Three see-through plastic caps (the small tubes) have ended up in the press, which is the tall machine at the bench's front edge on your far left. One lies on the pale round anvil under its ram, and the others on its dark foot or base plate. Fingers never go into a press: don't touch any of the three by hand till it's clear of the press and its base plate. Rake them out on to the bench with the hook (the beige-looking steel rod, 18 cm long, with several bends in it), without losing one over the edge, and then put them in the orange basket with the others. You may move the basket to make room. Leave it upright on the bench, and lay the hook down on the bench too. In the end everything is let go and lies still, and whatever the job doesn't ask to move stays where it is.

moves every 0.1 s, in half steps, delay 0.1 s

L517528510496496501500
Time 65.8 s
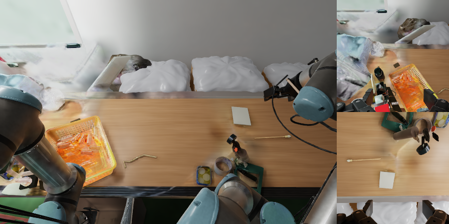C548 R604623377498588548400498500087 L341545348500588548600500500087

L535554520494494501500
L563598536488488502500
L587634549484484502500
L605666561480480501500
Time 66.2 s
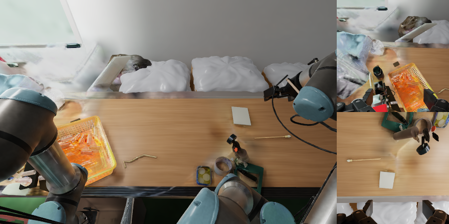C548 R604623377498588548400498500087 L345551350498589546600500503087

L618688567478476501500
L624698571476476503500
L628702572476474503500
L629702574476474503500
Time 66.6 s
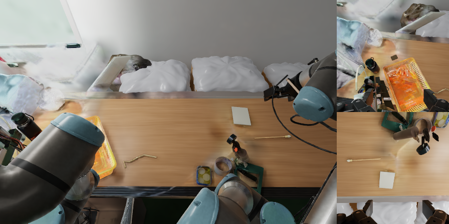C548 R604623377498588548400498500087 L358572358495593537599501512087

L629700574478474503500
L628698572478476503500
L630698572478476503500
L630698572476476505500
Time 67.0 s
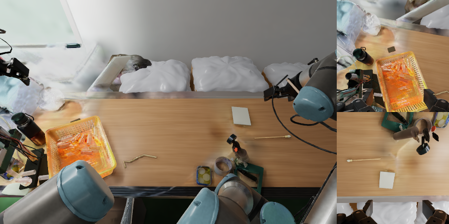C548 R604623377498588548400498500087 L373596367491596526598503522087

L630698572476476503500
L630700572476476503500
L628700570476476503500
L626702568476476503500
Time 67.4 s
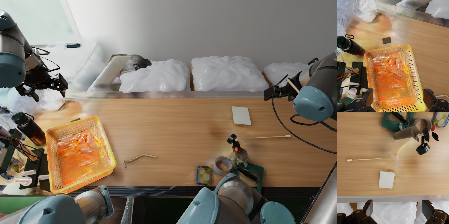C548 R604623377498588548400498500087 L390623377488598514594507532087

L624704567476476503500
L608712559476476503500
L595720550478478503500
L573728537480480503500
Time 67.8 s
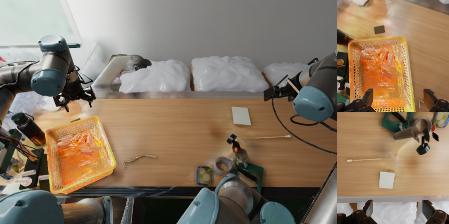C548 R604623377498588548400498500087 L403644385486599504591511540087

L554732527482482502500
L536714515484484502500
L523694509486486502500
L515640504490490501500
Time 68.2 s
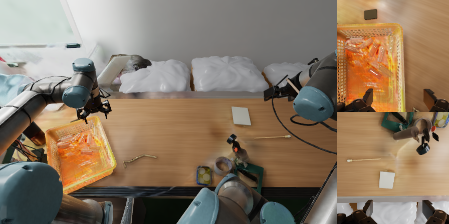C548 R604623377498588548400498500087 L410671389485599495588515546087

L508594501494494501500
L504554499
L502528500
L502514498
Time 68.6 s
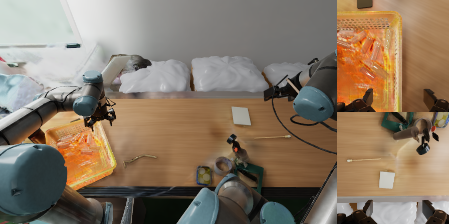C548 R604623377498588548400498500087 L411685389485599492586517548087

L502508498
hold
hold
hold
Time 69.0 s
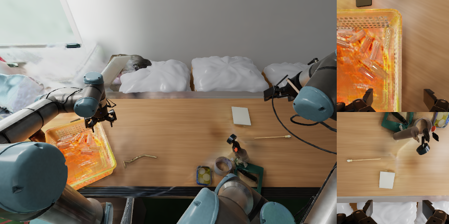C548 R604623377498588548400498500087 L412686389485599492586517548087

hold
hold
L500524502499500504460
L500552502495500507460
L498584500493500511460
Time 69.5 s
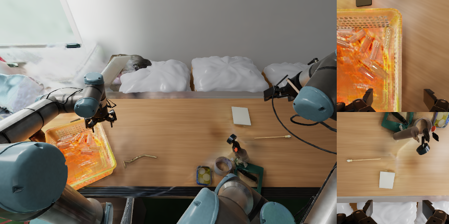C548 R604623377498588548400498500087 L412687389485598491586518548087

L498610500492500513490
L494612497493500511465
L489610493497500508482
L489584493
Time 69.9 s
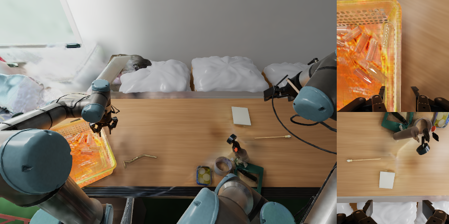C548 R604623377498588548400498500087 L411699389480597489585523547047

L489562493
L493538495
L494522497
L496512499
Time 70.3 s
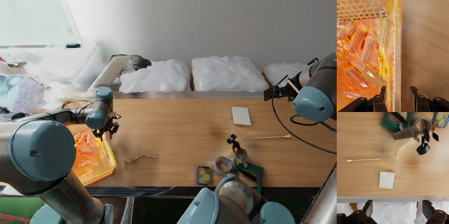C548 R604623377498588548400498500087 L410707388478597488585525547044

L498506500
hold
hold
hold
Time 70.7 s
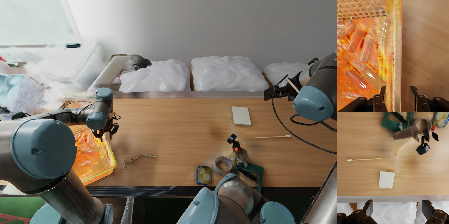C548 R604623377498588548400498500087 L410708388478597488585525547044

hold
L500500500500500498460
L500498500500500498460
L500498500500500498460
hold
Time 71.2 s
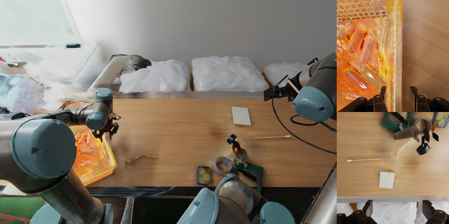C548 R604623377498588548400498500087 L410708388479597488585524547041

L502496500500500500463
L502496500500500500479
L500496500500500500493
L500496502500500500493
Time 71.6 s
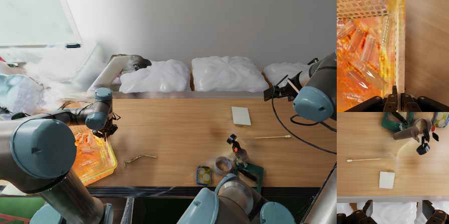C548 R604623377498588548400498500087 L410708388479597488585524547007

L500496502500500500493
hold
hold
hold
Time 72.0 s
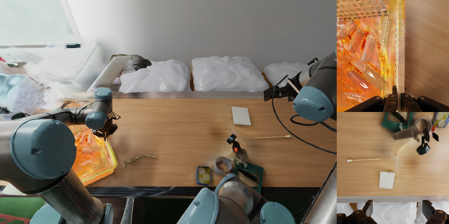C548 R604623377498588548400498500087 L410708388479597488585524547007

hold
L504502518500494500493
L506500533500488500493
L514502561500478500493
L518502580500472500493
L524502606500464500493
L528502623500456500493
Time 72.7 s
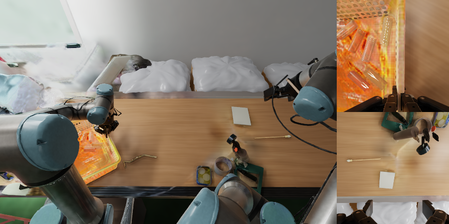C548 R604623377498588548400498500087 L411707395480597487581524554007

L532502637500452500493
L535502645498450500493
L535502649498448500493
L537504648498448500493
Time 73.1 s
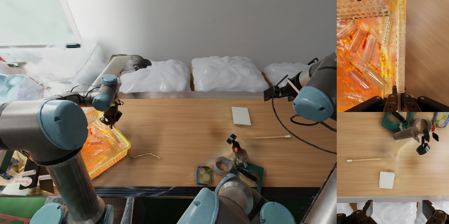C548 R604623377498588548400498500087 L415707413483597483567524570007

L539504648500448500493
L541504646500448500493
L543506646500450500493
L543506646500450500493
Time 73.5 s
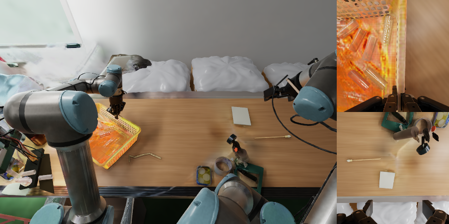C548 R604623377498588548400498500087 L419707429487597480553524582007

L545506645498450500493
L547506645498448498493
L547506645498448498493
L547506643500448498493
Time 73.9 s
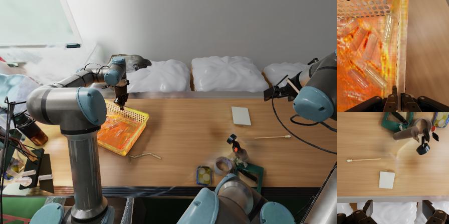C548 R604623377498588548400498500087 L425707447491597478534524591007

L546506637500452500493
L543506632500454500493
L537508612498460500493
L532508595498466500493
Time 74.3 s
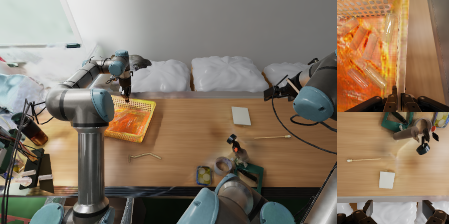C548 R604623377498588548400498500087 L430707464496597477515524596007

L523508566498476500493
L516508542498484500493
L509506523500492500493
L506506511
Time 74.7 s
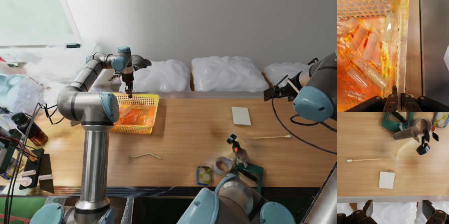C548 R604623377498588548400498500087 L433707473499597476504524597007

L502506504
L502506502
L500506500
L500506500
L500506500
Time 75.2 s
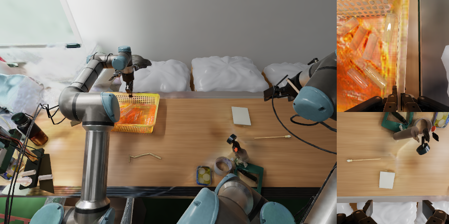C548 R604623377498588548400498500087 L433707474499597476503524597007

L500504500
hold
hold
hold
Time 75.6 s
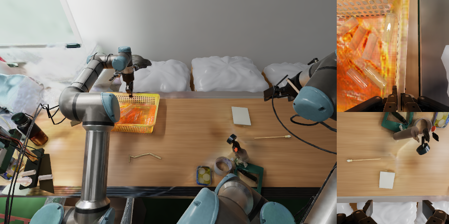C548 R604623377498588548400498500087 L434708474499597476503524597007

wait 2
L500498498498500500540
L500498500500500500540
L499468506500500500540
L500436516500500500540
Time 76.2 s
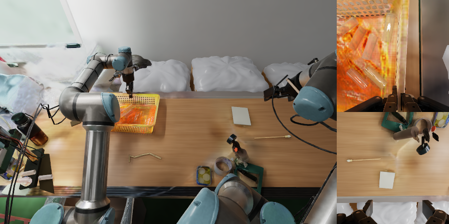C548 R604623377498588548400498500087 L434708474499597476503524597009

L503396520500500500540
L505368522500500502540
L515370492505502505540
L527382462507504511540
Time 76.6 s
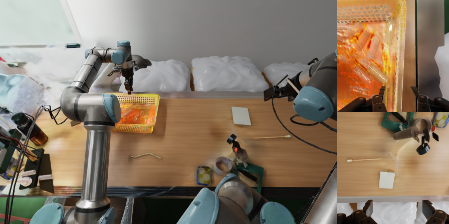C548 R604623377498588548400498500087 L434697476499597476503524597048

L544418408512508519538
L559442361516512526529
L570466324520514532512
L575480299520516534500
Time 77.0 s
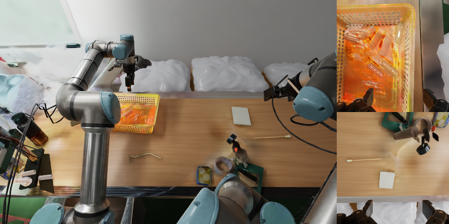C548 R604623377498588548400498500087 L440686465490598480505520598086

L577486286523516535500
L579488282523516535500
L579488282523516535500
L579488284523516535500
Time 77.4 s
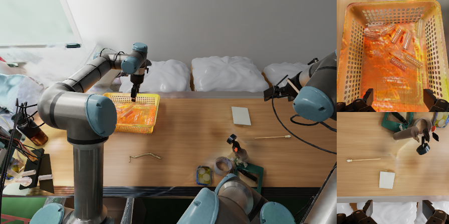C548 R604623377498588548400498500087 L449685443477597488508514599087

L577490286523516535500
L577492288523516535500
L578504290522514531500
L578516292520514530500
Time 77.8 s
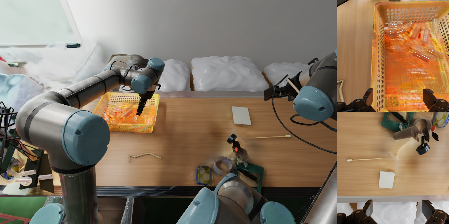C548 R604623377498588548400498500087 L459684417462593499513507599087

L575542299517510524500
L572566305514508518500
L567592318510506513500
L563612331507504507500
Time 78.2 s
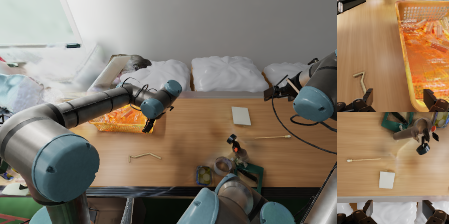C548 R604623377498588548400498500087 L468689393452588507518502598087

L554612354
L548608373
L534582407
L522556437
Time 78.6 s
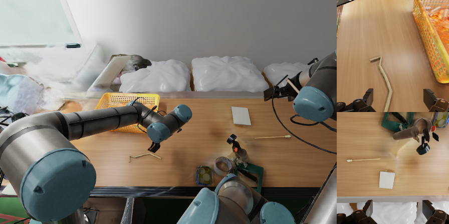C548 R604623377498588548400498500087 L475702374450586510519500598087

L511532464
L506518481
L503508492
L501504496
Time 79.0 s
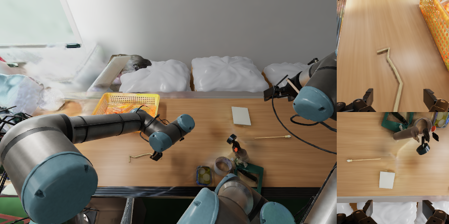C548 R604623377498588548400498500087 L477707368450586510519500598087

hold
hold
hold
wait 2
L510510499500512500474
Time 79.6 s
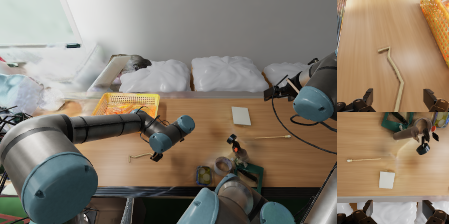C548 R604623377498588548400498500087 L477708368451586510519500598087

L520520497500524500474
L532536496500540500474
L540548495500552500490
L536556495500548500481
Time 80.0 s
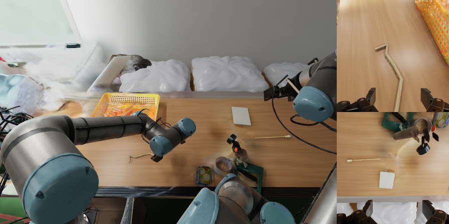C548 R604623377498588548400498500087 L479710368452587514527500596071

L530562496500540500500
L518552498500526500500
L508542499500512500500
L502528500
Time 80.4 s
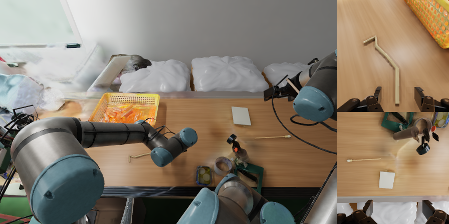C548 R604623377498588548400498500087 L483717367456587522544500590061

L500516500
L498508500
L498504500
hold
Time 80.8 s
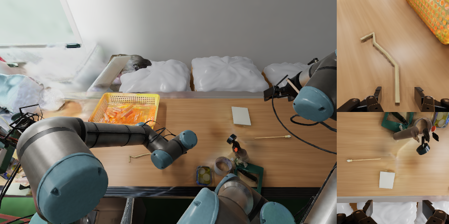C548 R604623377498588548400498500087 L483719367456587522544500590061

hold
hold
L500504502500500502460
L498506502500500502460
L498506502500500502460
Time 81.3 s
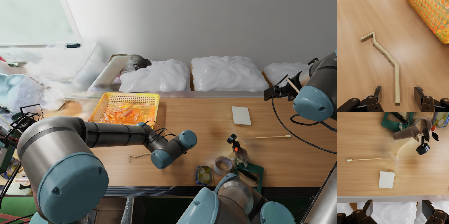C548 R604623377498588548400498500087 L483719367455587522544500590061

hold
L500500502500500500460
L500500502500500500463
L500498502500500498478
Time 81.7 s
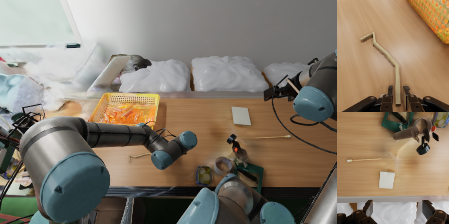C548 R604623377498588548400498500087 L483720367455586522544500590021

L500498502500500498479
L500498502500500500482
L500498500500500500491
L500498498500500500491
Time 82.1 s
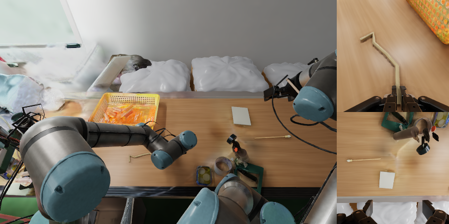C548 R604623377498588548400498500087 L483720367455586522544500590009

L500498498500500500491
L496468499500498498491
L490438499501496496491
L467410498501492496491
L447392499503490494491
L399412495503488494491
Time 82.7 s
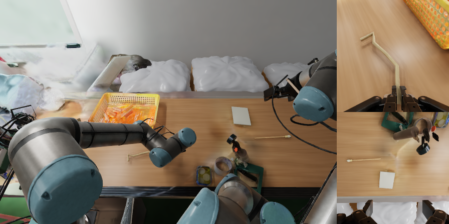C548 R604623377498588548400498500087 L481714367456587522543499590009

L353440489503486492491
L313464486503484492491
L288480483503484492491
L276486481503484492491
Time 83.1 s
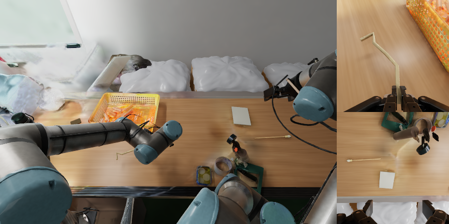C548 R604623377498588548400498500087 L466705367457588520538497593009

L271488479503484492491
L269488477505484491491
L269488477505484491491
L271488477505484491491
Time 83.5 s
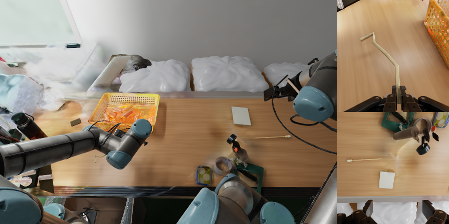C548 R604623377498588548400498500087 L438703365460590519531494595009

L271488477505484489491
L275488479503484492491
L277488478503484492491
L296490480503484492491
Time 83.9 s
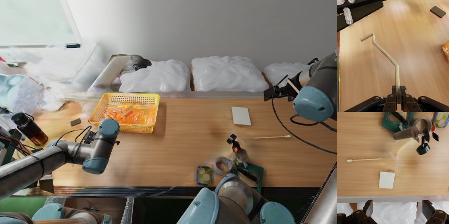C548 R604623377498588548400498500087 L410701363462591518524491597009

L314492482503486494491
L365494485503490496491
L410496489502494498491
L449498493
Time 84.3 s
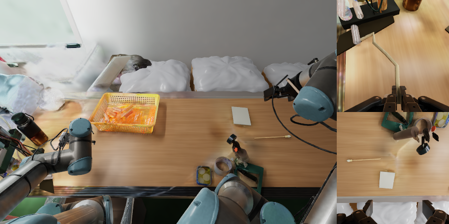C548 R604623377498588548400498500087 L388700361464592516518490598009

L473500495
L488502498
L494502499
hold
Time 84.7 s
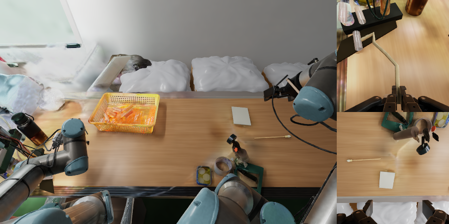C548 R604623377498588548400498500087 L384699360464592516517489598009

hold
hold
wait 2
L490504483500508498491
L479508464500516498491
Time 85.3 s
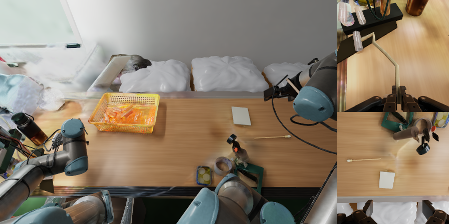C548 R604623377498588548400498500087 L383700360464592516517489598009

L467514444502526498491
L458516429502534498491
L454520423502538498491
L453520419502540498491
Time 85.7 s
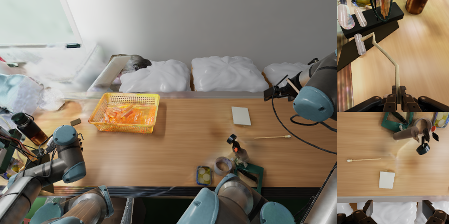C548 R604623377498588548400498500087 L380701354467592520526489596009

L456522423502540500491
L456520425502538500491
L467518444502530500491
L477514461502522500491
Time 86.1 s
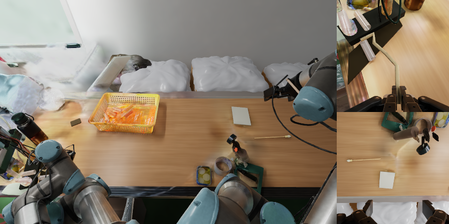C548 R604623377498588548400498500087 L374703344472593525542488590009

L485508478502514502491
L493504489500508502491
L497502494
hold
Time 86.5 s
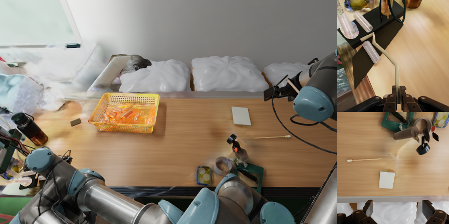C548 R604623377498588548400498500087 L372705341473592527548488587009

hold
hold
hold
hold
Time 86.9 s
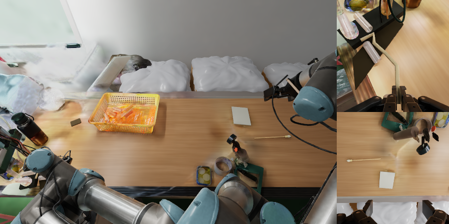C548 R604623377498588548400498500087 L372705340473592527549488587009

hold
L497504508501494494491
L492508515503490490491
L502516514503490490491
L514522512503494492491
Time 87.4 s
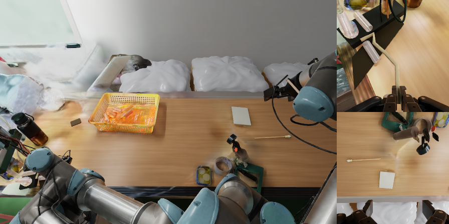C548 R604623377498588548400498500087 L371705341474593527547487587009

L544518514501494496491
L571512517
L594510524500490498491
L609508532500484500491
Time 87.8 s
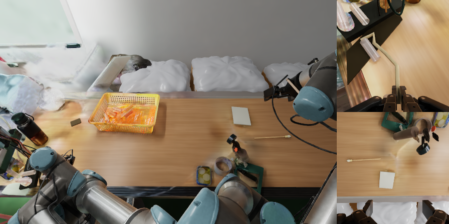C548 R604623377498588548400498500087 L376707343476593528544485588009

L614510538500480500491
L612508540500478500491
L587506533500482502491
L562504526500488502491
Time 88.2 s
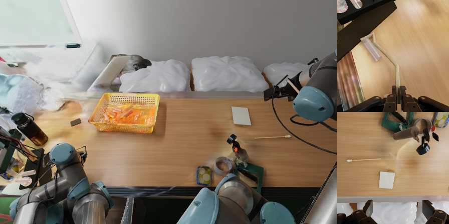C548 R604623377498588548400498500087 L389708347475593525538485591009

L537502517500492502491
L519500510
L509500505
L502498504
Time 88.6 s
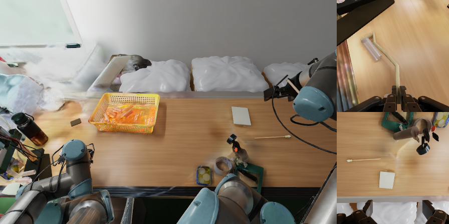C548 R604623377498588548400498500087 L395709349474593524534486593009

hold
hold
hold
hold
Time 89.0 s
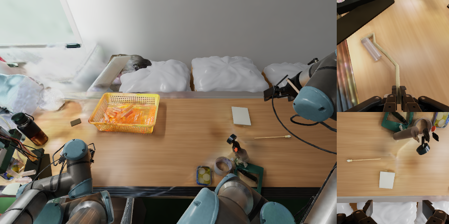C548 R604623377498588548400498500087 L395709349473593524534486593009

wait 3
L477476497501500504491
L455452496499500508491
L412444507497500510491
L376444520496500515491
L342460527496502513491
L322474527496502513491
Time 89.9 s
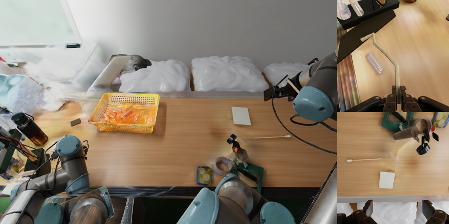C548 R604623377498588548400498500087 L386703350469592523534488593009

L317488508497504508491
L319498487497506506491
L333506471499506504491
L344510460499506504491
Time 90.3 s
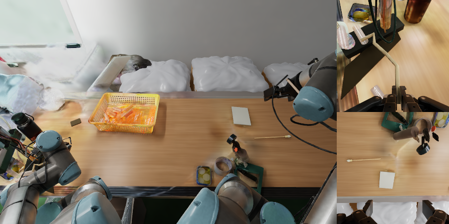C548 R604623377498588548400498500087 L362700352465591522536491593009

L383526465
L414536473
L458546485
L491550495
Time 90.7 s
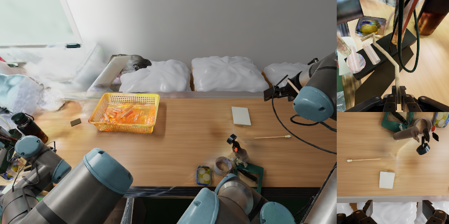C548 R604623377498588548400498500087 L349703348464591522537492592009

L533540504
L564530512
L593514516501500496491
L611504518
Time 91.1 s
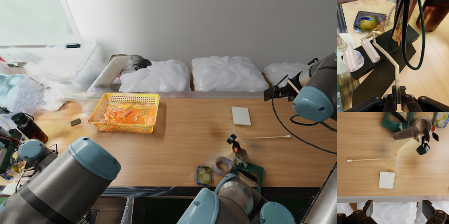C548 R604623377498588548400498500087 L350707349464591523538492592009

L620498523501500494491
L624494524501498492491
L612498540503490492491
L596500556503480492491
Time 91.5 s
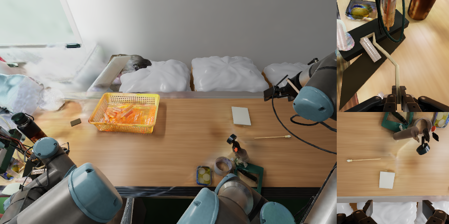C548 R604623377498588548400498500087 L364708351467591523537490592009

L580506574503470494491
L570510590503464494491
L576510605503462494491
L583508614503462494491
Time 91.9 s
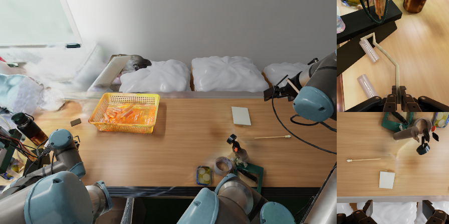C548 R604623377498588548400498500087 L374708359467592520527488596009

L600506620503464496491
L613504625503466496491
L615502622503470496491
L614502618501472496491
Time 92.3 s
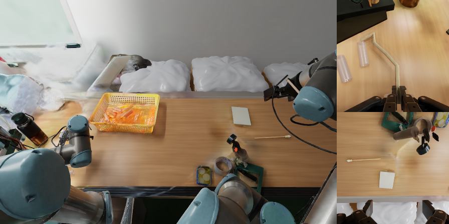C548 R604623377498588548400498500087 L385708374467593517511486598009

L590502591502478498491
L567502564502484498491
L541502537500490500491
L523502519
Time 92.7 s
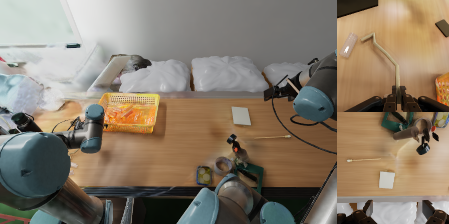C548 R604623377498588548400498500087 L396708386466593514502485599009

L511502509
L506502503
hold
hold
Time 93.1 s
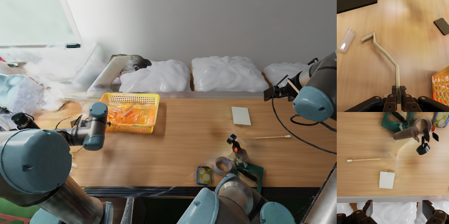C548 R604623377498588548400498500087 L398708388466593514500485599009

hold
hold
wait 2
L493480481500514500491
L489462463498528502491
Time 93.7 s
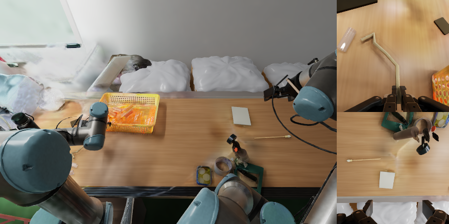C548 R604623377498588548400498500087 L399709388466593514500486599009

L487462429498546502491
L487468403498560502491
L487480387500566502491
L488490378500570500491
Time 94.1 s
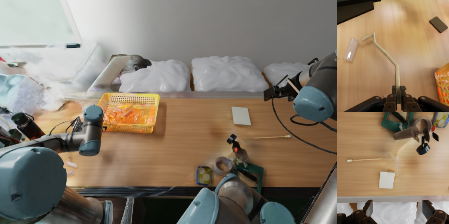C548 R604623377498588548400498500087 L397704380468593518516487598009

L490498376500570500491
L492500378500570500491
L494508390502562500491
L495514402502556498491
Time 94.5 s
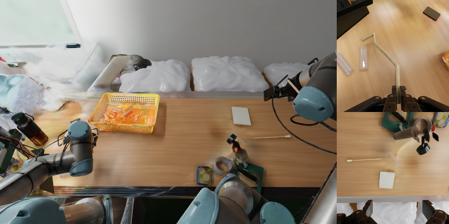C548 R604623377498588548400498500087 L395703364475593527547487587009

L503532433501538494491
L511546462501522492491
L542538484501506492491
L572524495501498496491
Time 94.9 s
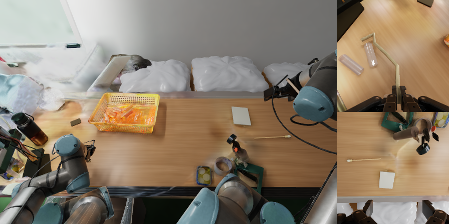C548 R604623377498588548400498500087 L396707356482593531559485580009

L595512498502492498491
L607504498500490500491
L591500500502492500491
L573498501502494500491
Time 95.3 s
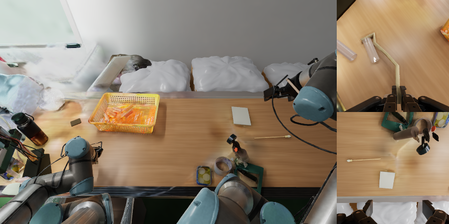C548 R604623377498588548400498500087 L405709356482594530557485581009

L546498500
L526498501
L514498502
L506498501
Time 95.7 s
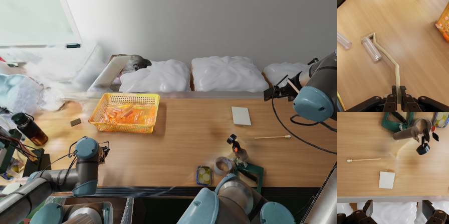C548 R604623377498588548400498500087 L412709355482594530555484582009

hold
hold
hold
hold
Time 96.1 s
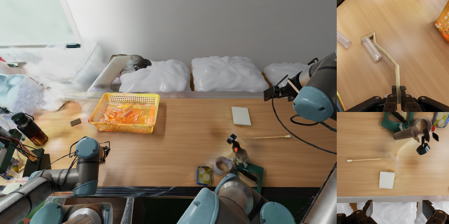C548 R604623377498588548400498500087 L413708356482593531555484582009

L482476498499498504491
L461454495499494508491
L427448483497478510491
L399448471496464513491
L373466454496442513491
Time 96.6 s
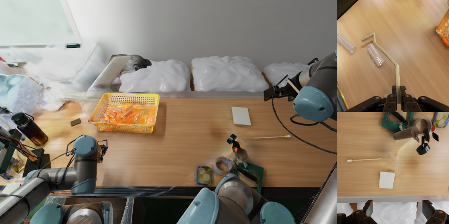C548 R604623377498588548400498500087 L409704355478593530552486584009

L353484442496426513491
L344494435496418513491
L340502432496416513491
L340506432495428509491
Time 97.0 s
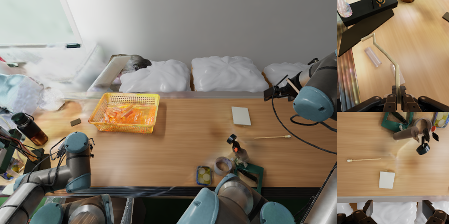C548 R604623377498588548400498500087 L392701350466592520528489595009

L342506436495440509491
L352506445497462504491
L361506452498480502491
L385504471500492500491
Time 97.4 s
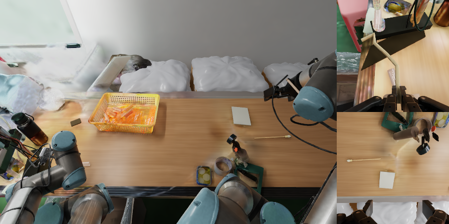C548 R604623377498588548400498500087 L370701342459591508501492600009

L407504486
L443504509
L469502526
L487504536
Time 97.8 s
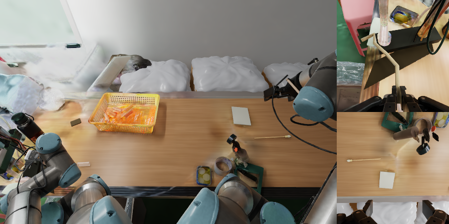C548 R604623377498588548400498500087 L361702340459591508500491600009

L494502543
L495502543
L495502543
L497500537
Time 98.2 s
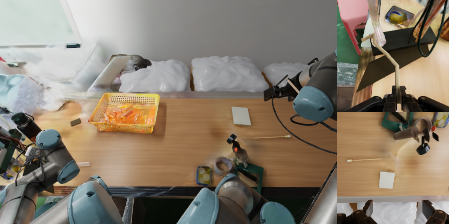C548 R604623377498588548400498500087 L359702345459591508500491600009

L498500531
L499500520
L500500512
L499502506
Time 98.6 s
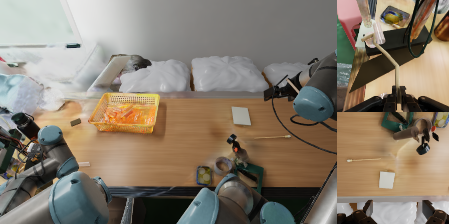C548 R604623377498588548400498500087 L359702349459591508500491600009

hold
hold
hold
hold
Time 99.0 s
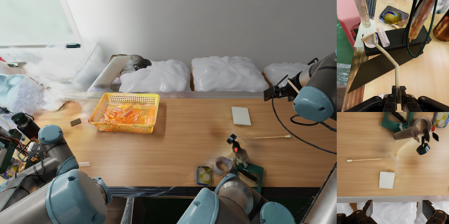C548 R604623377498588548400498500087 L359702349459591508500491600009

hold
L476494503500512500491
L455488508500522500491
L430492505500538500491
L413498501500550500491
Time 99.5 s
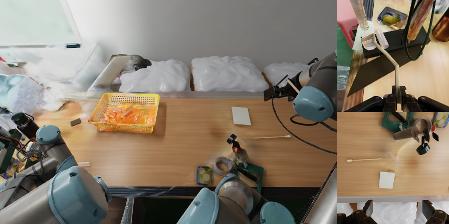C548 R604623377498588548400498500087 L357702350459591509504492600009

L425516498500544500491
L443532493500536502491
L471542498500522502491
L494548501500510500491
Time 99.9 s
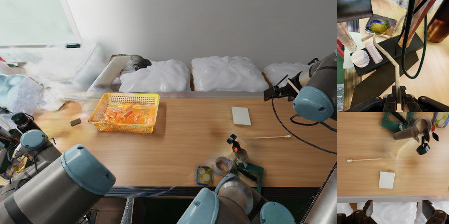C548 R604623377498588548400498500087 L348703350462591516522492597009

L528540511
L553528519
L580514526
L599504530502502498491
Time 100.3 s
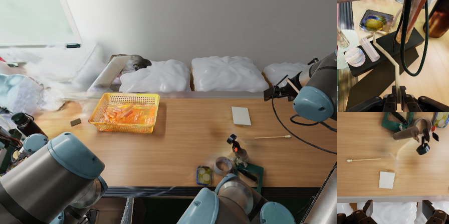C548 R604623377498588548400498500087 L349707351462591518525492596009

L611498530501504496491
L619494531503506494491
L619494535503504494491
L622496537503502494491
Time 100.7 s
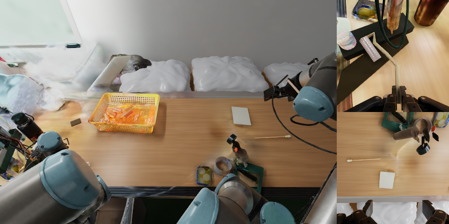C548 R604623377498588548400498500087 L364708355464591519526490596009

L621502543505498491491
L621510549505496489491
L622508553505494489491
L624506556505492489491
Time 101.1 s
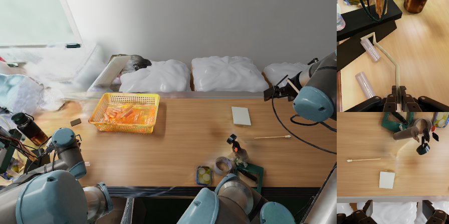C548 R604623377498588548400498500087 L376708360467592521526488596009

L598504544503494492491
L573502531501496494491
L543500519
L523500509
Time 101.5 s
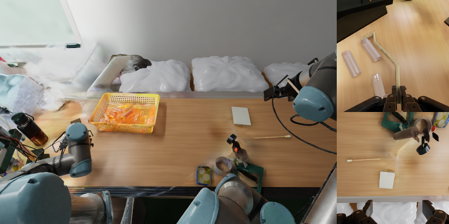C548 R604623377498588548400498500087 L389708366470593521523485596009

L511500505
L506500501
hold
hold
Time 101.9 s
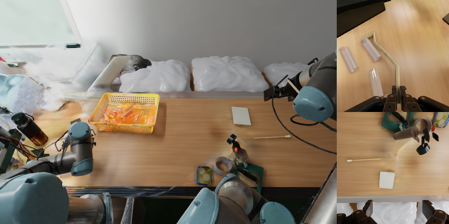C548 R604623377498588548400498500087 L391708367471593521522485596009

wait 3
L486482498499500504491
L473466495497500508491
L470466514496498513491
L470474532494498517491
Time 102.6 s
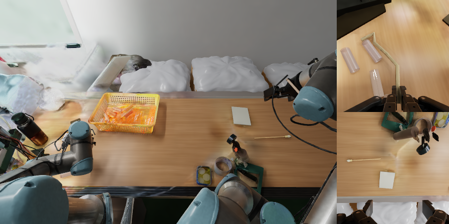C548 R604623377498588548400498500087 L390707366469593520522486597009

L481504569491496521491
L493532600489494524491
L499552613487494526491
L501566617487494526491
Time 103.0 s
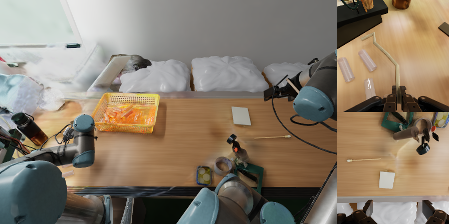C548 R604623377498588548400498500087 L387706373462591516522492597009

L503574584491496523491
L503578554492498519491
L501566526494498513491
L501552510497500508491
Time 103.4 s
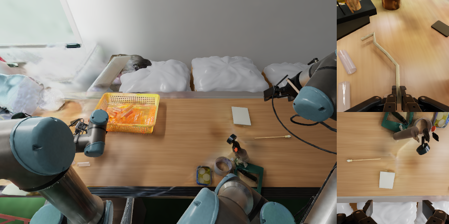C548 R604623377498588548400498500087 L387714384453587511520498598009

L500532502
L500518500
L500510498
L500506498
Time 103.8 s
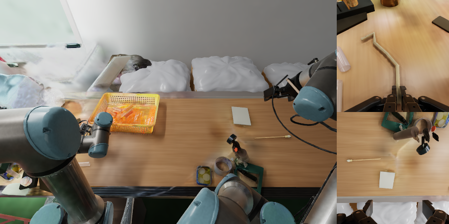C548 R604623377498588548400498500087 L387719385450586511520500598009

L500504498
hold
hold
hold
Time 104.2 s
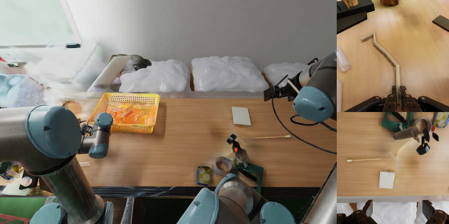C548 R604623377498588548400498500087 L387720385450586511520500598009

hold
hold
L500498500498500500531
L500496500498500500531
L500466498500498500531
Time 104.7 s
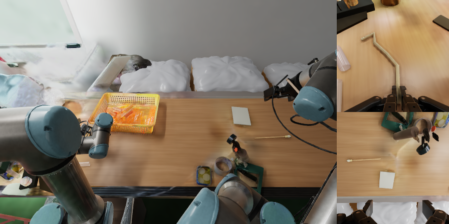C548 R604623377498588548400498500087 L387720385450586510520500598009

L498436498500496498531
L484416482503486494528
L471406465502474488510
L449428434505454475500
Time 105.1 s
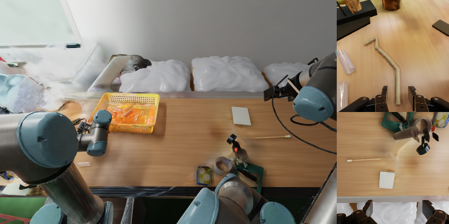C548 R604623377498588548400498500087 L387714384451586509518501598040

L430450408506436467500
L417466392507424461500
L412478380506418457500
L417482386507420459500
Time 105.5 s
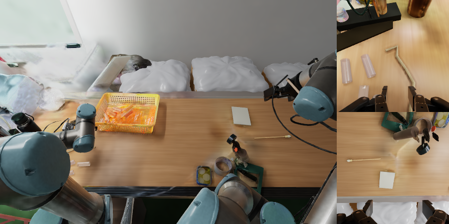C548 R604623377498588548400498500087 L379706374460592500495498600040

L422484393505424461500
L444488423504444471500
L463492446503462479500
L480496470502478488500
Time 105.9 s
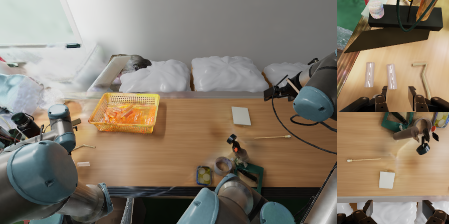C548 R604623377498588548400498500087 L369704362476597492465499594040

L490498485501488494500
L495500493501494496500
hold
hold
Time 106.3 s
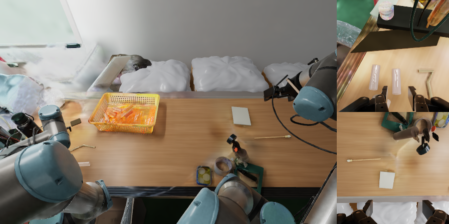C548 R604623377498588548400498500087 L367704359481598491458500591040

hold
hold
hold
hold
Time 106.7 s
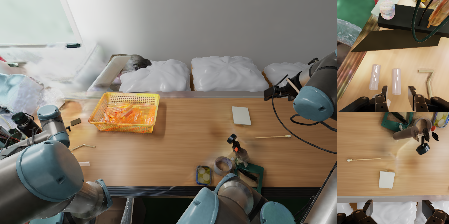C548 R604623377498588548400498500087 L367704359482598491458500591040

L492528497
L483558494500498500500
L479588491
L476608489
L485592492
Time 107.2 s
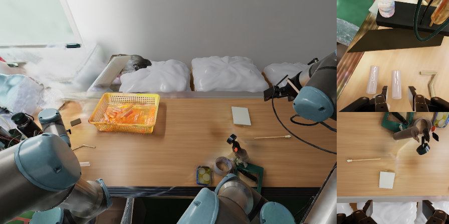C548 R604623377498588548400498500087 L365710358481598492458500591040

L491572495
L498546496
L500526498
L500514500
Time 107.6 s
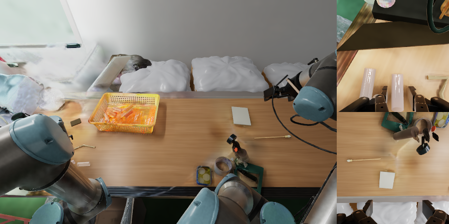C548 R604623377498588548400498500087 L364719358482598491457500590040

L500506500
hold
hold
hold
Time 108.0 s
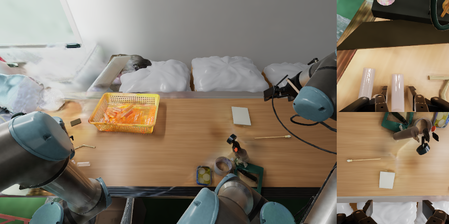C548 R604623377498588548400498500087 L364720358482598491457500590040

L500500500500500500460
L500500500500500500460
L500498500500500502460
hold
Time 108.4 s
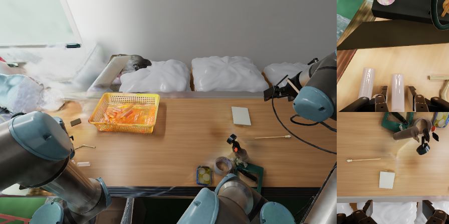C548 R604623377498588548400498500087 L364720358482598491457500590036

L506466503500500500468
L511434505500500500478
L524390515500502500478
L535356524500502500478
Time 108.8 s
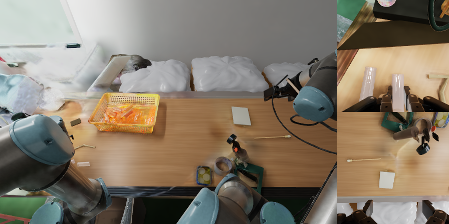C548 R604623377498588548400498500087 L365717358482598491457500590022

L562354555500508500490
L585362580500512500490
L614394618500520502490
L638424647500524502490
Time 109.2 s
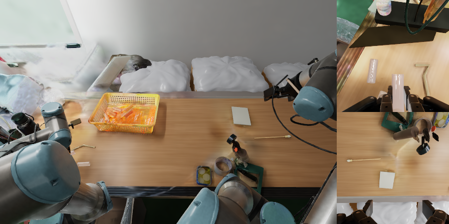C548 R604623377498588548400498500087 L371701364481598492460500591022

L650446664500528502490
L658458673500530500490
L660462677500530500490
L662464677500530500490
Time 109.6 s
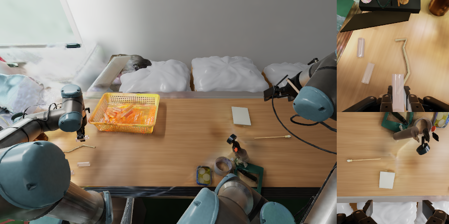C548 R604623377498588548400498500087 L388693383480598494470500595022

L662464677500530500490
L664464676498530500490
L662464677498530500490
L662464677498530500490
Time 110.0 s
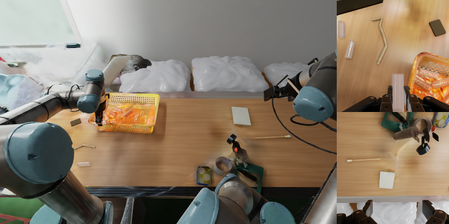C548 R604623377498588548400498500087 L407688404479598497482500598022

L662468677500530500490
L660472675500530500490
L656500663500528500490
L651524654500526500490
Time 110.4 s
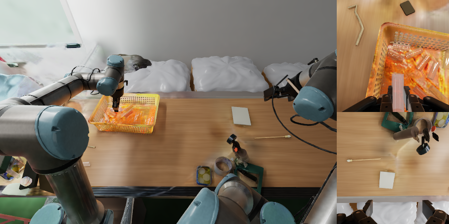C548 R604623377498588548400498500087 L426684426479598499494500600022

L635578624500520500490
L620624599500514500490
L598656570500508500490
L581674550
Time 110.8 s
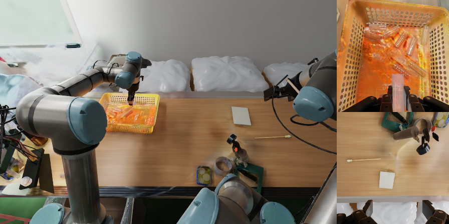C548 R604623377498588548400498500087 L443692442479598501503500600022

L554662531
L535646518
L517608508
L506578501
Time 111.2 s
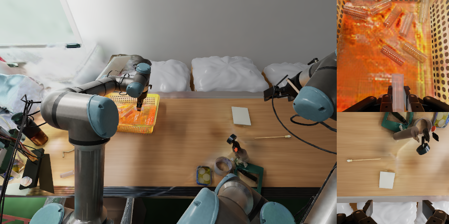C548 R604623377498588548400498500087 L451711447479598501505500600022

L502548498
L500526498
L500514498
L500508498
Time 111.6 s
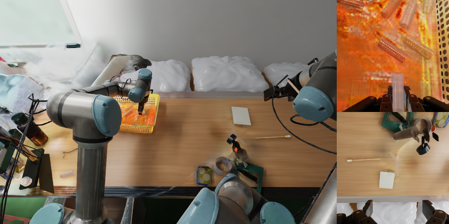C548 R604623377498588548400498500087 L451718447479598501505500600022

L500504500
hold
hold
hold
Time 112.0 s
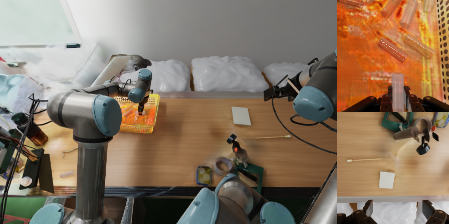C548 R604623377498588548400498500087 L451718447479598501505500600022

hold
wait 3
L500498500500498500518
L500496500500498500518
L498466498500498500518
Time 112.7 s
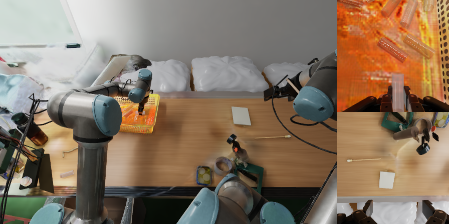C548 R604623377498588548400498500087 L451719447479598501505500600022

L496436499500500500518
L483390492500500500518
L472350487
L450326470
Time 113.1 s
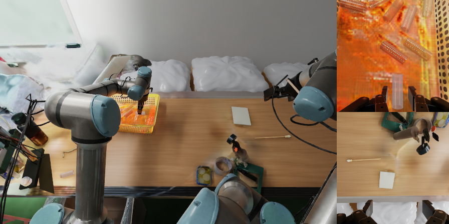C548 R604623377498588548400498500087 L450712446479598500504501600040

L432314456
L414334426
L400358400500498500500
L391414361500496500500
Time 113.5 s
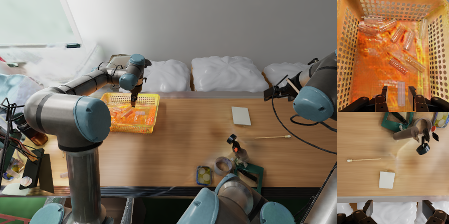C548 R604623377498588548400498500087 L443692441479598501504500600040

L385458331500494500500
L385496309500492500500
L385520299502492500500
L385530295502492500500
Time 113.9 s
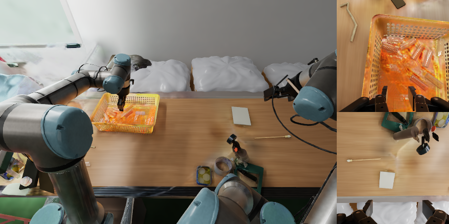C548 R604623377498588548400498500087 L428685420479598500501501600040

L387536295502492500500
L387536295500492500500
L387536295500492500500
L387538295500492500500
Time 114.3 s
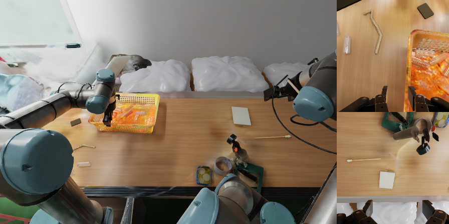C548 R604623377498588548400498500087 L416688398479598499498500600040

L387538297500492500500
L388546307500492500500
L390554317500494500500
L398570354
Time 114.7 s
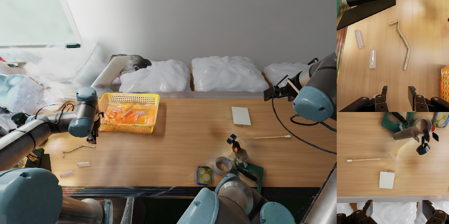C548 R604623377498588548400498500087 L401692374480598498495501600040

L406584385
L432572426
L454554456
L473532477
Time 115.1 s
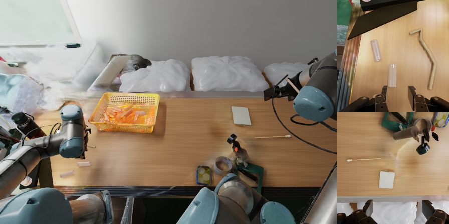C548 R604623377498588548400498500087 L390701359480598498493501600040

L486518488
L493508495
L498504496
hold
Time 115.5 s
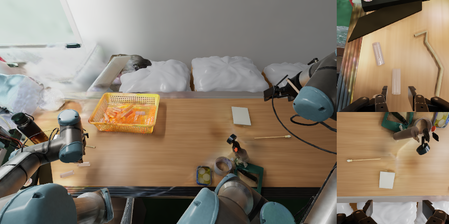C548 R604623377498588548400498500087 L388704357480598498493501600040

hold
hold
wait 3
L490528501
L480558501500502500500
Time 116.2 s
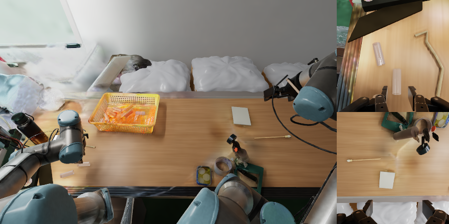C548 R604623377498588548400498500087 L388704357479598498493500600040

L476588499
L476608499
L484592498
L492572497
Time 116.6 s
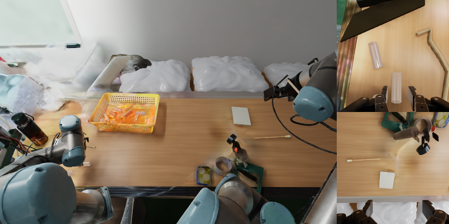C548 R604623377498588548400498500087 L385713357479598499494500600040

L498546498
L500526498
L502514500
L500508500
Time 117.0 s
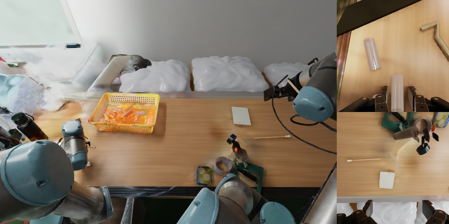C548 R604623377498588548400498500087 L384720357479598499494500600040

L500504500
hold
hold
hold
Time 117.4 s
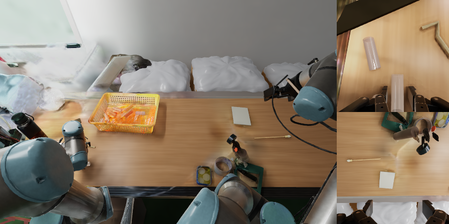C548 R604623377498588548400498500087 L384720357479598498494500600040

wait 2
L500498500500502500460
L500498500500502500460
L500498500500502500460
hold
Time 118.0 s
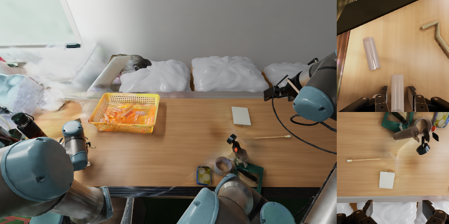C548 R604623377498588548400498500087 L384720357480598498495500600036

L506468501500500500468
L511438505500500500478
L522396515502500500478
L533364524502500502478
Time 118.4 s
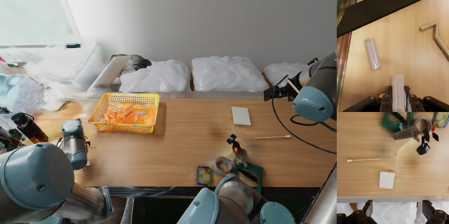C548 R604623377498588548400498500087 L385717357480598498495501600022

L553358552
L572358575500502502490
L596388615500504502490
L616414646500506500490
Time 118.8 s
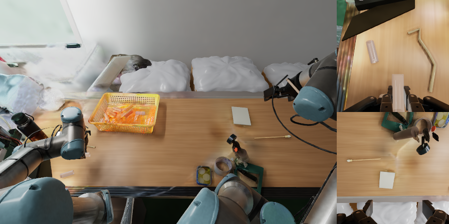C548 R604623377498588548400498500087 L391701363479598499496500600022

L629438669500508500490
L636450680500508500490
L639456686500508500490
L641458685500508500490
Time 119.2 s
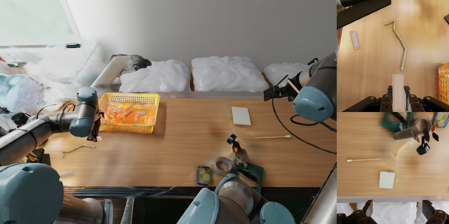C548 R604623377498588548400498500087 L405692382480598500499500600022

L641460685500508500490
L641460685500508500490
L639466684500508500490
L639472682500508500490
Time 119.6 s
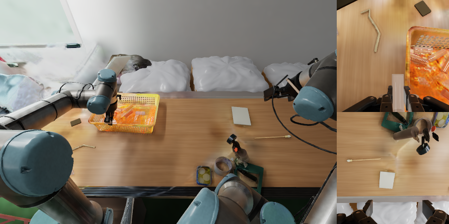C548 R604623377498588548400498500087 L421687404480598501502500600022

L634504666500508500490
L630536650500506500490
L618588618
L607632591
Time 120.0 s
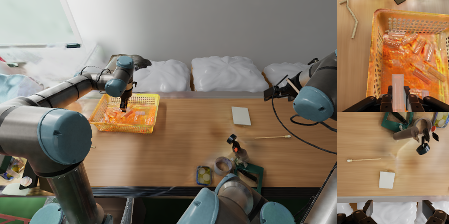C548 R604623377498588548400498500087 L437686425480598501506500600022

L589658563
L574672545
L552658528
L532640516
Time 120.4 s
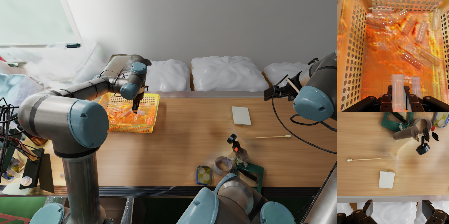C548 R604623377498588548400498500087 L449705434480598501507500600022

L517604506
L506576501
L502546500
L502528498
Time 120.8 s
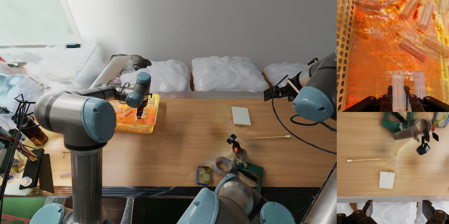C548 R604623377498588548400498500087 L451716435480598501507500600022

L502516498
L502510498
L502508500
L502506500
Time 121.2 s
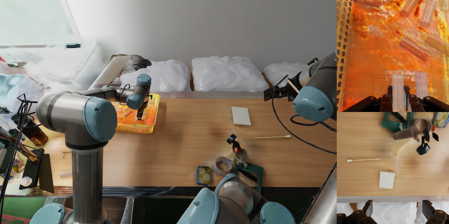C548 R604623377498588548400498500087 L451718435480598501507500600022

L500506500
L500504500
hold
hold
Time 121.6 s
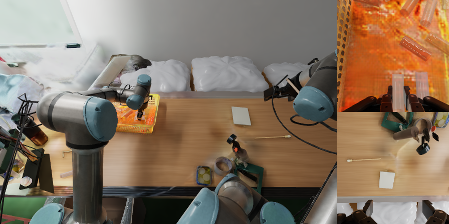C548 R604623377498588548400498500087 L451719435480598501506500600022

hold
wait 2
L500498500500500500518
L500496500500500500518
L498462498500500500518
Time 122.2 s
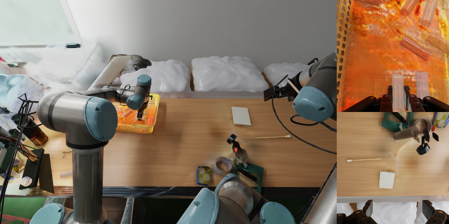C548 R604623377498588548400498500087 L451719435480598501506500600022

L496428497500500500518
L481376490500500500518
L466334484
L439314468
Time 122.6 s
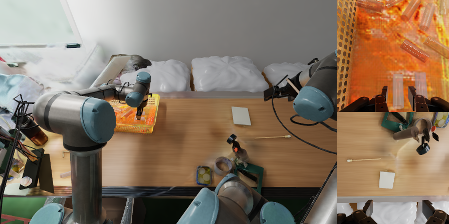C548 R604623377498588548400498500087 L451712434479598501506501600040

L419304450
L394334417502494500500
L378368387502488502500
L364428350500482502500
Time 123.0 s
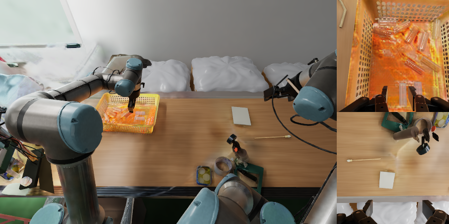C548 R604623377498588548400498500087 L442690429480598501506500600040

L354476325500476502500
L349508312500474500500
L348524306500472500500
L348530306500472500500
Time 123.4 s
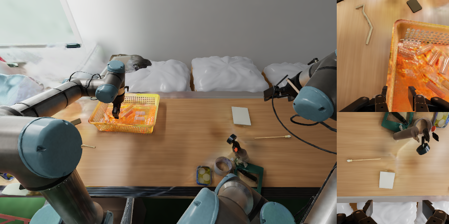C548 R604623377498588548400498500087 L425684409479598499497500600040

L350532306500472500500
L352534305502472500500
L352534305502472500500
L354534305502472500500
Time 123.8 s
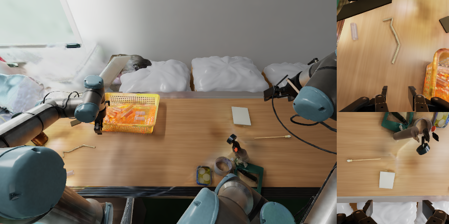C548 R604623377498588548400498500087 L406688386480598496485501599040

L354536305500472500500
L357542313500474500500
L360548321500476500500
L374566351500482500500
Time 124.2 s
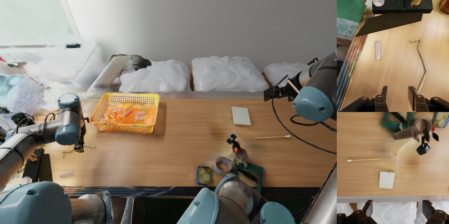C548 R604623377498588548400498500087 L388692362480598494473500596040

L388584381500490502500
L419572422
L447556452
L471534476
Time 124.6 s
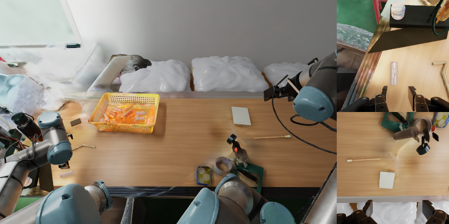C548 R604623377498588548400498500087 L374701347480598493468500595040

L484518488
L491508495
L496504499
hold
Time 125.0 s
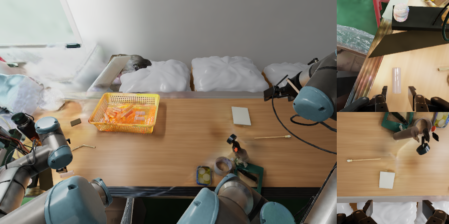C548 R604623377498588548400498500087 L371704345480598493468500595040

hold
hold
hold
L489528495
L479558493
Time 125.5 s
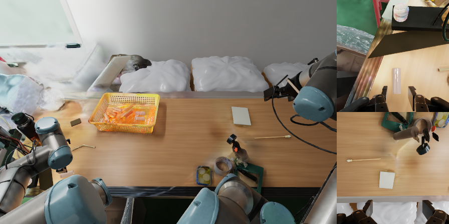C548 R604623377498588548400498500087 L371704345480598493468500595040

L475586491
L475606491
L483590494
L494570497
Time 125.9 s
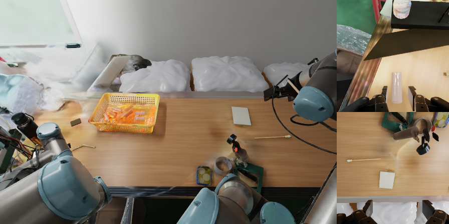C548 R604623377498588548400498500087 L368713344480598493468500595040

L498544498
L500524500
L500512500
L500506500
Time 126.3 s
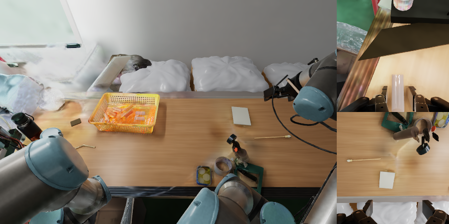C548 R604623377498588548400498500087 L367720344480598493468500595040

hold
hold
hold
hold
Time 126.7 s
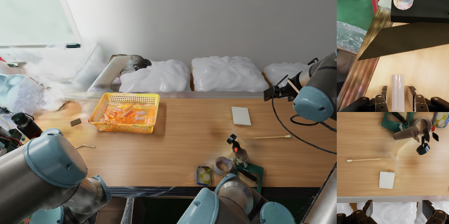C548 R604623377498588548400498500087 L367720344480598493468500595040

hold
L502498502500500498460
L502498500500500500460
L500498500500500500460
L498496502
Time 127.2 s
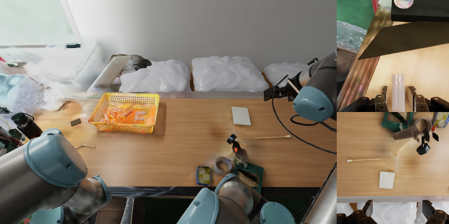C548 R604623377498588548400498500087 L368720344480598493468500595036

L505466505502500500468
L511434507500500500478
L524392517500500500478
L535360524500500500478
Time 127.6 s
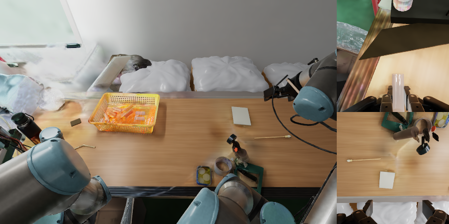C548 R604623377498588548400498500087 L368717344480598493468500595022

L558356555500506500490
L577360583500510500490
L603392622500518500490
L621422656500524500490
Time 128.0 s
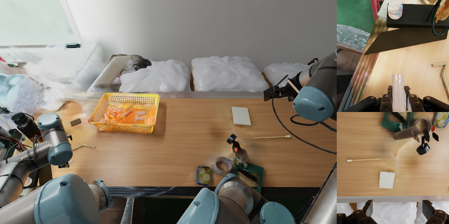C548 R604623377498588548400498500087 L374700350480598494470500595022

L634444674500526500490
L639456686500528500490
L642460689500528502490
L642462691500530502490
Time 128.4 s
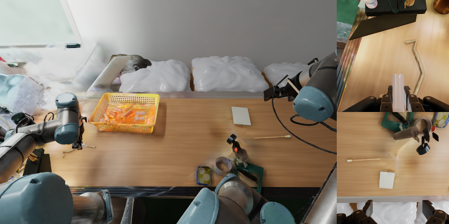C548 R604623377498588548400498500087 L389692370480598496480500598022

L642462691500530502490
L642462689500530500490
L641466687498528500490
L641470685498528500490
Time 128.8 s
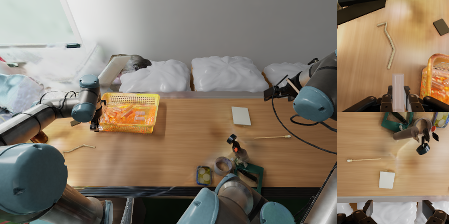C548 R604623377498588548400498500087 L405686394479598499492500600022

L639500674498526500490
L636528662500522500490
L624582631500516500490
L612628602500510500490
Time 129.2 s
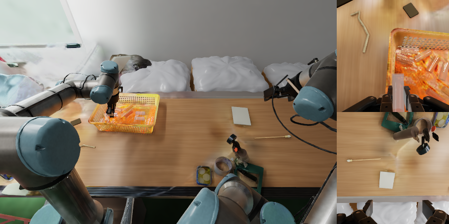C548 R604623377498588548400498500087 L422685415479598501503500600022

L594658573
L579676548
L554664529
L534648516
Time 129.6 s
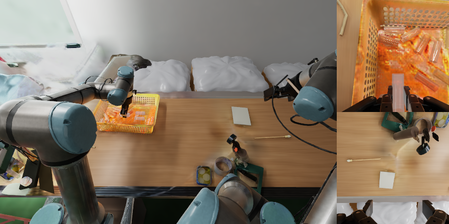C548 R604623377498588548400498500087 L434702425479598501507500600022

L517612504
L506580499
L502550498
L499530496
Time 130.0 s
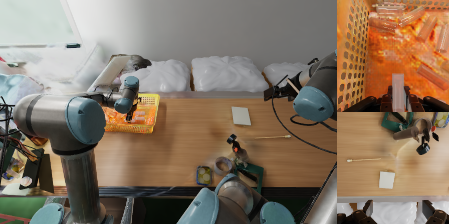C548 R604623377498588548400498500087 L437716427479598502507500600022

L500518498
L500512498
L500510498
L500508498
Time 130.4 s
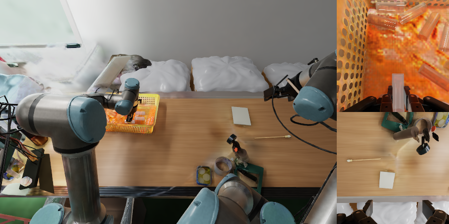C548 R604623377498588548400498500087 L437718427479598502507500600022

L500506498
L500504498
hold
hold
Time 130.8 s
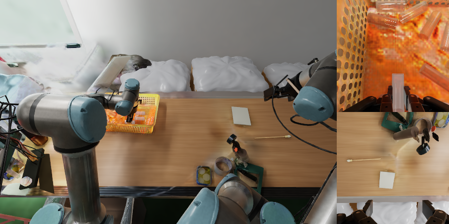C548 R604623377498588548400498500087 L437719427479598501507500600022

hold
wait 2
L500498500500500500524
L500496500500500500524
L502470500500500500524
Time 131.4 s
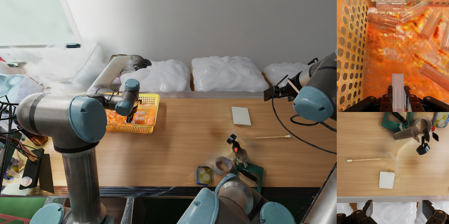C548 R604623377498588548400498500087 L437719426479598501507500600022

L502442500500500500524
L506400503500500500524
L511368505502500500508
L521342505
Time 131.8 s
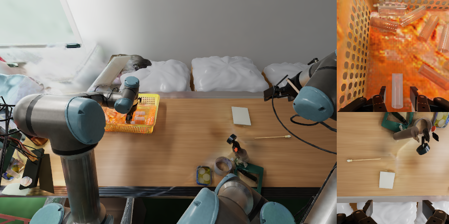C548 R604623377498588548400498500087 L437713426479598501507501600046

L533324506
L555322505
L573326503
L596342498
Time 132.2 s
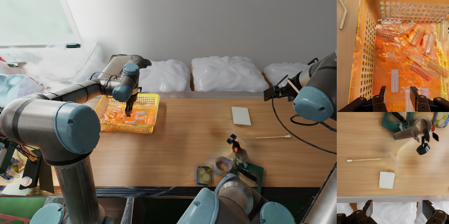C548 R604623377498588548400498500087 L441694427479598501507500600046

L616356495
L616378493
L614394491
L584426493
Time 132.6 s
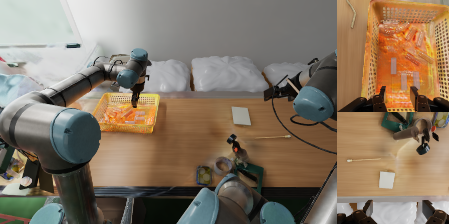C548 R604623377498588548400498500087 L453676427479598501507500600046

L558454495
L534474498
L518488500
L508494501
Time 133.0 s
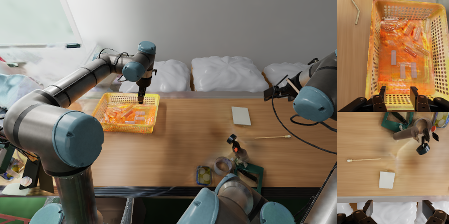C548 R604623377498588548400498500087 L461669426479598502507500600046

L504498501
hold
hold
hold
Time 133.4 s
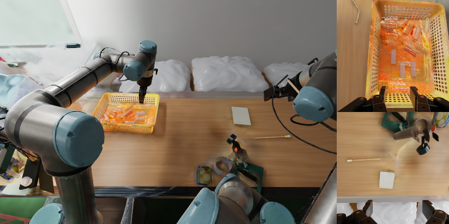C548 R604623377498588548400498500087 L462669426479598502507500600046

hold
hold
hold
hold
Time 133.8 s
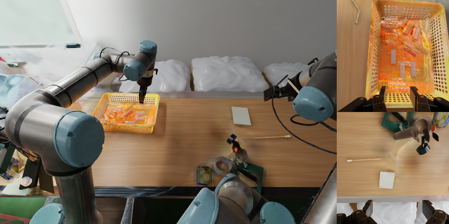C548 R604623377498588548400498500087 L462669426479598502507500600046

hold
hold
hold
hold
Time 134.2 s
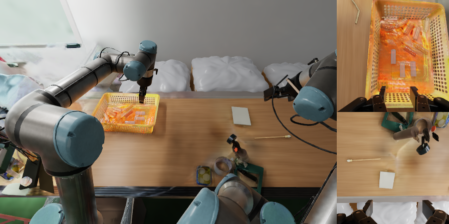C548 R604623377498588548400498500087 L462669426479598502507500600046

hold
hold
hold
hold
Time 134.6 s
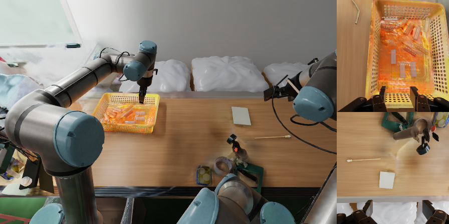C548 R604623377498588548400498500087 L462669426479598502507500600046

done
